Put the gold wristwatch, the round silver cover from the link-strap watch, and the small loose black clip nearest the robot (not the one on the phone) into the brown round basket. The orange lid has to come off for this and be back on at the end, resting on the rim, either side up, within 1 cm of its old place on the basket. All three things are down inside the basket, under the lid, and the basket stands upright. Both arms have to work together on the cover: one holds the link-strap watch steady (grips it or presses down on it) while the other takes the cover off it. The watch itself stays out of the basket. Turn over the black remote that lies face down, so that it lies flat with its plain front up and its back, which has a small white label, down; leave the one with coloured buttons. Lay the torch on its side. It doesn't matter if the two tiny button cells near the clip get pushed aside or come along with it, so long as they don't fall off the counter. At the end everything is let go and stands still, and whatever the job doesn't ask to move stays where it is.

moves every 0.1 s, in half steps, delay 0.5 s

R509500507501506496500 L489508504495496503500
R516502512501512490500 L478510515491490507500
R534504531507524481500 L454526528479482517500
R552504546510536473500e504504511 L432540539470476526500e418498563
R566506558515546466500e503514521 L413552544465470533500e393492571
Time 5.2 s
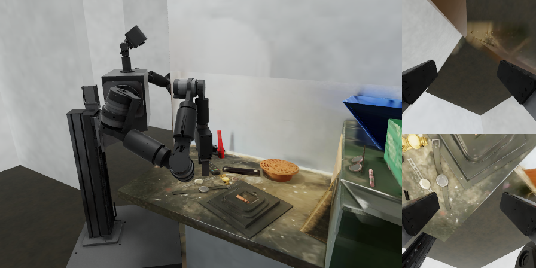C520 R503614473503600503514503401086e485588430 L489613678501600501484499599086e447582708

R577508568518552458500 L400556546460466537500
R566508558519544464500 L392554533462466537500
R552508548518532472500 L392550521465470535500
R542514545520530477500 L408538509474478528500
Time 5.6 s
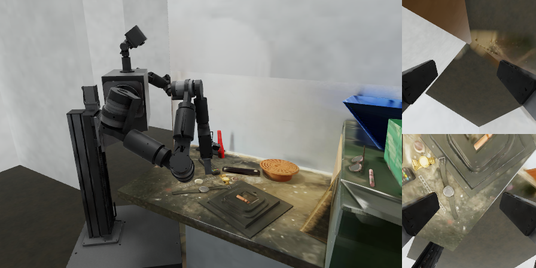C520 R512615481521598507492509401086e485592435 L477621683486597481469514594086e435583715

R539512540521526479500 L427526500483484520500
R548516547528530474500 L425526491483484520500
R561518555535536469500 L417528484482484524500
R551520550530528472500 L404534466482482528500
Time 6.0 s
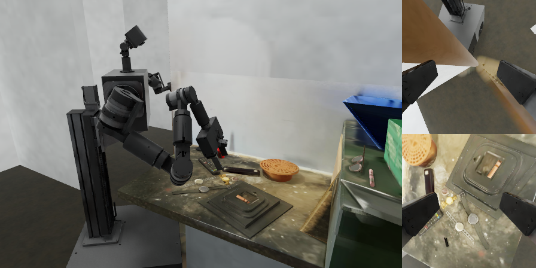C520 R526616493547587510467528410086e482603446 L455632688470581450443527578086e414580725

R539518538523520479500e443542514 L394536450480478529500
R541518538527520480500e437542519 L397536441479478531500
R546522543534522477500 L403534427480480529500e484494498
R558530557545524470500 L420526414480480525500
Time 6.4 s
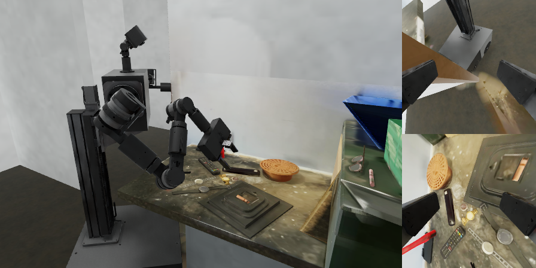C520 R537618503565574515457552426086e473615454 L442637686467570437431528567086e403572729

R571532569556526464500 L429518403480478525500
R560534561549520469500 L454506388481480521488
R549532554540512474500 L473494379481482517488
R531520535527508484500 L485488379480482515488
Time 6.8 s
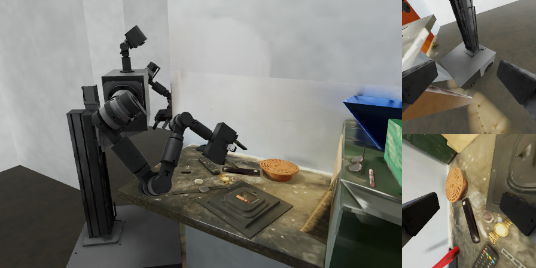C520 R549623513582554519459578454086e457624457 L418646669466549419415520548086e397563730

R517508519514506490500 L490486377482482514490
R507504509507502495500 L494484374482482514488
R499500504 L496482376480482513491
L501474379480482511487
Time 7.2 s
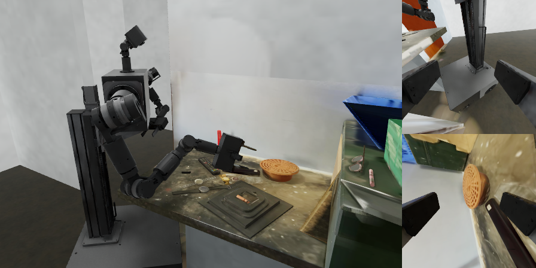C520 R562630525594529521473596490086e446629462 L409647644474531409406511531072e393570728

L505468380480482509489e479566467
L517454383479484505487e481566463
L526442391479486503490
L530442407482488501490
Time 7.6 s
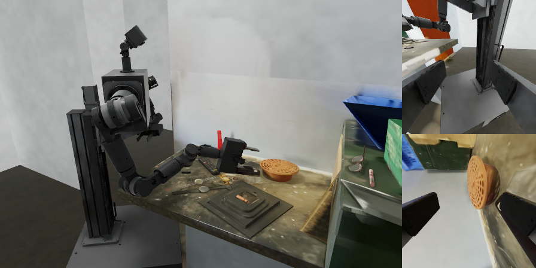C520 R564630527595524521476597495086e444630465 L408644620484517403402505517059e388581725

L529446423484490500492
L522462449490492499495
L512476471494496497500
L504490488
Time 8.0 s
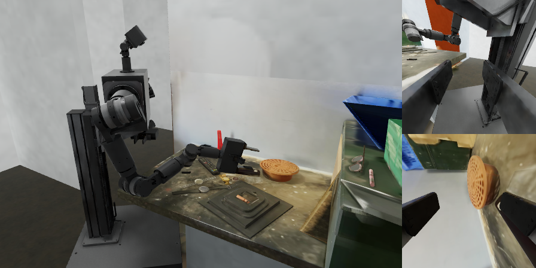C520 R564630527595524521476597495086e444630465 L411635594497501400400500503040e383595717

hold
hold
hold
R510504503
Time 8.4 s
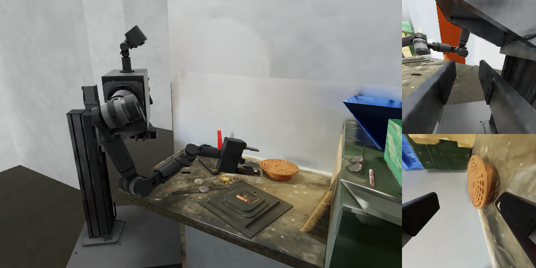C520 R564630527595524521476597495086e444630465 L416627582503492400400498497031e380603710

R520508505
R535512509
R549516513
R547512513
R543508510
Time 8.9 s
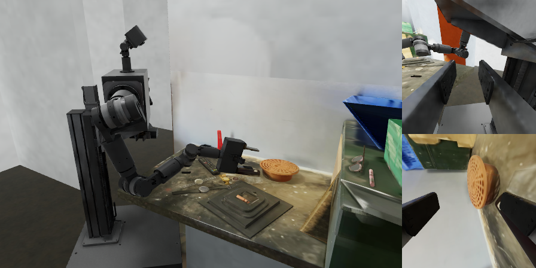C520 R564631527595525521476597495086e445630466 L416627582503492400400499497030e380604710

R533504509
R523500505
R512492504e519492495
R502486500e516494490
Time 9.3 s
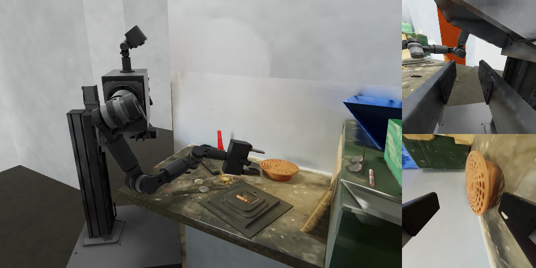C520 R573634530595525521476597495086e450628468 L416627582503492400400499497030e380604710

R500492500500500500460
R500498500500500500460
R500500500500500500460
R500500500500500500460
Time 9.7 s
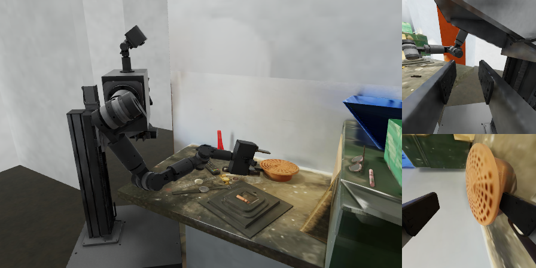C520 R578634531595524521476597495086e455627470 L416627582503492400400499497030e380604710

R500500500500500500468
R500500500500500500483
R500500500500500500493
R500500500500500500493
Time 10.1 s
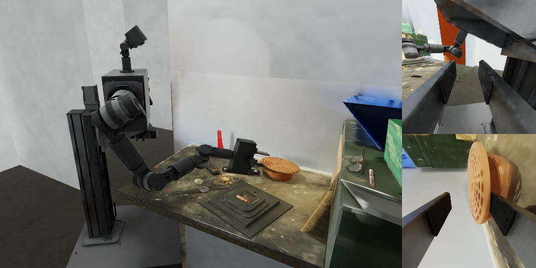C520 R578633531595524521476597495033e456626469 L416627582503492400400499497030e380604710

R500500500500500500493
hold
hold
hold
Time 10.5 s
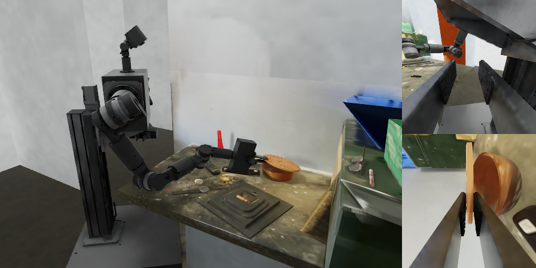C520 R578633531595524521476597495008e457626469 L416627582503492400400499497030e380604710

hold
R500488500
R498474500
R484456484500498500493
R473444466500494500493
R454468431500486500493
R435492402500478500493
R431496391500478500493
R429500389500478500493
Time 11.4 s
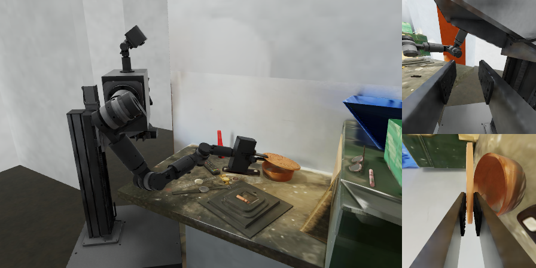C520 R576625529594524523477597495008e454626462 L416627582503492400400499497030e380604710

R428506384498476502493
R429500389498476500493
R429500389498478500493
R427500388498478502493
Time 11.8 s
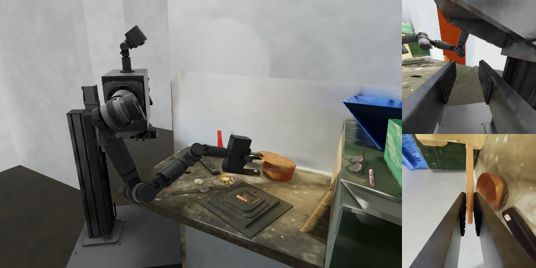C520 R562622508590524537478597492008e444621437 L416627582503492400400499497030e380604710

R427500388500476502493
R427504390498476502493
R439516408500480500493
R450532428500484500493
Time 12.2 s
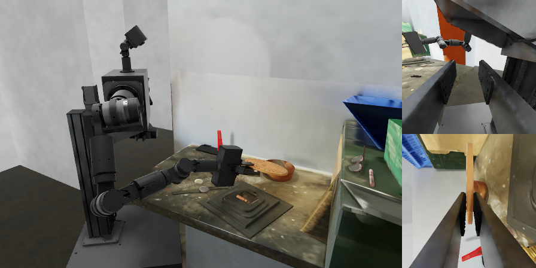C520 R549621487583523550480597488008e429606412 L416627582503492400400499497030e380604710

R473546462500492500493e499486496
R491560491e509516505
R498546500
R500526498
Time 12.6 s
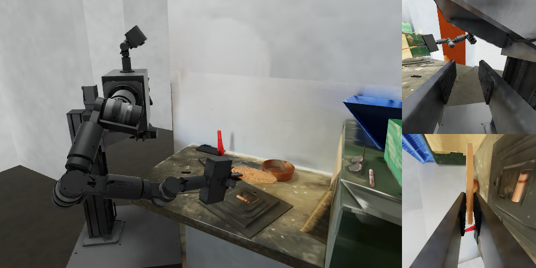C520 R534622465574523564483597485008e416587398 L416627582503492400400499497030e380604710

R500516500500500500540
R500514500500500500540
R500508502500500500540
R500502502500500500539
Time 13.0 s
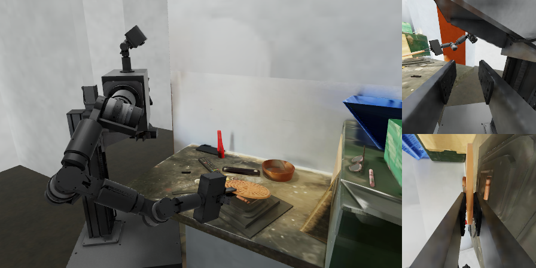C520 R531633460571524566483597484008e415585398 L416627582503492400400499497030e380604710

R500500500500500500525
R500498500500500500505
hold
hold
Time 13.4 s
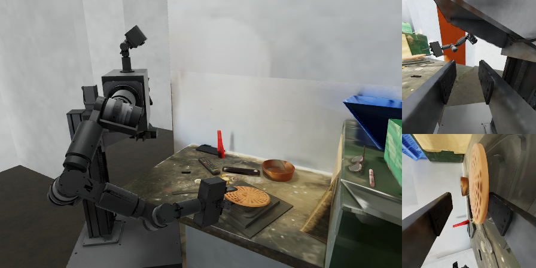C520 R531635460571523566482597484071e415587399 L416627582503492400400499497030e380604710

hold
hold
hold
hold
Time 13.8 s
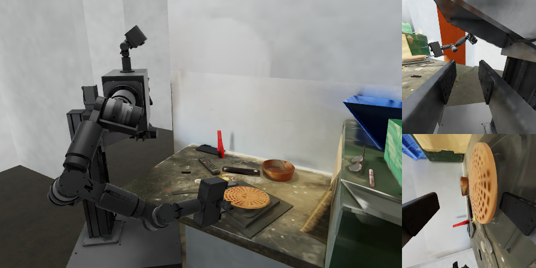C520 R530635460571523566483597484086e414586398 L416627582503492400400499497030e380604710

R491500491
R483500481
R473480476
R470460471
R496444499499504504489
R522432527499508510489
R532460541500508512483
R538490544500510512485
R545502555500514516482
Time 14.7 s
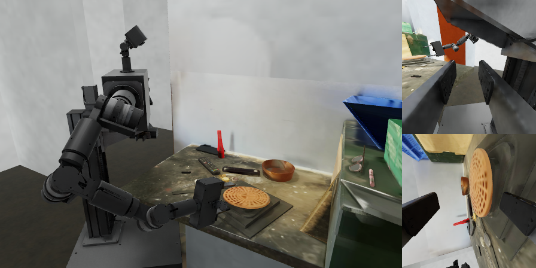C520 R526631455571523566483597484086e412582397 L416627582503492400400499497030e380604710

R549504566499516522485
R543504563497516524492
R534504556497514522495
R534506558496518528500
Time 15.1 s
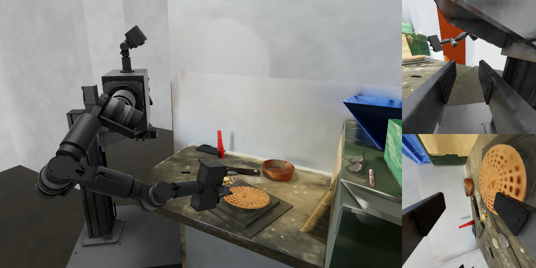C520 R532622463573530561473595486065e416576395 L416627582503492400400499497030e380604710

R528514569495520538500
R520508559495518534500
R513506550496516528500e593560556
R502516555495520534500e602560576
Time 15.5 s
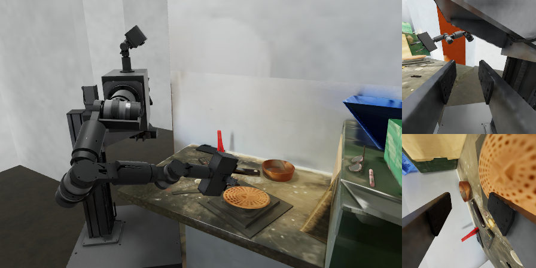C520 R541624476573544552455589489049e432580396 L416627582503492400400499497030e380604710

R495524562494522542500
R494520558493520537500
R489518551493520535500
R483520546493520533500e573514596
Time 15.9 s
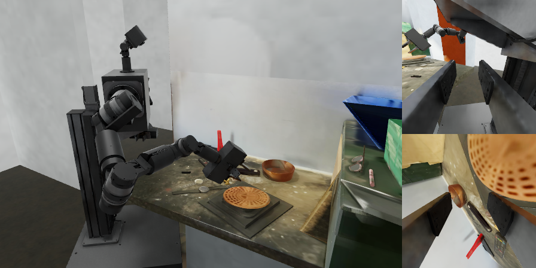C520 R545628489566564540432573495049e455585405 L416627582503492400400499497030e380604710

R481520546491518533500e559516597
R468532556487524545500
R457538562484532552500
R455534558485528546500
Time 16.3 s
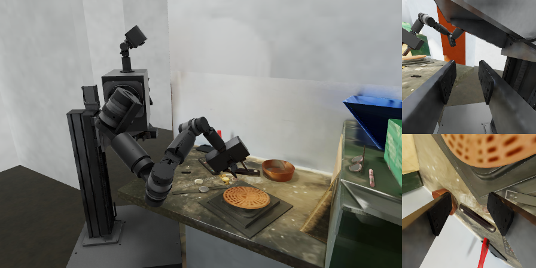C520 R543633500549583526413550505049e475592424 L416627582503492400400499497030e380604710

R459528549486524540500e519502616
R471520534490516527500e503514589
R478512525495510518500
R490506511497504508500
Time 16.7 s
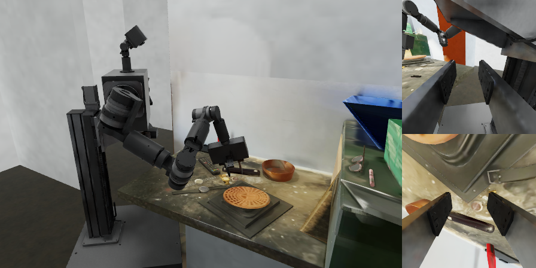C520 R536641511522597510404520521049e488592446 L416627582503492400400499497030e380604710

hold
hold
hold
hold
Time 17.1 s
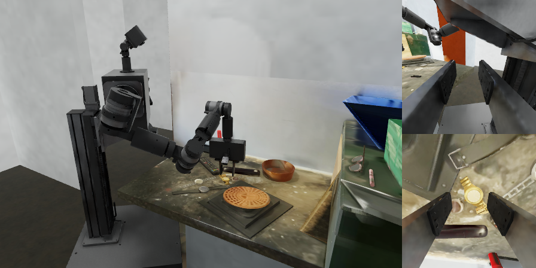C520 R530646518501600501406500534049e493591465 L416627582503492400400499497030e380604710

R498508498500496500500
R498516498500492500500
R497526495500488500494
R495534493500484500494e482532499
R497528495500492500500e483530506
R498518500
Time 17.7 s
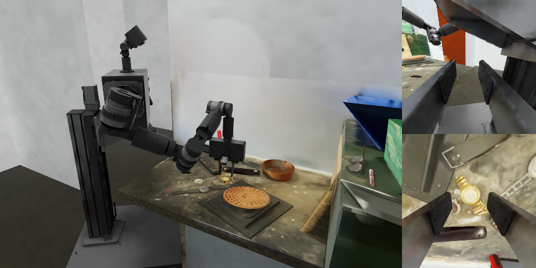C520 R529647518500600500405500532049e493592466 L416627582503492400400499497030e380604710

R500508502
hold
hold
hold
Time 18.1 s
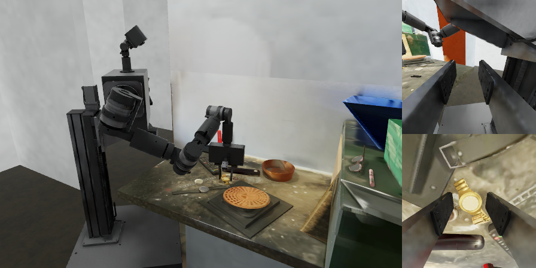C520 R529652517500600500403500524044e491595466 L416627582503492400400499497030e380604710

R500502500
R500504500
R500504500
R500504500
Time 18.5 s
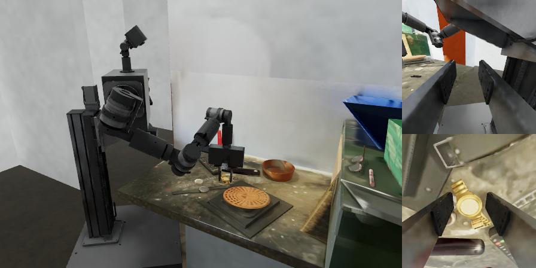C520 R529653517500600500403500524044e490597466 L416627582503492400400499497030e380604710

R500506500e491514509
R500506500e490516511
hold
hold
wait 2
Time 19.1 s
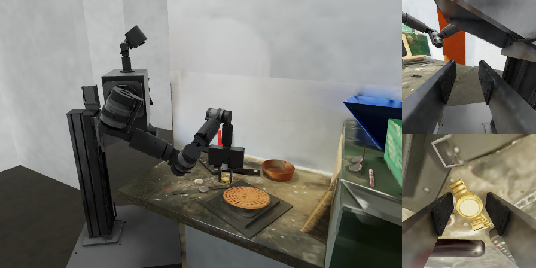C520 R529654517500600500403500525044e490597466 L416627582503492400400499497030e380604710

hold
R500500500500498500495
R500500500500498500495
R500500500500500500494
R500500500500500500494
R500500500500500500494
R500500500500500500494
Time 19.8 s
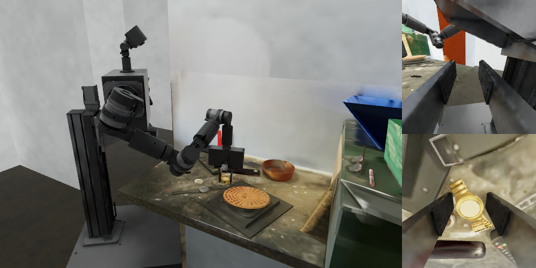C520 R529655518500600500403500524042e489599467 L416627582503492400400499497030e380604710

R500500500500500500494
R500500500500500500495
R500500500500500500495
R500500500500500500507
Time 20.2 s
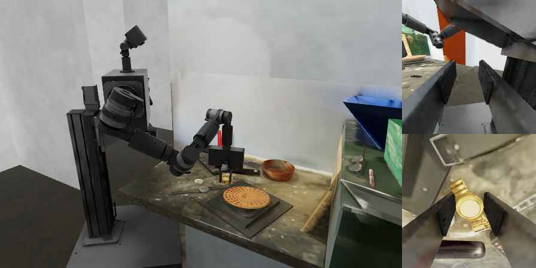C520 R529655518500600500403500524035e489599467 L416627582503492400400499497030e380604710

hold
hold
hold
R500488500
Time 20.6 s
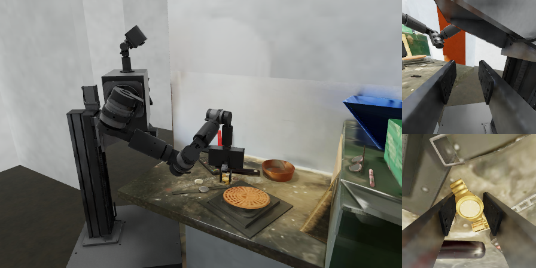C520 R529655518500600500403500524034e489599467 L416627582503492400400499497030e380604710

R500476498
R508450501500494498500
R514428504501488496500
R541438512502466486500e514476512
R566452516503446476500e511480510
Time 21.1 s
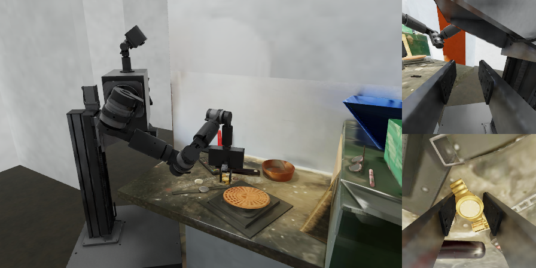C520 R529653517500600500403500524034e490597468 L416627582503492400400499497030e380604710

R576464519502440474500
R582472520498436471500
R572478519498444473500
R559482513495456479500
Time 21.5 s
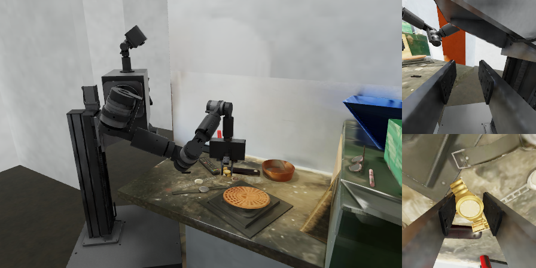C520 R535641519507600502400507504034e493592468 L416627582503492400400499497030e380604710

R547488511494464483500e496506512
R539490510494470485500e494514515
R549490513491464478500
R560488515488454474500
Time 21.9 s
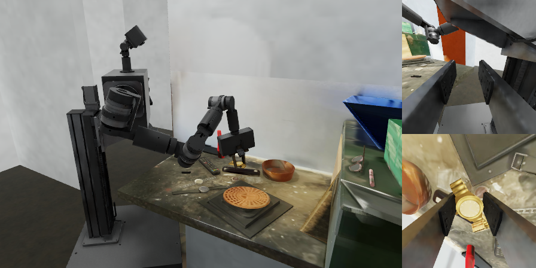C520 R551635523525597508412526460034e494589469 L416627582503492400400499497030e380604710

R561490513485454476500
R557492512485458476500e497506510
R547494511487468480500e494512513
R537498511488476484500
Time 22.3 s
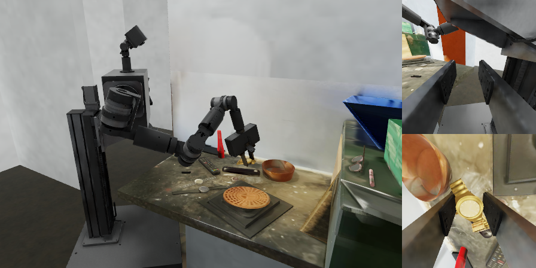C520 R561633526536592511432534435034e495589469 L416627582503492400400499497030e380604710

R549498513483466479500
R562496515476458472500
R570498516470454467500e496506516
R576500517465450465500e493510519
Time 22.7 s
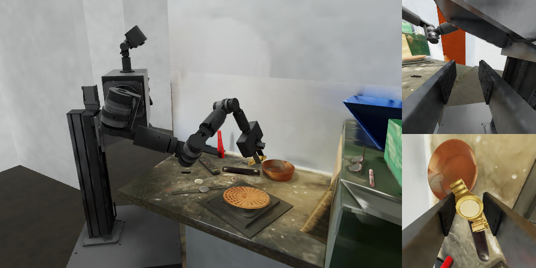C520 R572631528547587513458536417034e495588470 L416627582503492400400499497030e380604710

R566502516470460469500
R553502514475468474500
R535502509482478483500
R521502505489488490500
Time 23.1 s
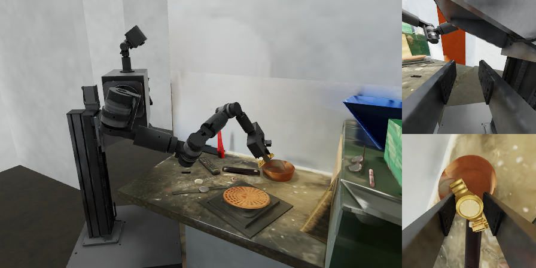C520 R585631531560579515493524403034e495588471 L416627582503492400400499497030e380604710

R510500503495494495500e495508509
Re495510507
hold
hold
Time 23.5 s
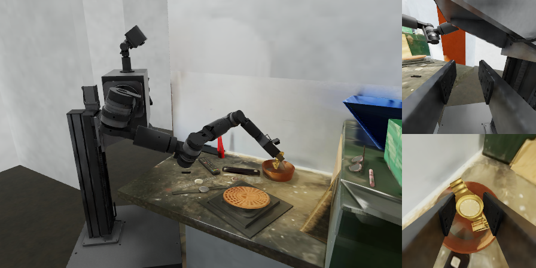C520 R597632533570569517521502402034e494589474 L416627582503492400400499497030e380604710

hold
R498510500
R498520500
R496538497
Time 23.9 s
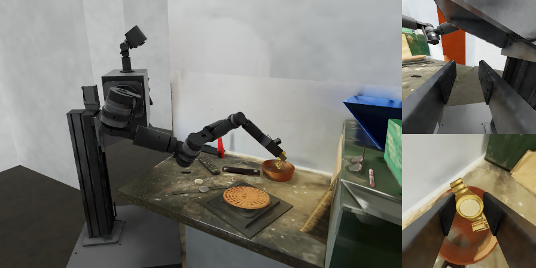C520 R598631534571568517523501403034e493590475 L416627582503492400400499497030e380604710

R497554495
R500554498
R506544499
R512534502
R514526504e494502529
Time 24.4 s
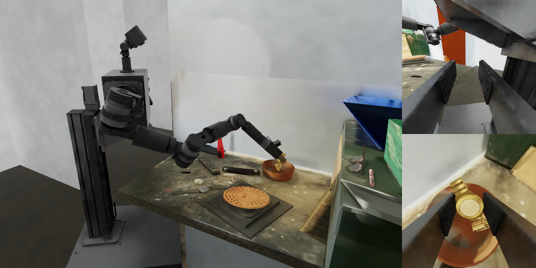C520 R597636534571568517523500403034e493591476 L416627582503492400400499497030e380604710

R509520505
R505518505
R502510502502500500514
R500502500502500500510
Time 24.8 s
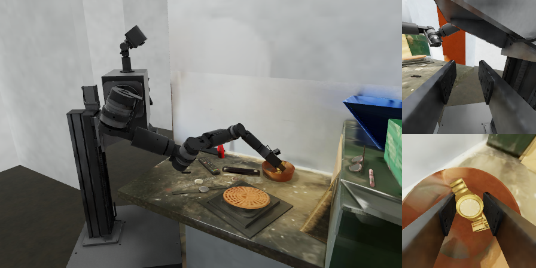C520 R599645533572567517523500403035e491594478 L416627582503492400400499497030e380604710

hold
hold
hold
hold
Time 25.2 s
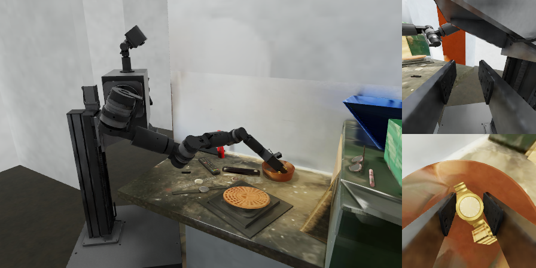C520 R600649534571568517523500403045e490594481 L416627582503492400400499497030e380604710

hold
hold
hold
hold
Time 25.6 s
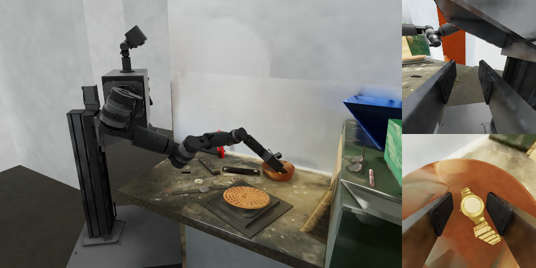C520 R600649534571568517523501403046e490594480 L416627582503492400400499497030e380604710

R496488499
R492474499
R480446495
R471422492
R430438498500502512495
R393464501501504522495
R375488500500506526494
R366500505500506528494e481530503
R376506506500504526494e480530515
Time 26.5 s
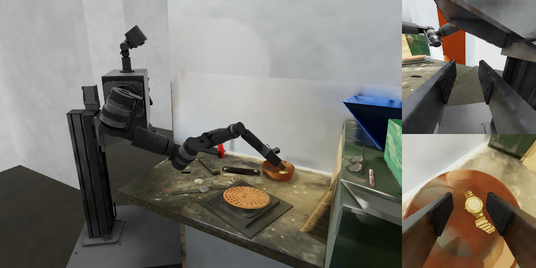C520 R596638534571568518524501403046e491595476 L416627582503492400400499497030e380604710

R388508508501504522494
R412508505499504518495
R434508507500504514500
R419510504499504518500
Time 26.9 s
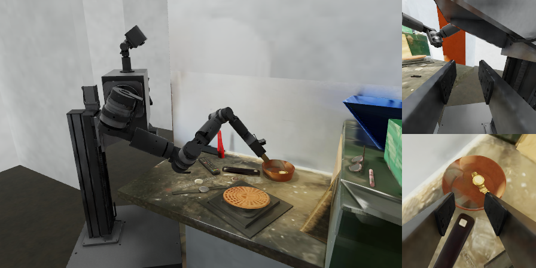C520 R567634534556582516518506402037e489598472 L416627582503492400400499497030e380604710

R400512506499504522500
R396514507497506522500
R396516507497506520500
R414514506498504516500
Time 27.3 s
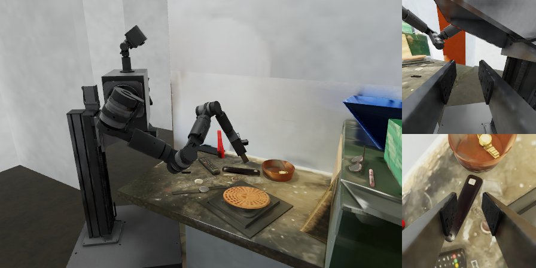C520 R548635536544588514514509401033e486603475 L416627582503492400400499497030e380604710

R433512504496502514500e495504507
R418516506495504518500e493504509
R398520505495506520500
R381526509495506523500
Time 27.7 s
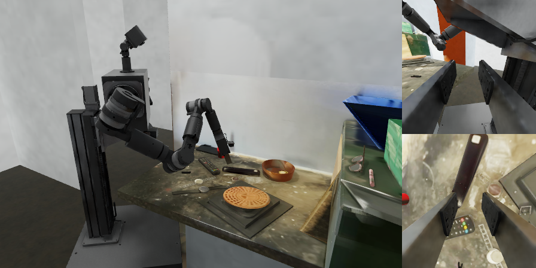C520 R526638537531595511508509401033e482606479 L416627582503492400400499497030e380604710

R369532509492506525500
R386528508493506521500e480514511
R404526506493506519500e494504499
R437518501496502514500
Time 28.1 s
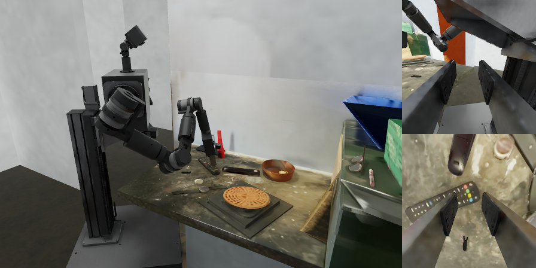C520 R506642538518598507503506400033e478609483 L416627582503492400400499497030e380604710

R461510502499500508500
R482504499
Re513492494
Re515490492
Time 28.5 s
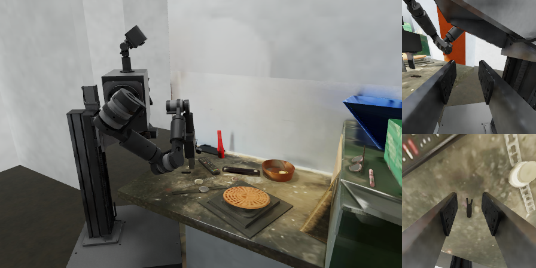C520 R485648540503600501497502400033e473613487 L416627582503492400400499497030e380604710

hold
hold
hold
R500506502
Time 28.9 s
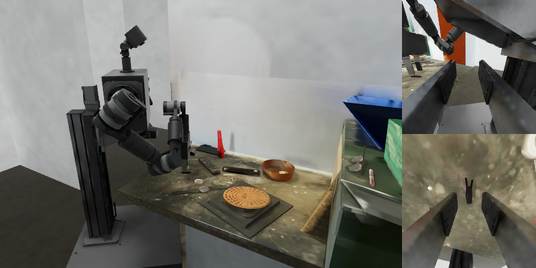C520 R479649540499600501497501400033e471613487 L416627582503492400400499497030e380604710

R500514502
R502522500
R502526500e515494478
R500520500e519490479
R502514498
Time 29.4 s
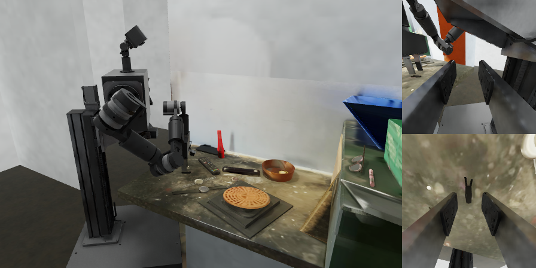C520 R479650540500600501497501400033e473613485 L416627582503492400400499497030e380604710

R500508500
hold
hold
hold
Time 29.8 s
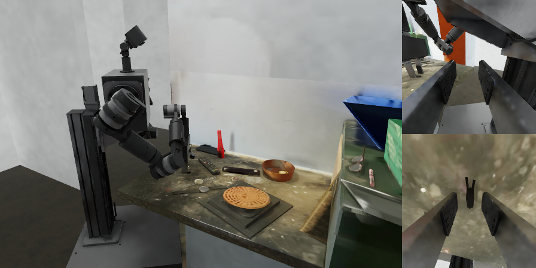C520 R480654540500600501497501400033e474613483 L416627582503492400400499497030e380604710

hold
R500504500
R500506500
R500504500
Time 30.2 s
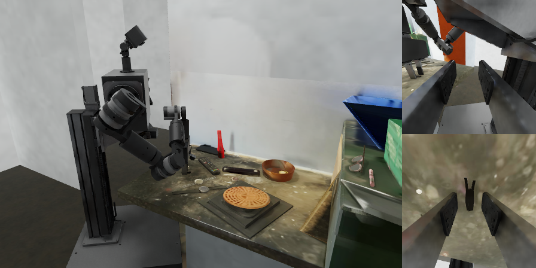C520 R480655540500600501497501400033e474612482 L416627582503492400400499497030e380604710

R500504500e513490494
R500500500
R500500500
R498500500
hold
R500498500
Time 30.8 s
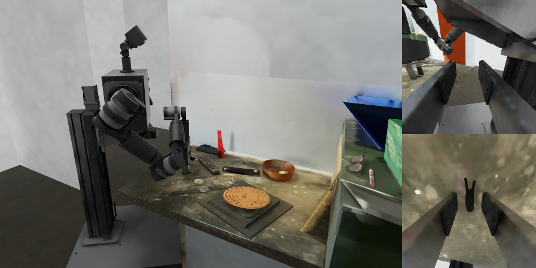C520 R480655540500600501497501400033e475612482 L416627582503492400400499497030e380604710

R500496498
R500496500
hold
R498500500500500500495
R498500498500500500495
R500500498500500500490
R500498500500500500490
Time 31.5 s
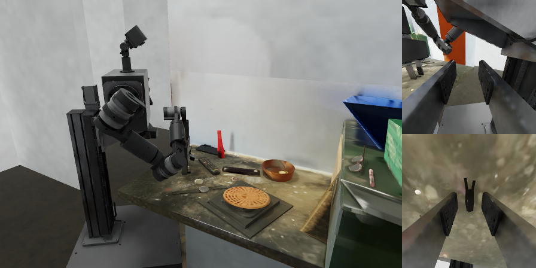C520 R480655540500600501497501400033e476611481 L416627582503492400400499497030e380604710

R500500500500500500490
R500500500500500500490
R500500500500500500492
R500500500500500500493
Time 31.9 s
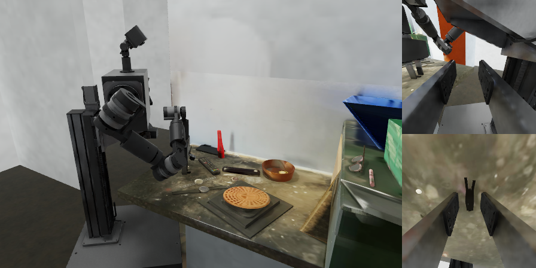C520 R480655540500600501497501400024e476611481 L416627582503492400400499497030e380604710

R500500500500500500494
R500500500500500500495
R500500500500500500495
R500488500500500500505
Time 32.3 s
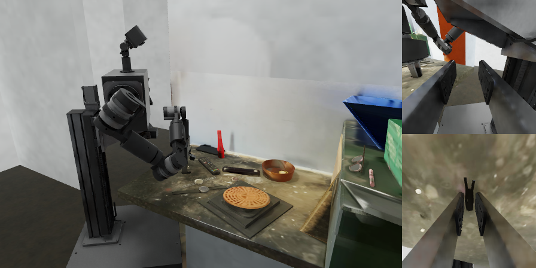C520 R480655540500600501497501400011e476611481 L416627582503492400400499497030e380604710

R500474500
R510448501
R520428501501500496500
R566440504504496484500e548448493
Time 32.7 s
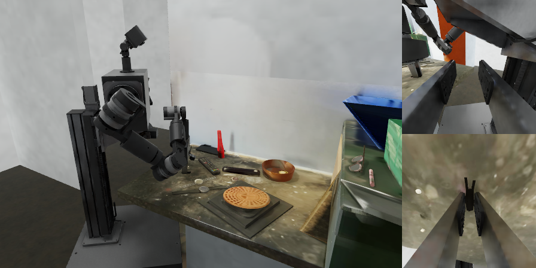C520 R480655540500600501497501400011e476611482 L416627582503492400400499497030e380604710

R609462504507492477500e553446469
R625472502508492475500
R629478503508494475500
R617482503505494477500
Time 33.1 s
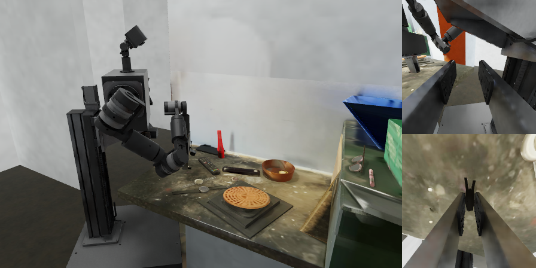C520 R484643540502600502498502400011e481605482 L416627582503492400400499497030e380604710

R601486501505496480500
R581488502504496484500e501500494
R564492501502496486500e494510501
R578494503502496484500
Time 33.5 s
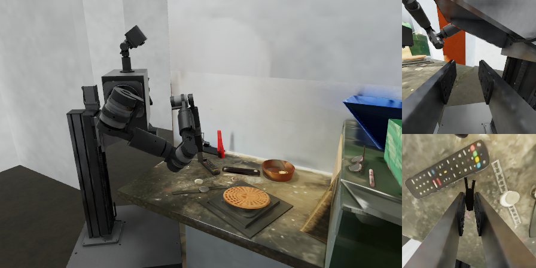C520 R507638541518598507504507400011e488598479 L416627582503492400400499497030e380604710

R599494502503496480500
R601494501503496478500
R597496502503496480500e498504500
R581496502500496484500e493510509
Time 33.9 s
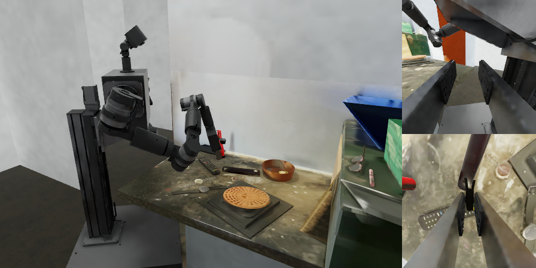C520 R525635541531595511509508401011e491595475 L416627582503492400400499497030e380604710

R562498503500498486500
R580500504501496482500
R601502503501494478500
R615502503500496476500
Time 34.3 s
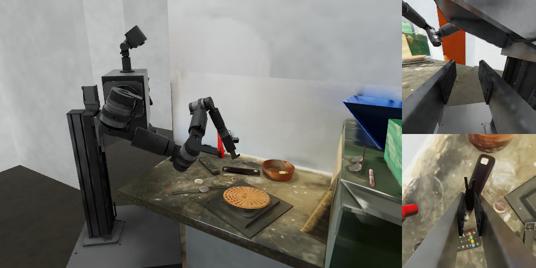C520 R548634541545588514514508401011e491594474 L416627582503492400400499497030e380604710

R625504502498496473500e498496526
R609506500500496476500e496500530
R590504505499496480500
R560504505498498488500
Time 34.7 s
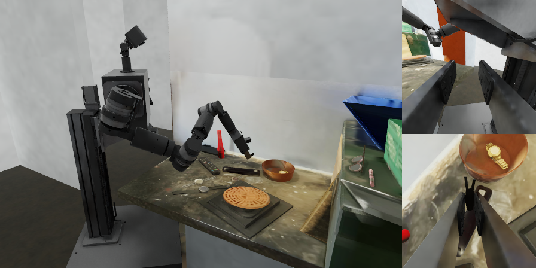C520 R568635542557580516519506402011e491594476 L416627582503492400400499497030e380604710

R536500503501498492500
R516500502
hold
hold
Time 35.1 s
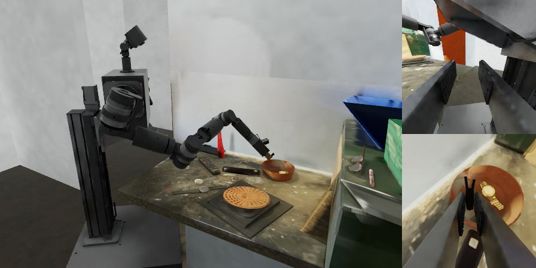C520 R589636542569571517522502402011e491592479 L416627582503492400400499497030e380604710

hold
R502508500
R504518501
R508534503
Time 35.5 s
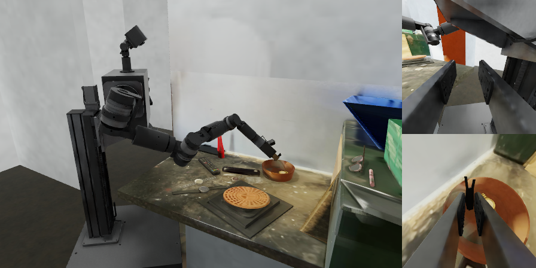C520 R594636543571568517523501403011e492591481 L416627582503492400400499497030e380604710

R511546506
R511544506
R510540503
R506528503
R502518502
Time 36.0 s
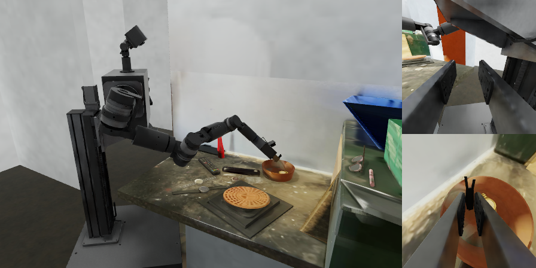C520 R595640543571568517523501403011e491591483 L416627582503492400400499497030e380604710

R500510502500500500514
R500502502500500500512
hold
hold
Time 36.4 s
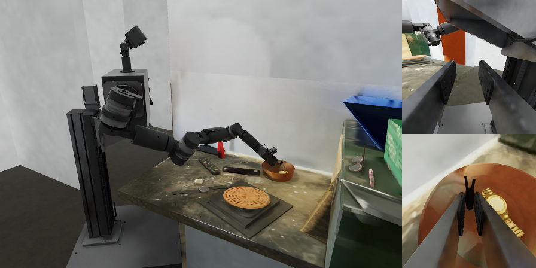C520 R597648543571568517523501403011e489592487 L416627582503492400400499497030e380604710

hold
hold
hold
hold
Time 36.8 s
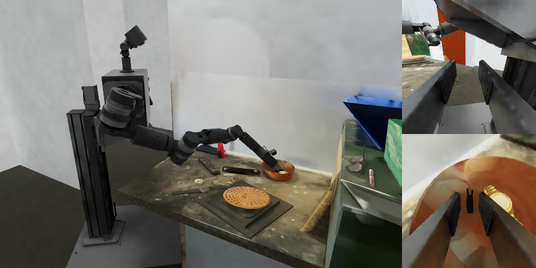C520 R597649544571568517523501403024e489592488 L416627582503492400400499497030e380604710

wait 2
R496488497
R492476497
R483450493
R475424492
R438436481500502512508
R404458468500506524508
R386482461502508529511
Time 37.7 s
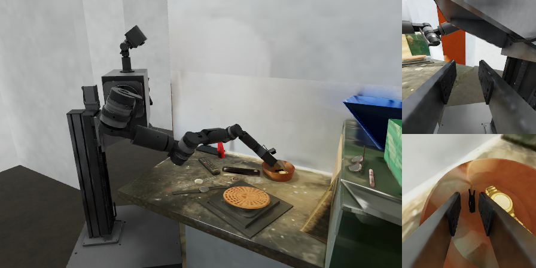C520 R595645544571568518523501403024e490592484 L416627582503492400400499497030e380604710

R378500460501506533509
R396506465500506528500
R417504474501506522500e484526498
R429508477499504520500e483528506
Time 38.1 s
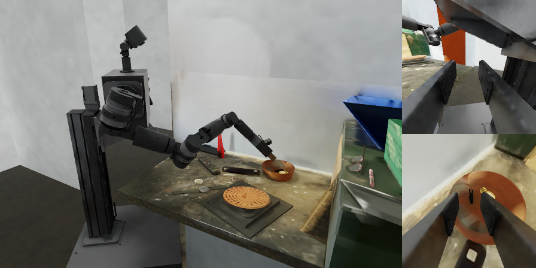C520 R583633541565574517521503402031e491593477 L416627582503492400400499497030e380604710

R434508482499504518500
R419510476499506520500
R401514469497506524500
R415516473497506522500
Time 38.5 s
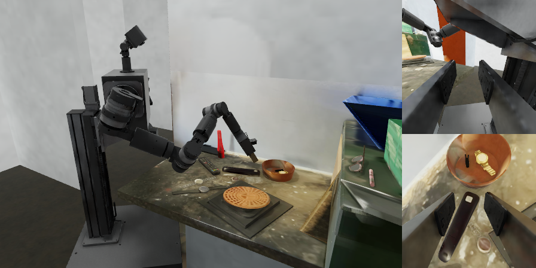C520 R558634533547587515515508401040e490597471 L416627582503492400400499497030e380604710

R432514480497506518500
R430514480495504518500
R423516477495504520500
R403524470495508523500
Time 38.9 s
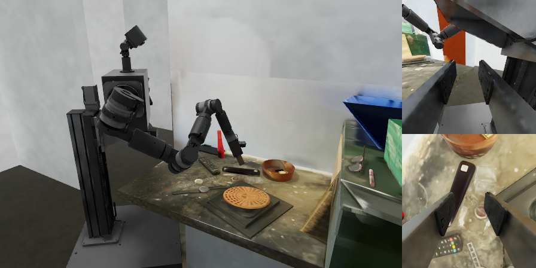C520 R542636528535593512510509401040e487602471 L416627582503492400400499497030e380604710

R386532467492510527500
R397530471492508525500
R411528473493506521500
R442518481496504514500
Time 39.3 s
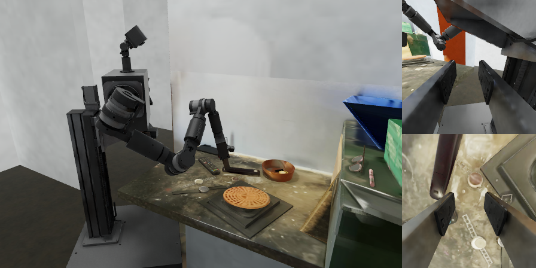C520 R523640522520598507504507400040e482607471 L416627582503492400400499497030e380604710

R465510491497502510500e500502484
R484506496e507494483
hold
hold
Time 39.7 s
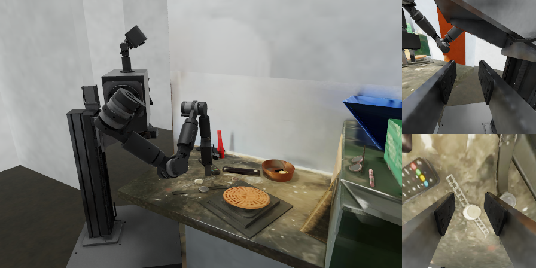C520 R503646516503600501497502400040e477612471 L416627582503492400400499497030e380604710

hold
L500500498e500502498
L499502492e501508494
L498504484500504498500e500516486
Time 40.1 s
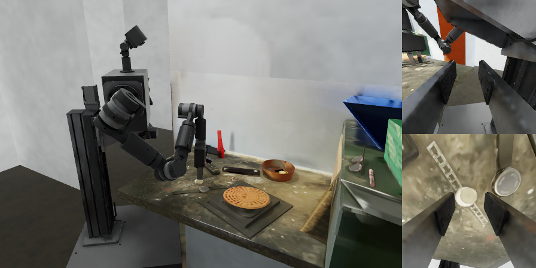C520 R499647516499600500496500400040e476613470 L416627582503492400400499497030e380605709

L499506478501506496500e499524478
L500510470503504494500e498528473
L502512462505504495500e499532467
L504516456505504495500e502536460
L509520451505504495500e503540452
L514520447507504493500e504542446
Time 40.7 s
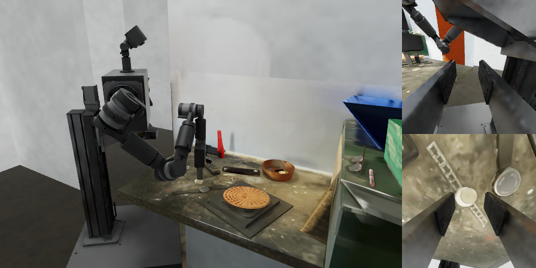C520 R499647515499600500496500400040e476613470 L415628579500492400400500500030e380608707

L521522442509502493500e507542440
L527526437511500494500e510542433
L534526434511500494500e513540427
L544526432513496496500e515538423
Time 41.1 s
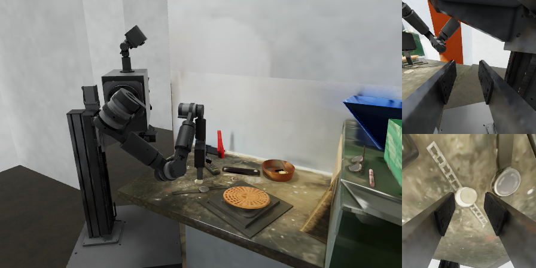C520 R499647515499600500496500400040e476613470 L416632568497497400400504503030e380616697

L553524431515494496500e518532420
L560522432515492496500e520528418
L568518433514488498500e522522416
L574514434514486500500e523518414
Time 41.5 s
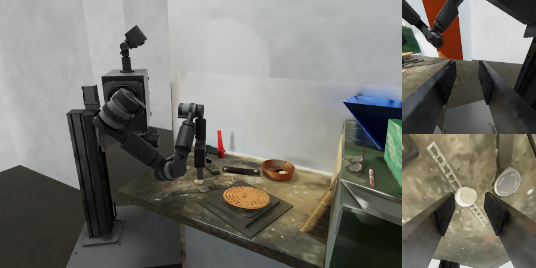C520 R499647515499600500496500400040e476613470 L421637556496505400400507505030e382623684

L580510439514486502500e527512413
L583504443512484502500e529506415
L585498446512482502500e526500419
L584492452512480504500e528496421
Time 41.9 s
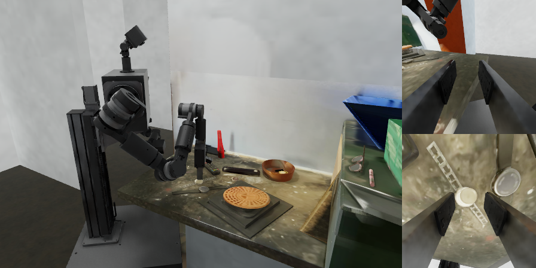C520 R499647515499600500496500400040e476613470 L434642542502516401400508499030e386629667

L583488458509480505500e527490425
L580486463509480505500e526486429
L576482467507480505500e524484435
L569480474505482505500e523482443
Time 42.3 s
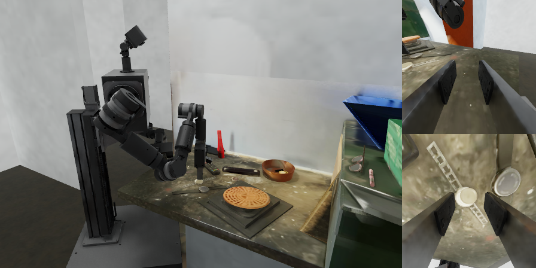C520 R499647515499600500496500400040e476613470 L454644528515527405401506486030e392631647

L562480479505484505500e522482449
L555480484503484505500e519482456
L544482488504486503500e513484464
L536484491502490502500e512486471
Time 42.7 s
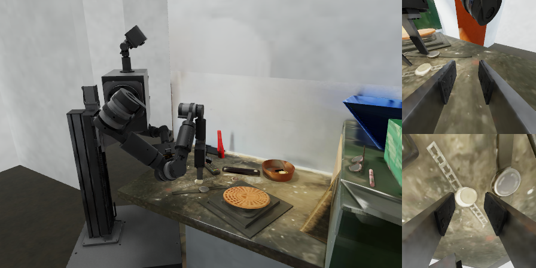C520 R499647515499600500496500400040e476613470 L469641521526534410404503473030e397629634

L525488494502494502500e509490479
L515494496e506494489
L505496497e501498496
hold
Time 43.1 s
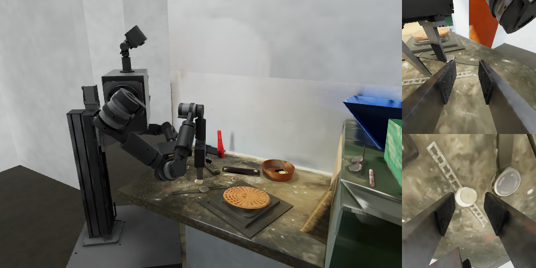C520 R499647515499600500496500400040e476613470 L480638517535538414407500462030e401625625

hold
hold
hold
L503510494500498500493
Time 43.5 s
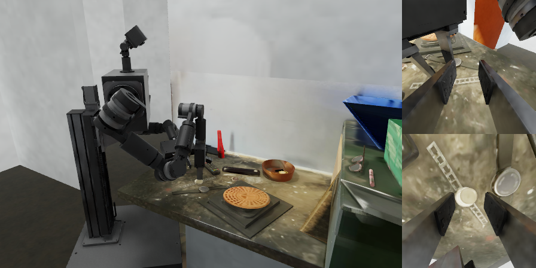C520 R499647515499600500496500400040e476613470 L484636516537539416409500459030e403623621

L505520491498498500493
L508532485498500500486e533510525
L511542479500498500487e544510529
L513540482500498500491
L509536483500500500494
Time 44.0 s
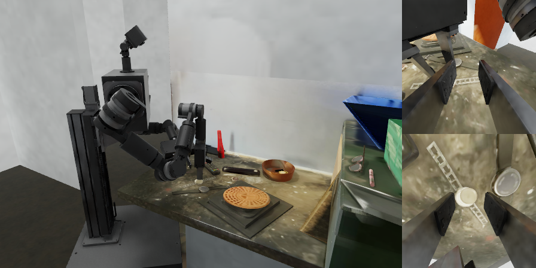C520 R499647515499600500496500400040e476613470 L484638515538539416409499459025e405624622

L506532489
L503526492e529502520
L503518496e533504525
L504516501
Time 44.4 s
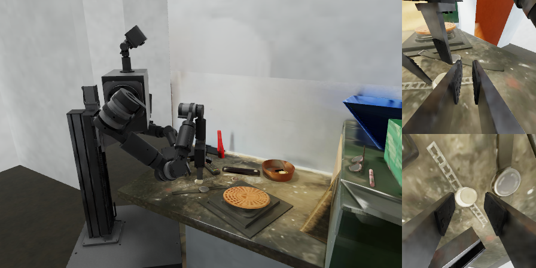C520 R499647515499600500496500400040e476613470 L486645512538538416409499458007e409625625

L500516500
L500514500
L500506500
Le511500508
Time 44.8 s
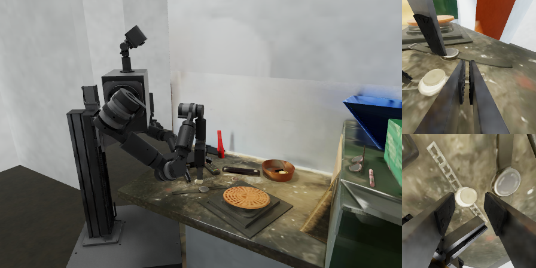C520 R499647515499600500496500400040e476613470 L487651510538539416409499458004e414625627

Le511500508
hold
L500504500
L500508500
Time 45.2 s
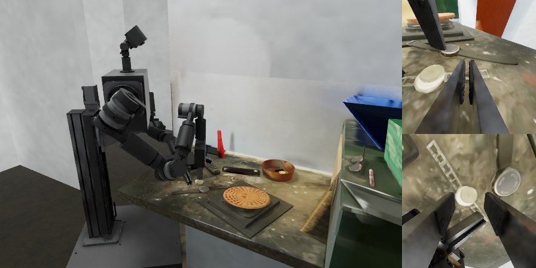C520 R499647515499600500496500400040e476613470 L487653510539538416409499458004e416625628

L500504500
hold
hold
hold
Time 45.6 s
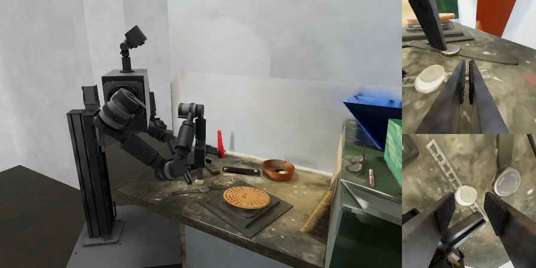C520 R499647515499600500496500400040e476613470 L488653510539537416409499458004e417625629

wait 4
R500504500500504500500
R502510498500510500500
R504520499500516500500
R505526497500520500500
R502522498500512500500e499502480
R500516500e503498480
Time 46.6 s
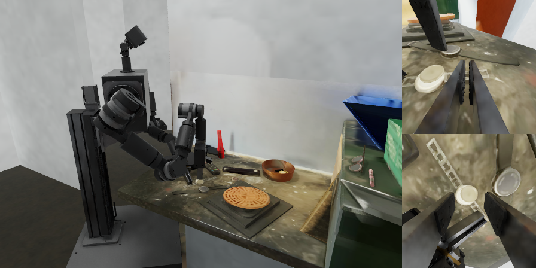C520 R499647516500600500495500400040e476614470 L488653510539537416409499458004e417625629

R500508498
hold
hold
hold
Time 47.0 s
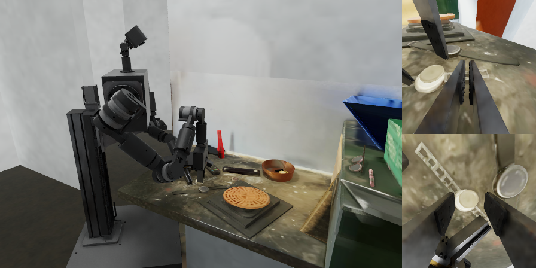C520 R500652515500600500484500401040e474615469 L488653510539537416409499458004e417625629

hold
hold
hold
hold
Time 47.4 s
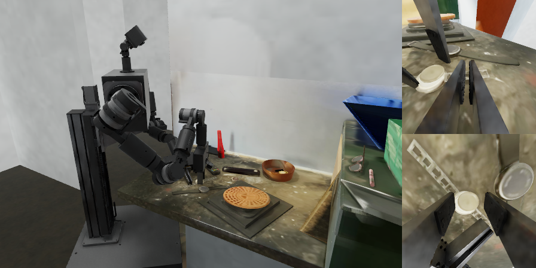C520 R500653515500600500484500401040e475615467 L488653510539537416409499458004e417625629

R500502500
R500504500
R500506500
R500506500
R500504500
R500504500
R500504500
R500500500
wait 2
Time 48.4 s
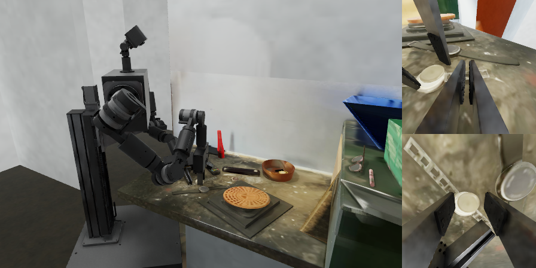C520 R500654515500600500483500401040e474615467 L488653510539537416409499458004e417625629

R498498500
R498496498
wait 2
R500500500500500500495
R500500500500500500495
R500500500500500500495
R500500500500500500495
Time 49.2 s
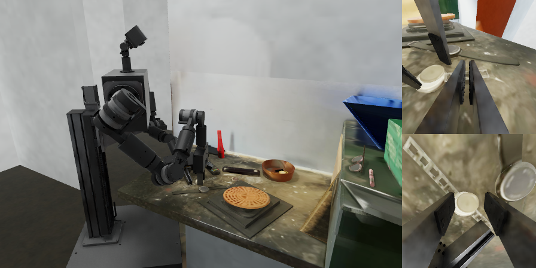C520 R500654515500600500484500401040e474615466 L488653510539537416409499458004e417625629

R500500500500500500495
R500500500500500500495
R500500500500500500495
R500500500500500500495
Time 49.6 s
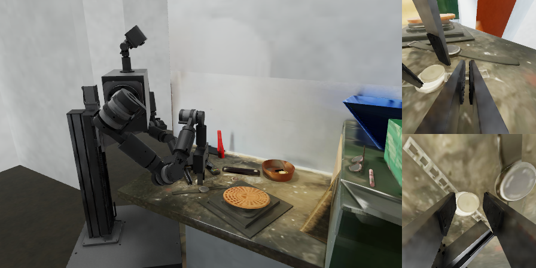C520 R500654515500600500484500401035e474615466 L488653510539537416409499458004e417625629

R500500500500500500495
R500500500500500500509
hold
hold
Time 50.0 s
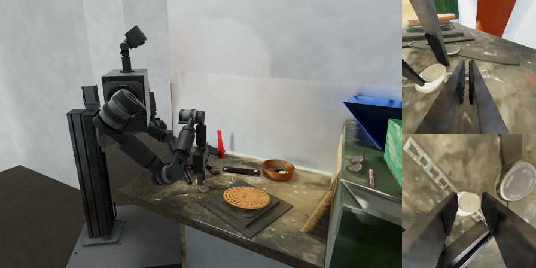C520 R500654515500600500484500401031e474615466 L488653510539537416409499458004e417625629

R502500500500506500500
R502500498500512500500
R503500496500524500500
R503500496500536500500
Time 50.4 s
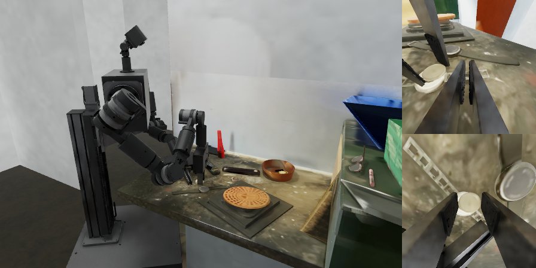C520 R500654515500600500484500401031e474615466 L488653510539537416409500458004e417625629

R503500494500546500500
R503500492500554500500
R503500492500554500500e496504499
R505500493500554500500e498502498
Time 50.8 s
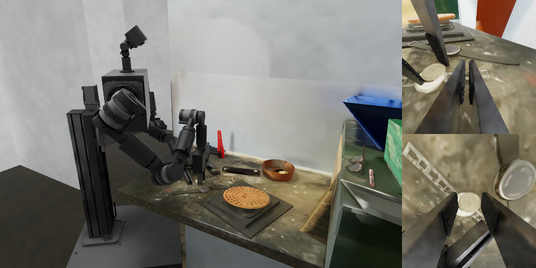C520 R500654514500600500473500404031e473616467 L488653510539537416409500458004e417625629

R505500493500546500500
R505500495500540500500
R503500496500528500500
R500500498500514500500
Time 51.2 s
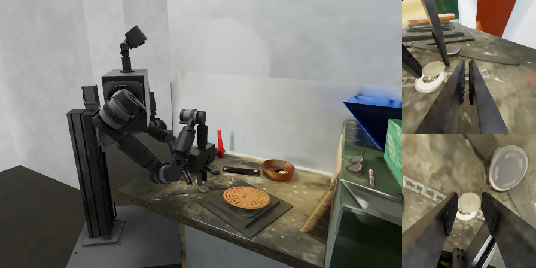C520 R501654513500600500437500422031e471617469 L488653510539537416409500458004e417625629

R500504500500506500500e506496487
R500506500e509494483
R500506500
R500508500
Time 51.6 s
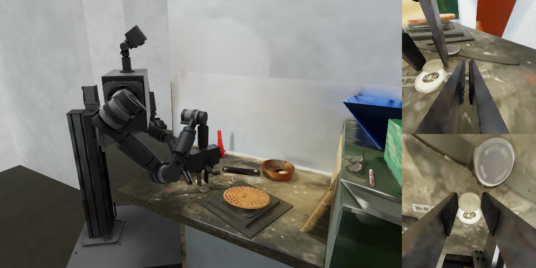C520 R502653512500600500417500445031e471618469 L488653510539537416409500458004e417625629

R500506500
hold
R500488500
R500474500
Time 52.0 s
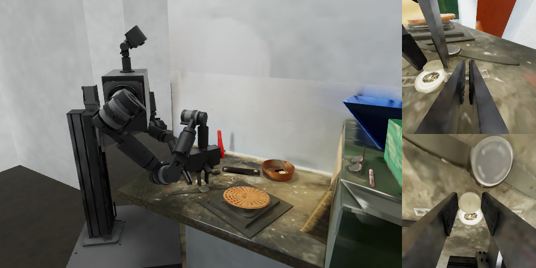C520 R502654512500600500416501446031e471618468 L488653510539537416409500458004e417625629

R500470500
R500470502e523482497
R500484502e517486492
hold
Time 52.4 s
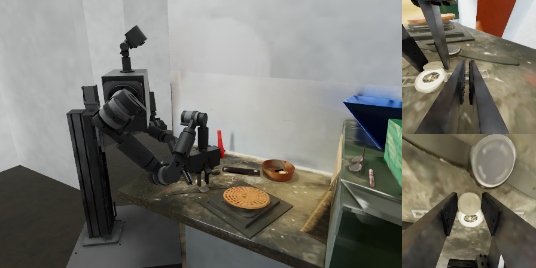C520 R502654511500600500416500446032e472617468 L488653510539537416409500458004e417625629

hold
hold
hold
hold
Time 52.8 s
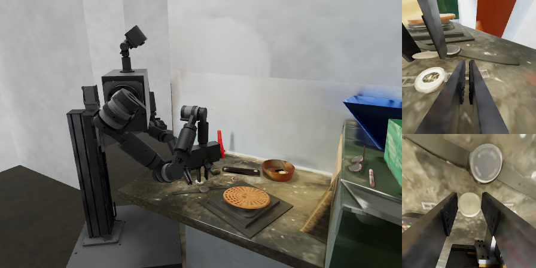C520 R502649512500600500416500447032e474615469 L488653510539537416409500458004e417625629

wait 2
R500486500 L498492500
R500472500 L498480500
R533464511501488492500 L498460500
R566460520504476484500e549454485 L500442500
R599466531506464475500e552446475 L483440518496504499500e508508527
R622474536505456468500 L464442537494510497500e511518560
R616478535502460470500 L445452561493516495500
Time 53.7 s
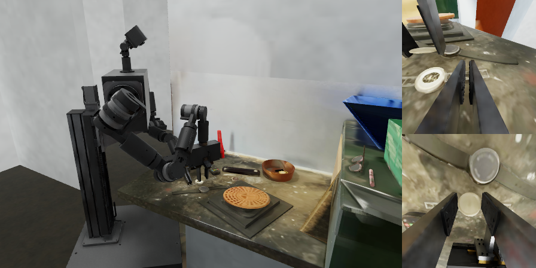C520 R502646511500600500416500446032e477612468 L487652510538539416409500458004e417625629

R601484529500466474500 L430462577488518496500
R579490524497472479500 L422474580486520496500
R564492519496478483500 L418478579486520496500
R579492526495474477500e506492511 L411486572488520500500
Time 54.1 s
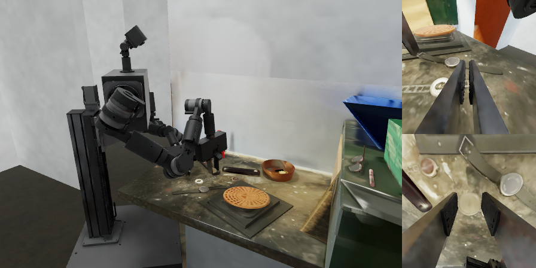C520 R522639518516598506435516426032e485604467 L483639514536536414408499461004e415627635

R599494531494468471500e504492513 L405496567488520500500
R589496529494472475500 L402500563486520500500
R575498523491476478500 L402502561486520500500
R573500523491476478500 L416502552488516502500
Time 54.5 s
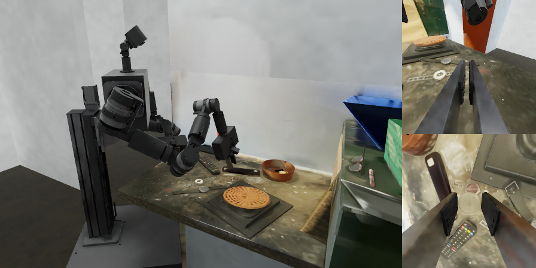C520 R543636524533594510460524412032e489598466 L464631532522525406403499477004e412630660

R573500525491476478500 L429502546489512504500
R595504530484472471500e499496532 L451500529493510503500e475486535
R616506537479466463500e499496546 L471500516498506502500e493490521
R608508536481470467500 L489502508
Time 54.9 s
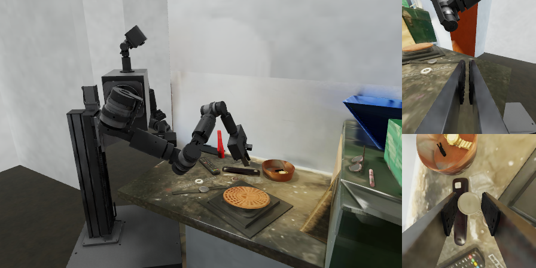C520 R561636530548587514484524404032e491595468 L444630546508514401400501492004e406627679

R591510529482476473500 L497502504
R562506521487484480500
R536502513494490487500
R517500509497494495500
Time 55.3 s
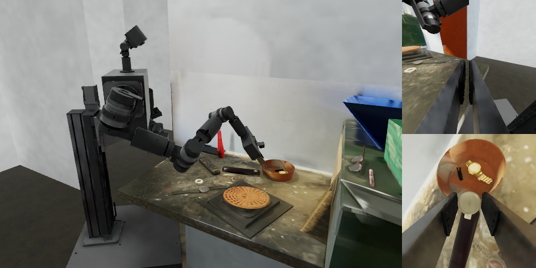C520 R583637537563576516511512401032e492593474 L435630551501510401400500499004e400625686

hold
hold
hold
hold
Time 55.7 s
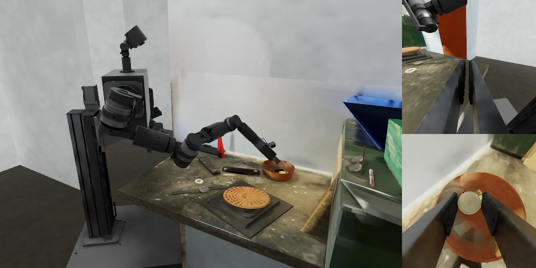C520 R595638540571568517522501403032e492591479 L435630551501510401400500499004e400625687

R502512500
R506524501
R510536503
R512546504
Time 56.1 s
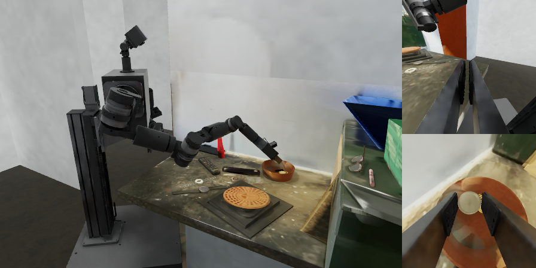C520 R596638541571568517523501403032e492590481 L435630552501510401400500499004e400625687

R507536505
R503524505
R502512502500500500514
R500502500500500500508
hold
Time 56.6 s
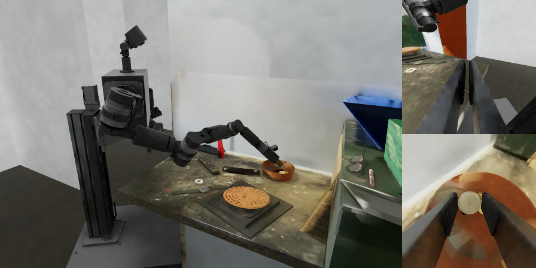C520 R598646541571568517523500403032e491591484 L435630552501510401400500499004e400625687

hold
hold
hold
hold
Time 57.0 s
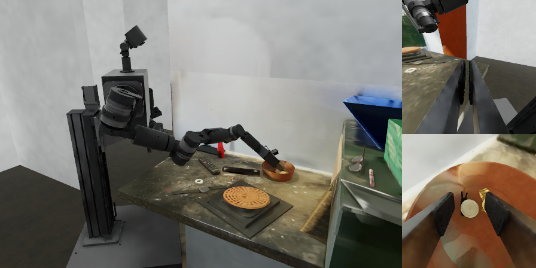C520 R598648541571568517523500403042e490591486 L435630552501510401400500499004e400625687

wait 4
R496488499
R492476499
R484450496502502498500
R479426493
R473432480526512500504
R466446469550524501500
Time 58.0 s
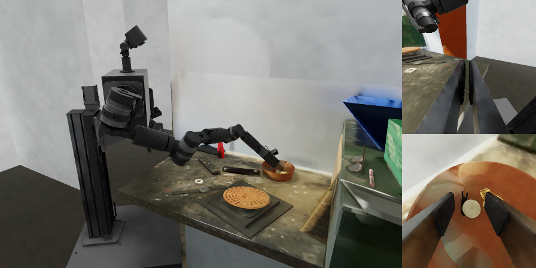C520 R598647542571568517523500403041e490591485 L435630552501510401400500499004e400625687

R469468463555528500506
R471480465557528500505e449574448
R469488463563530501508e434580456
R467488463567532500507
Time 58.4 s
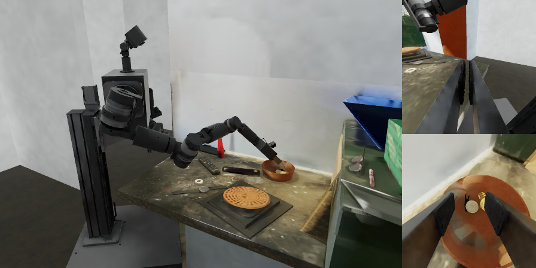C520 R592632540573565523517516403043e489596474 L435630552501510401400500499004e400625687

R464488458567532500508
R460488456569532500506
R448488440568528502509
R436492426570526504507
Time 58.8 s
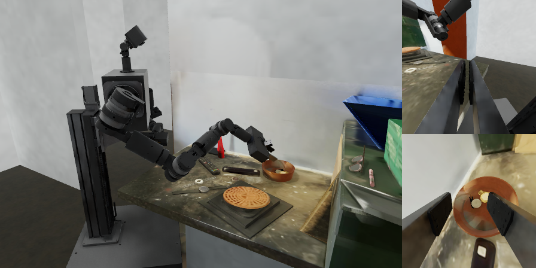C520 R585627532579552533495559419054e478610462 L435630552501510401400500499004e400625687

R428492409556516502507
R421496402540506502506
R420500395522494503505
R422504398506484501500
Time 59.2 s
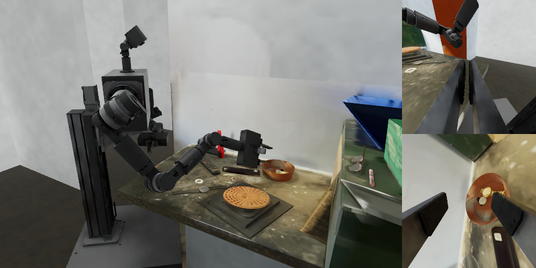C520 R575623520587533537480591464067e457623455 L435630552501510401400500499004e400625687

R424504394502484500500
R422504398500482502500
R420506395498480502506
R422504396498480500506
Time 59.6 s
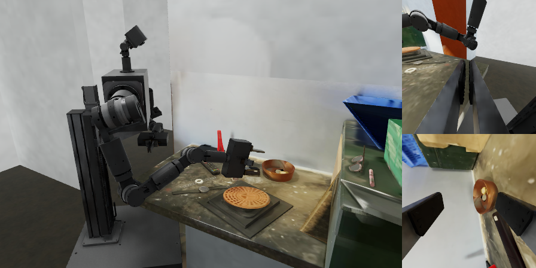C520 R561622502587524542478597489076e436625441 L435630552501510401400500499004e400625687

R422504398498480500500
R422506398498480502500
R435514418500484502505
R448524438500488502505
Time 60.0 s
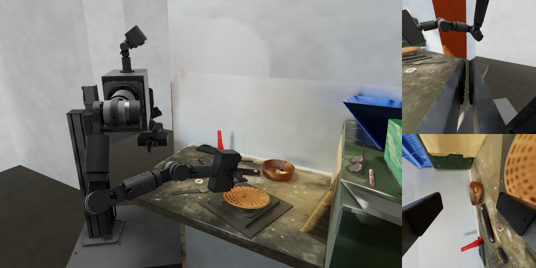C520 R542622477580523556481597487081e422597407 L435630552501510401400500499004e400625687

R472524468500492500500
R493530491
R500516500
hold
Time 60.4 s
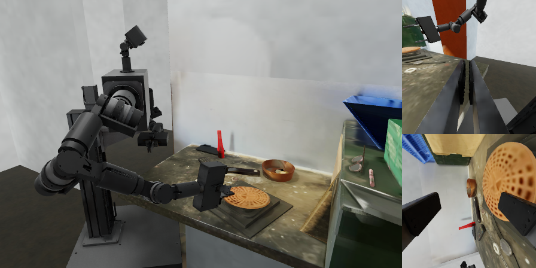C520 R527623457572523565483597484086e419569393 L435630552501510401400500499004e400625687

hold
hold
R502510502
R505520505
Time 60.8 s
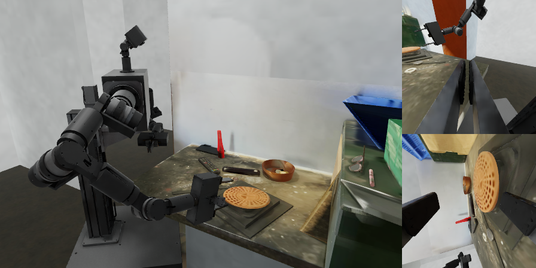C520 R525628454571524566482597484086e420565392 L435630552501510401400500499004e400625687

R512528514500502500500
R519530519
R523518522
R525502524
R519498519
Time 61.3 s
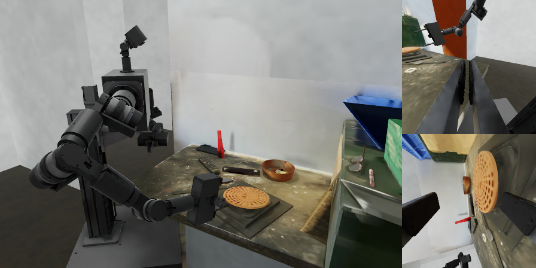C520 R526631455571524566483597484086e420569393 L435630552501510401400500499004e400625687

R516500514
R509500507500502500460
R502498502500502500460
R500500500500500500460
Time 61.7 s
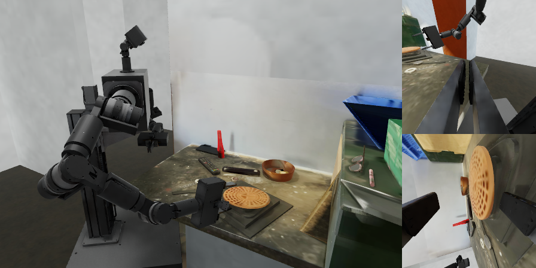C520 R531634459571524566482597484086e422576394 L435630552501510401400500499004e400625687

R500500500500500500460
R500500500500500500468
R500500500500500500483
R500500502500500500493
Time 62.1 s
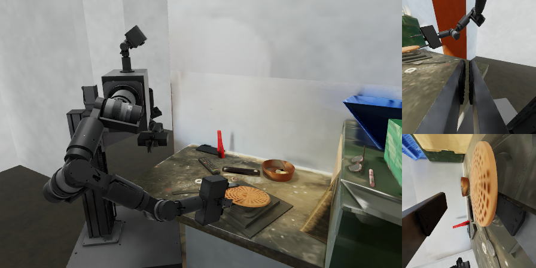C520 R532634461572524565482597484051e422578395 L435630552501510401400500499004e400625687

R500500500500500500493
R500500500500500500493
hold
hold
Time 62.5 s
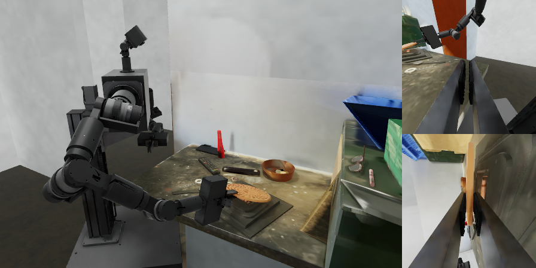C520 R532634461572524565482597484008e422577395 L435630552501510401400500499004e400625687

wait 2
R500486500
R500474500
R505448507
R508426513500502500493
R535450554500512500493
R559482592500522500493
R571486611502524498493
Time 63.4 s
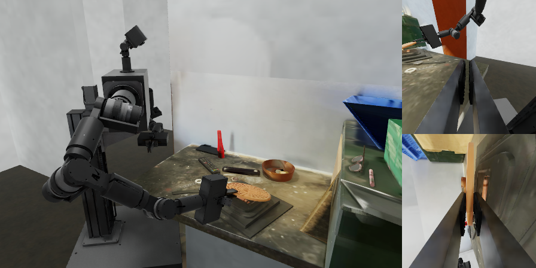C520 R532631461572524565482597484008e422577395 L435630552501510401400500499004e400625687

R573494612502524500493
R570498613504524501493
R570494613502524498493
R572496616500524500493
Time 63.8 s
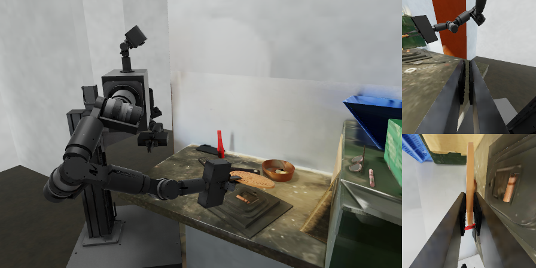C520 R539622472577525559480597485008e422587402 L435630552501510401400500499004e400625687

R570500613502524500493
R568496613502524498493
R568494615500522500493
R559500597500518500493
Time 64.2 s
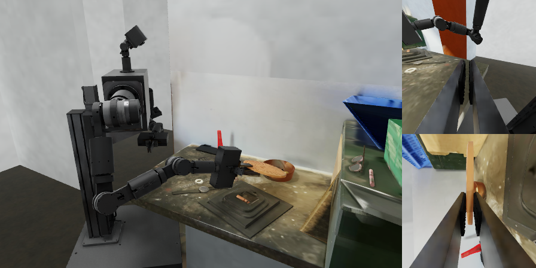C520 R557622499588525542478597489008e431624440 L435630552501510401400500499004e400625687

R547508580500516498493
R528518544500508498493e529488522
R512520512e525502467
R507518497
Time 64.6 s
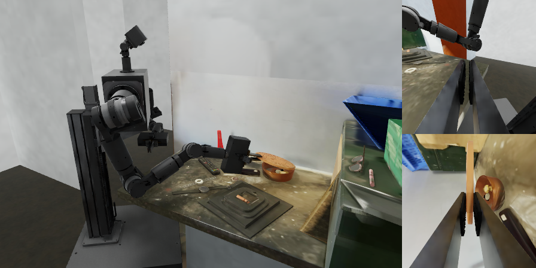C520 R572622523593525526476597494008e440630475 L435630552501510401400500499004e400625687

R500504500
hold
hold
hold
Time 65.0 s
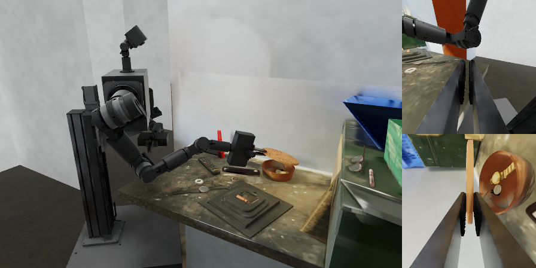C520 R577627531595524521476597496008e445628487 L435630552501510401400500499004e400625687

hold
R500506502
R499514504
R499522504e509502477
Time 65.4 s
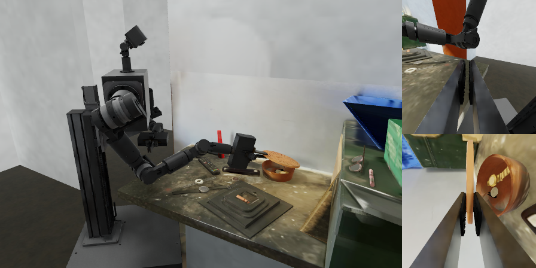C520 R577627531595524521476597496008e446628485 L435630552501510401400500499004e400625687

R499526504e515502468
R500522500
R500516500
R500508500500500502518e516500474
R500502500500500502518e523498467
R503500496498500500521
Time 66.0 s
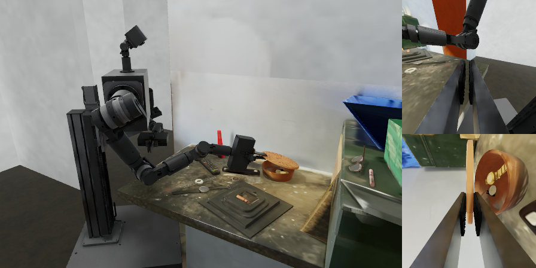C520 R577631532595524521476597496008e447628483 L435630552501510401400500499004e400625687

R502500498498500500515
R502500500500500500519
R502502500500500500516e518496476
R502502500500500500519e522496471
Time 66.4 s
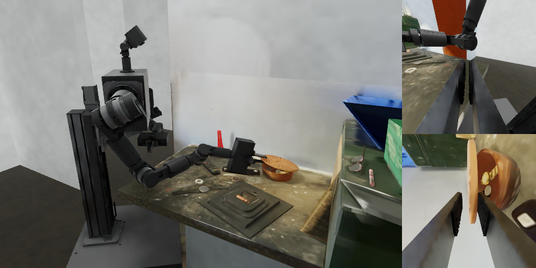C520 R577633532595525521476597495025e448628479 L435630552501510401400500499004e400625687

R505500497498500500516
R504502501500500500520
R504502503500500500516
R502506500
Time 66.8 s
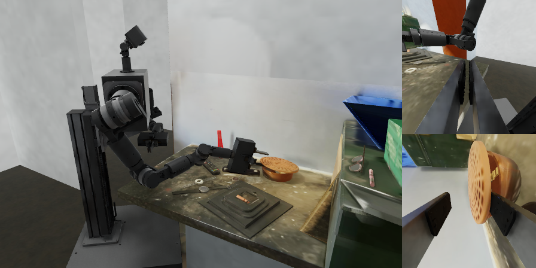C520 R577633532595525521476597495061e450628477 L435630552501510401400500499004e400625687

R500512500e518496474
R500510500e518494474
R500504500
hold
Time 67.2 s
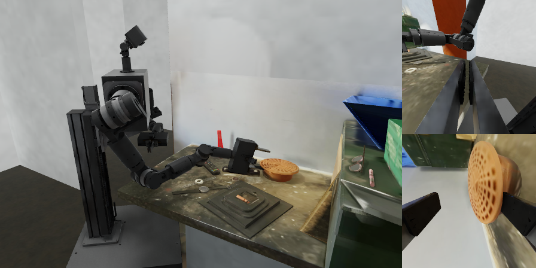C520 R578633532595525521476597494086e452627474 L435630552501510401400500499004e400625687

hold
R488502498
R475500494
R454478493498498500500
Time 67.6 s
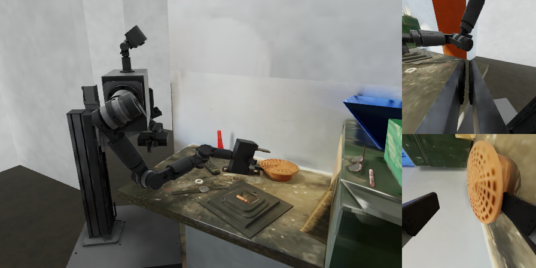C520 R578634532595525521476597494086e453627473 L435630552501510401400500499004e400625687

R440454495494496497500
R431462530473482488482
R425486560448466482482e504496448
R425496568444464480486e514492445
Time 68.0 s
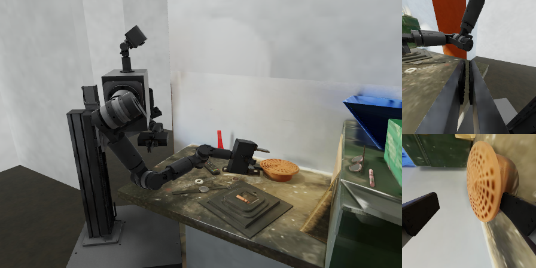C520 R575634532595525521476597495086e452628471 L435630552501510401400500499004e400625687

R433500561449466476490
R444504550460472482500
R461506535470480485500
R455508542468478481500
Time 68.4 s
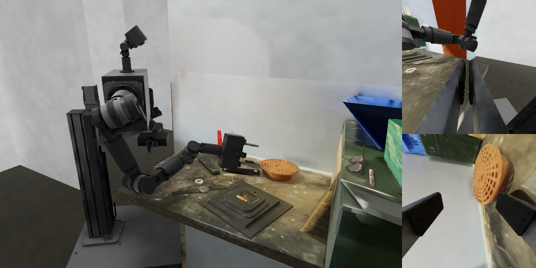C520 R559626539593521531490593465068e448629465 L435630552501510401400500499004e400625687

R447510547463474478500
R447512547463476478500
R449514545467478479500
R454516542471478480500
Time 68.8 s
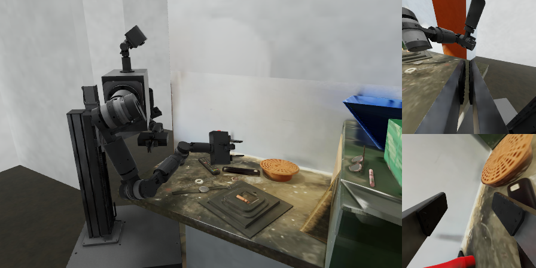C520 R548626550588519543513578439063e450627458 L435630552501510401400500499004e400625687

R458516536473480480500
R447522547466476471500
R431530561457470463500
R435532555460472466500
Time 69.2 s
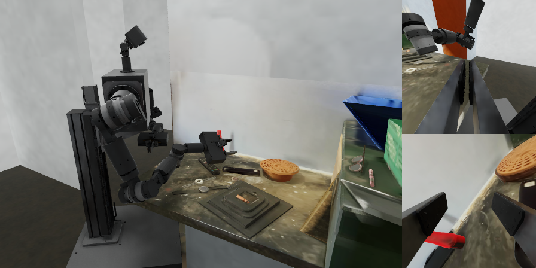C520 R537627560583517554537555425062e453626455 L435630552501510401400500499004e400625687

R444528548466474469500
R461522533477482478500
R475518519488490488500
R489512506495496495500
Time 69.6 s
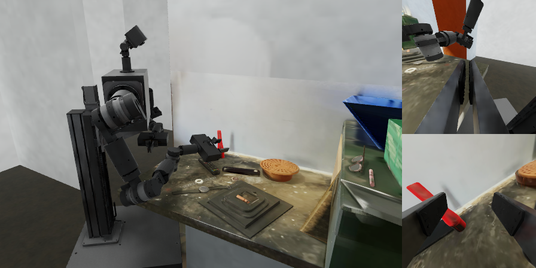C520 R525631571575514565562522424062e456625455 L435630552501510401400500499004e400625687

R496508499
R498508498
R498508498
R498508498
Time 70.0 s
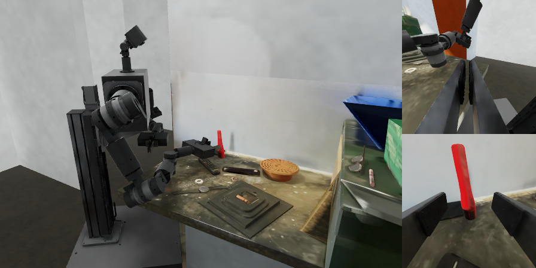C520 R518634578569514571572501430062e458624455 L435630552501510401400500499004e400625687

R498508498
R498504500
hold
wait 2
R507502507
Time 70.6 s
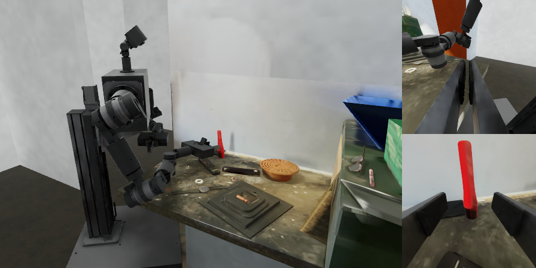C520 R517634578569514571572500431062e458624456 L435630552501510401400500499004e400625687

R514504514
R528504528
R539506540
R535502539
R531498535
R525498526
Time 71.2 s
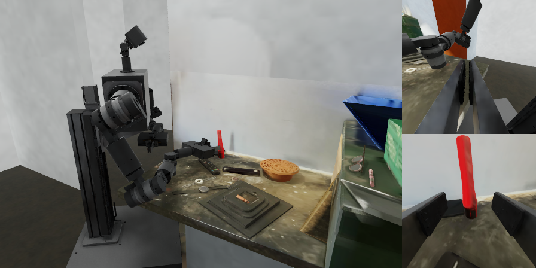C520 R519635579569514571572500430062e460623458 L435630552501510401400500499004e400625687

R517498521
R508498511500500500495
R500498502500500500495
R500500500500500500490
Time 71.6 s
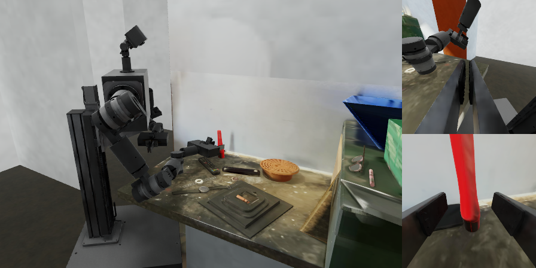C520 R527636587569514571572500430062e463622464 L435630552501510401400500499004e400625687

R500500500500498500490
R500500500500498500490
R500500500500500500490
R498500502500500500490
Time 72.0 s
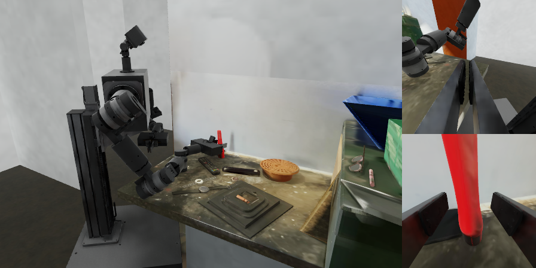C520 R529636590569514571572500431056e465621468 L435630552501510401400500499004e400625687

R500500500500500500490
R500500500500500500490
R500500500500500500490
R500500500500500500490
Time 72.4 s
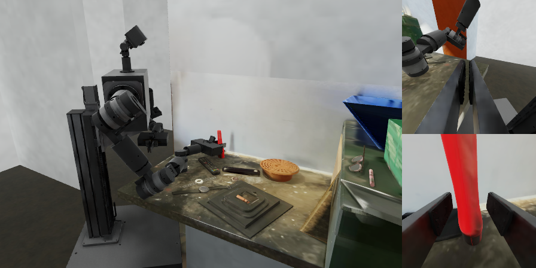C520 R529636590568514572572500431044e465621467 L435630552501510401400500499004e400625687

R500500500500500500490
R500500500500500500495
R500500500500500500495
R500500500500500500495
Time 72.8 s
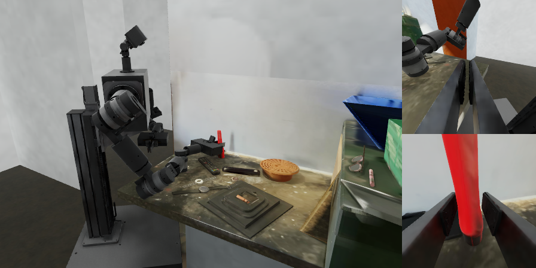C520 R529636590568514572572500431030e465621468 L435630552501510401400500499004e400625687

R500500500500500500505
hold
hold
R500488500
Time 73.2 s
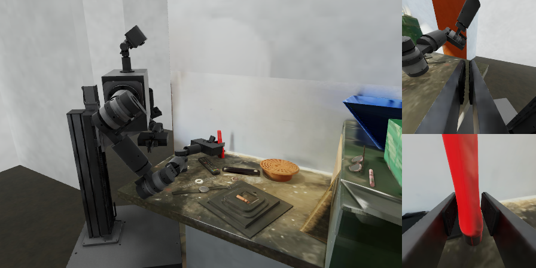C520 R529636590568514572572500431030e465621467 L435630552501510401400500499004e400625687

R500476500
R490468488488506512500
R479464479478510525500
R468488467470516542500
R461506460463522549500
R457508461466528550500
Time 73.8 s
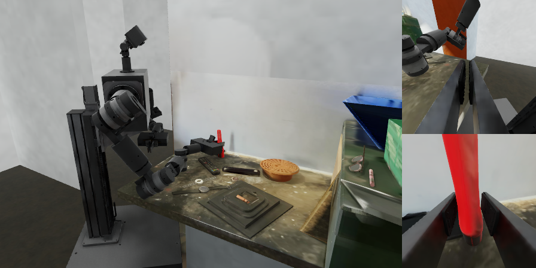C520 R528632589569517570572499430030e467620469 L435630552501510401400500499004e400625687

R459506460469532546500
R466506469478528537500
R473504478486526528500e516460557
R473506480488528527500e519456549
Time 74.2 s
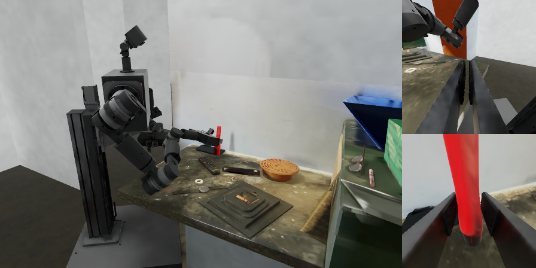C520 R522630581567553552560502420030e470615479 L435630552501510401400500499004e400625687

R473506478490530527500
R470510471491540533500
R464512469492548539500e555412526
R472510472495542532500
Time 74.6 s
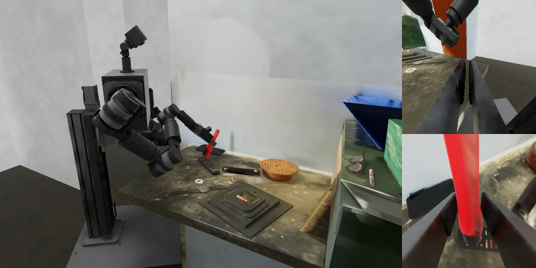C520 R515632575558576528540503409030e473608495 L435630552501510401400500499004e400625687

R479506475496536526500
R479510481499532522500
R482506483501532518500
R477512478506542525500
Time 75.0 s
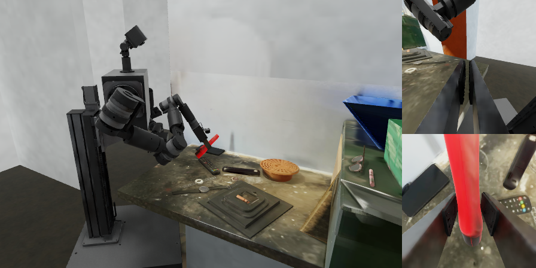C520 R509634569544590509512504401030e477598502 L435630552501510401400500499004e400625687

R472516474510552530500
R470518473512558530500
R472520474514560528500
R472520474517560525500
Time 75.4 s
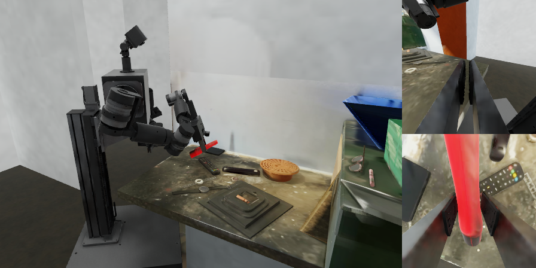C520 R504636565528596499485503401030e483589503 L435630552501510401400500499004e400625687

R473520476519560523500e500544447
R475524478519556521500e498544441
R479526477516552518500
R484540486510534512500
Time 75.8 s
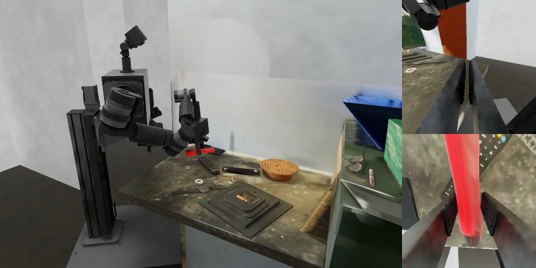C520 R498639559506600501443504418030e483593499 L435630552501510401400500499004e400625687

R491552493505516507500
R496540497501506504500e502508470
R498526498e512496475
R502512498500500498515
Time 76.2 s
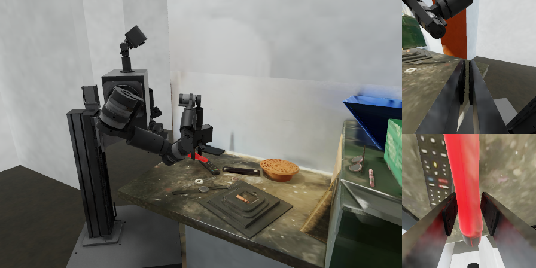C520 R492645554493599515412501453030e481603489 L435630552501510401400500499004e400625687

R500502500500500500515
R500500500500500500505
hold
hold
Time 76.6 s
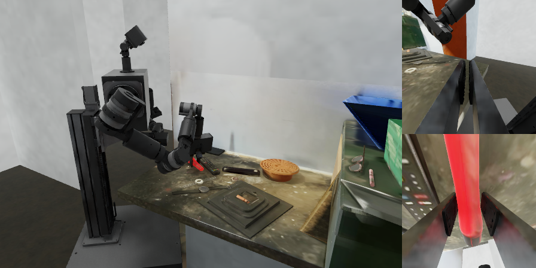C520 R492653553491598517410500457035e479608484 L435630552501510401400500499004e400625687

hold
hold
hold
hold
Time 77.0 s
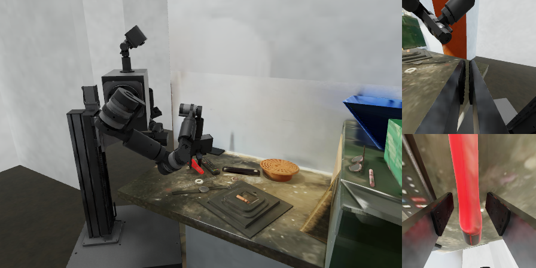C520 R492652553492598517410500457044e480606483 L435630552501510401400500499004e400625687

hold
R500486500
R500474500
R510450499498496498500
R519428497497492495500
R562448489488470484505e549428513
R602480480479452475505e549420511
R616492479478450473505
R614498478477450474500
R614506478478450473500
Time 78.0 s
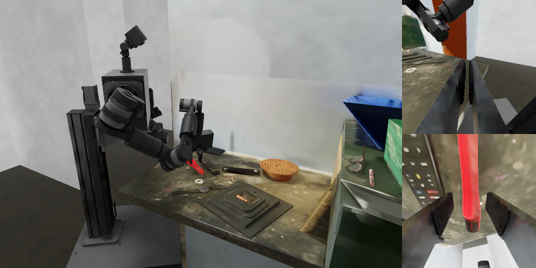C520 R494643552493598516411501455044e484601485 L435630552501510401400500499004e400625687

R614516480480450473500
R600522482481456477500e497502508
R587526484483462479500e491516507
R556522490490476486500
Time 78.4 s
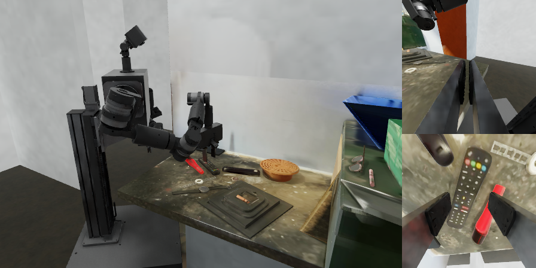C520 R517640548509600500436505423052e491588488 L435630552501510401400500499004e400625687

R533512493495486493500
R514504498497492495500
hold
hold
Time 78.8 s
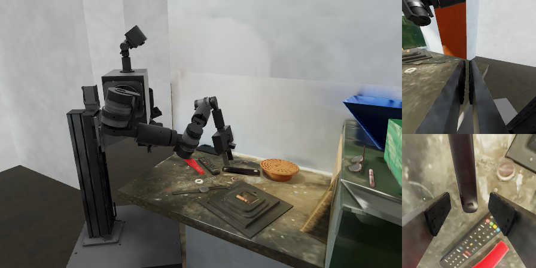C520 R539645544529595492468502405052e492584489 L435630552501510401400500499004e400625687

hold
hold
R498508500
R498516500
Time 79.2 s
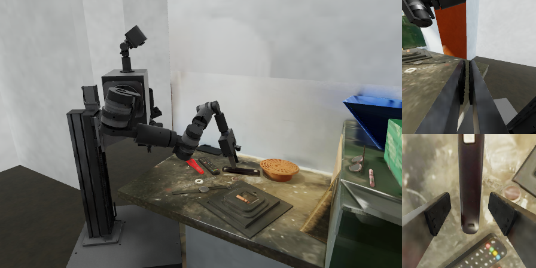C520 R543646543533594492475500403052e492586489 L435630552501510401400500499004e400625687

R496526497500502502500
R494532497
R496524499e486528502
R498516500e487524504
R498508500
hold
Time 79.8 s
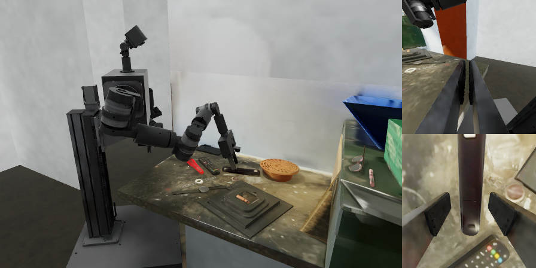C520 R543650543532594491474500403052e491588489 L435630552501510401400500499004e400625687

hold
hold
R500502500
R500504500
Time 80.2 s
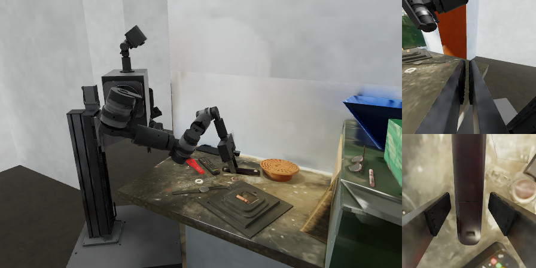C520 R542653543532594491474500404052e489591489 L435630552501510401400500499004e400625687

R500504500
R500504500
R500504500
R500506500
R500506500
R500500500
R500500500
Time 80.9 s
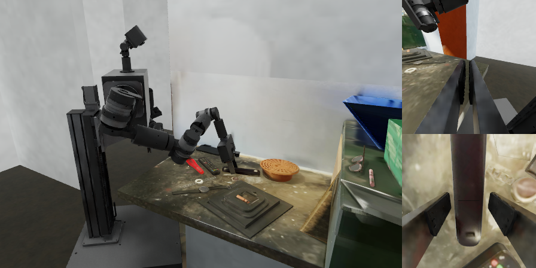C520 R542654543532594491474500404052e489591489 L435630552501510401400500499004e400625687

R500500498
R498498500
hold
hold
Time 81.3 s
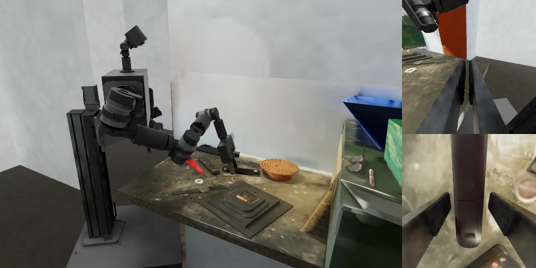C520 R542654543533594491474500403052e489591489 L435630552501510401400500499004e400625687

R500500500500500500495
R500500500500500500495
R500500500500500500492
R500500500500500500492
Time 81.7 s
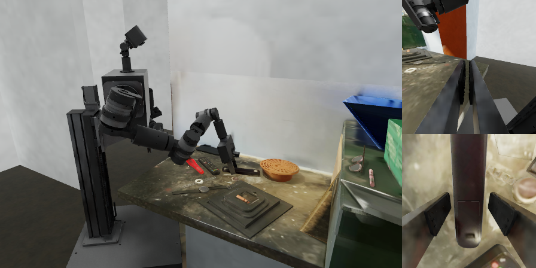C520 R542654543533594491474500403052e489591489 L435630552501510401400500499004e400625687

R500500500500500500492
R500500500500500500492
R500500500500500500492
R500500500500500500495
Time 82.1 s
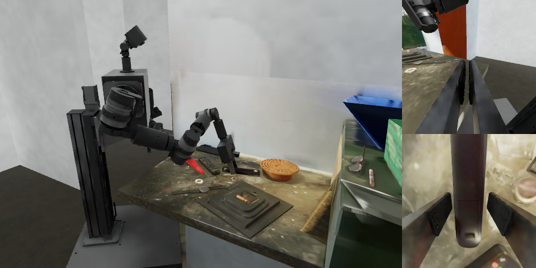C520 R542654543533594491474500403044e489591489 L435630552501510401400500499004e400625687

R495488503500496500495
R489478508500492500506
R486454516509494495500
R482432524516500488500
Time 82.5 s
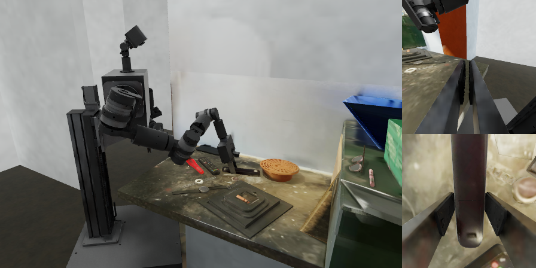C520 R542654543533594491474500403040e489591489 L435630552501510401400500499004e400625687

R501436520529524482500
R518444517540544477500e484536484
R524446514542550476500e479540493
R522446515544552474500
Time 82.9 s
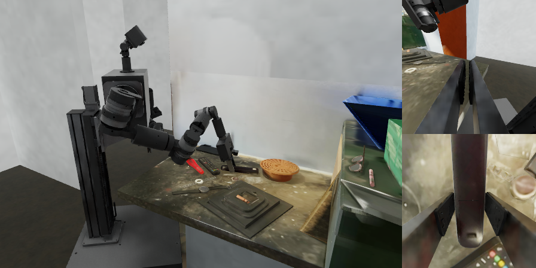C520 R539649545534594495478503403040e489592488 L435630552501510401400499499004e400625687

R522448513544552474500
R522448515546550476500
R524452516550550479500
R524458516551548481500
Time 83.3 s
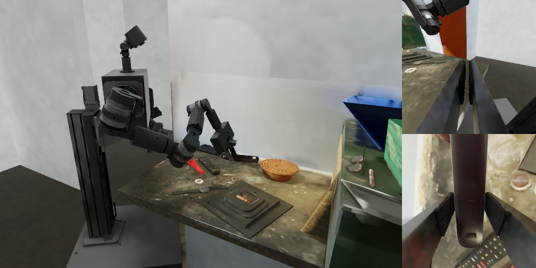C520 R543634550552585509451538421040e487597484 L435630552501510401400499499004e400625687

R524464518555542484500
R524468518559540486500e487518492
R524476516562536489500e488520482
R524482516564530489500
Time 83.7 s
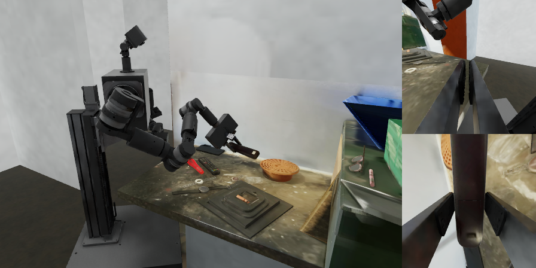C520 R547624552568572512437566459040e483602485 L435630552501510401400499499004e400625687

R522492513566526491500
R522496513568522492500
R521504511570518492500e465538463
R523506511570514492500e465534463
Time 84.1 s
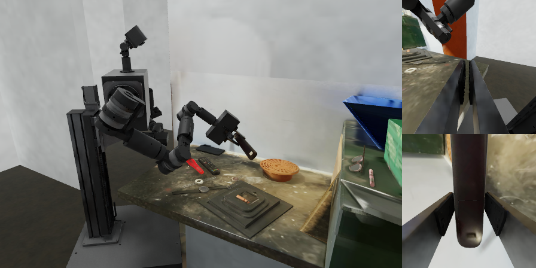C520 R553617556580557518441579514040e478608485 L435630552501510401400499499004e400625687

R523508511570512492500
R521508511570512492500
R519510511562512493500
R519512511557510494500
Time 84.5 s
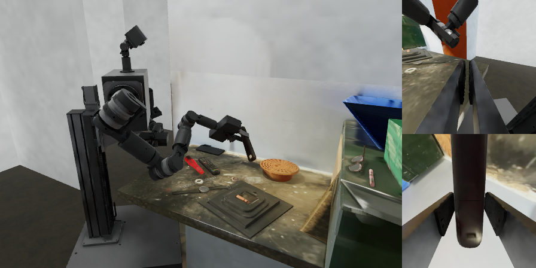C520 R558615559588538529452560564040e470616480 L435630552501510401400499499004e400625687

R511522508541506494500e496502501
R507532505523504495500e510496497
R490532499510502497500
R471530492
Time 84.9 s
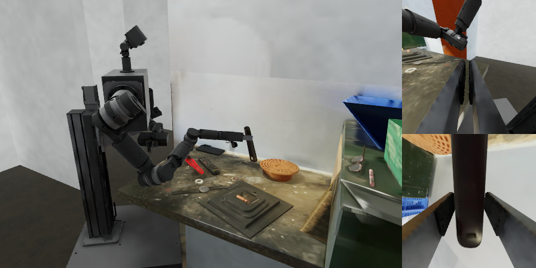C520 R563617561593516534463520591040e463622477 L435630552501510401400499499004e400625687

R458532486
R452532483
R454536483497500508500
R458542484494500513500e477510480
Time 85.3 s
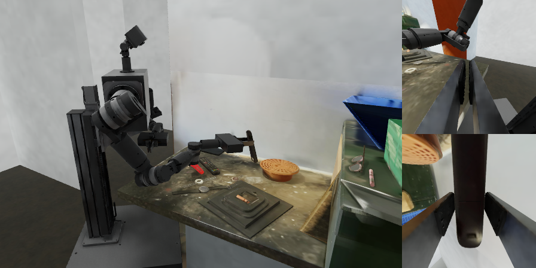C520 R564623562594506533467499594040e459624476 L435630552501510401400499499004e400625687

R466540487493500523500e483506489
R473536490489500531500
R479534493491502533500
R480534495491502533500
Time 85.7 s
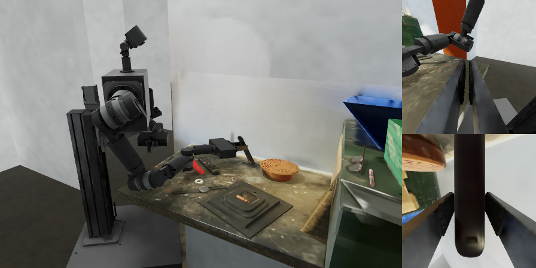C520 R554630559594508534466500594040e454626473 L435630552501510401400499499004e400625687

R482534497489500535500
R486536496489500537500
R488536496489500537500e543480522
R490534499489500537500e555474522
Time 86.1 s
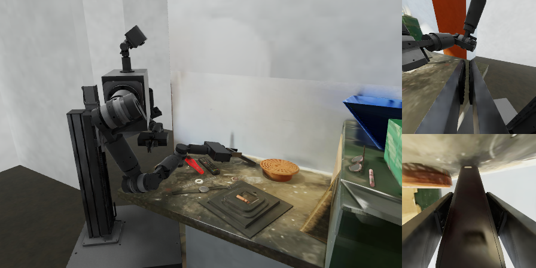C520 R548638557590529531467501594040e450628472 L435630552501510401400499499004e400625687

R494530499489500535500
R496528499489500533500
R496520501492500525500
R498512502495500518500e540474504
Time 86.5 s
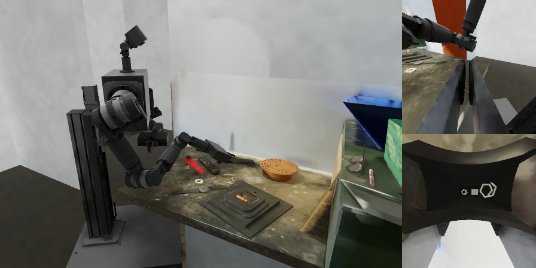C520 R544646556579555527467500594040e454626478 L435630552501510401400499499004e400625687

R498510500497500510500e529484494
R500504498
R496504497
R496506497
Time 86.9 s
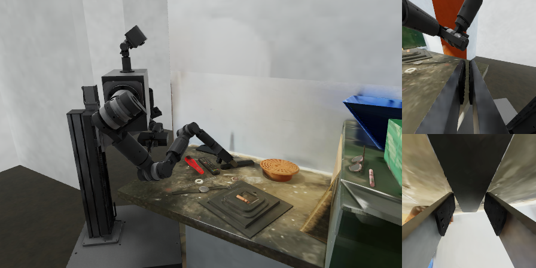C520 R544651556563574523467499594040e463620483 L435630552501510401400499499004e400625687

R498506498
R498504498
R498504498
R498504498
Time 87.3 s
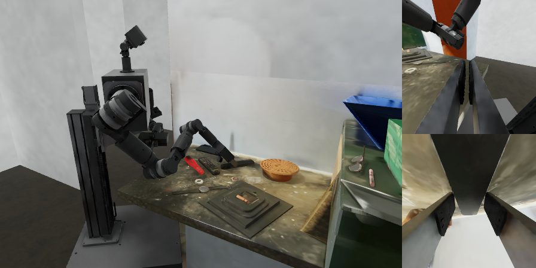C520 R544651556562575523466499594040e467618484 L435630552501510401400499499004e400625687

R496506497500500500515
R496506497500500500515
R500502500500500500505
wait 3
R496490499
R492480497
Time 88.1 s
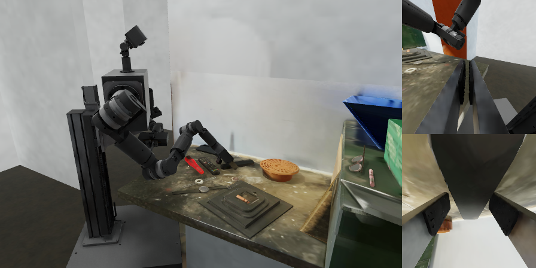C520 R543653555560577522467500594054e466618483 L435630552501510401400499499004e400625687

R483462493
R475446490e523486491
R460434486e528484490
R446426480
R450434483
R458446486
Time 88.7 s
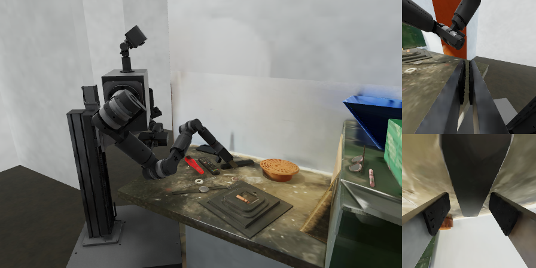C520 R541649554561577522467500594054e467618483 L435630552501510401400499499004e400625687

R471464488e520484499
R483478493e525482494
R494488497
hold
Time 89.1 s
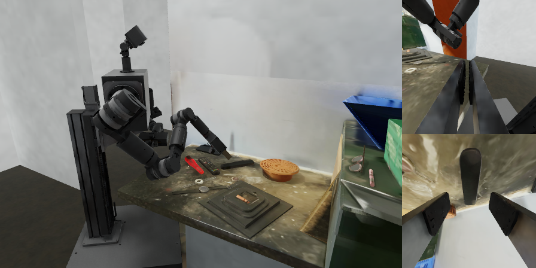C520 R530633551560577522467500594054e471615483 L435630552501510401400499499004e400625687

hold
hold
hold
hold
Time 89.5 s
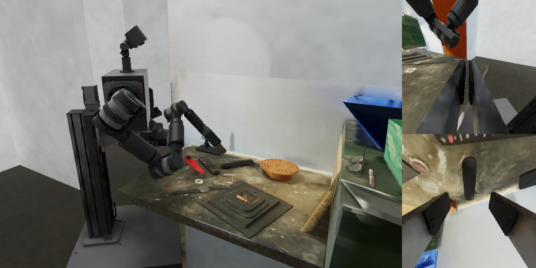C520 R527628550561576522467500594054e473614483 L435630552501510401400499499004e400625687

hold
hold
hold
hold
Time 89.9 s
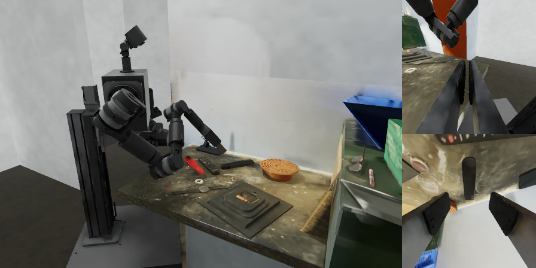C520 R527628550561576522467500594054e473614483 L435630552501510401400499499004e400625687

hold
hold
hold
hold
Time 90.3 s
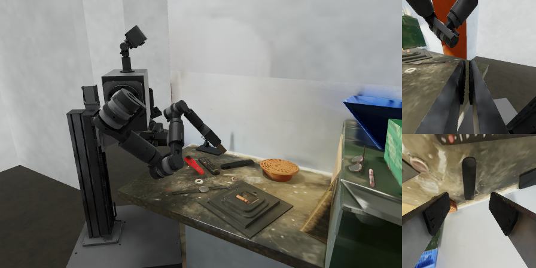C520 R527628550561576522467500594054e473614483 L435630552501510401400499499004e400625687

done
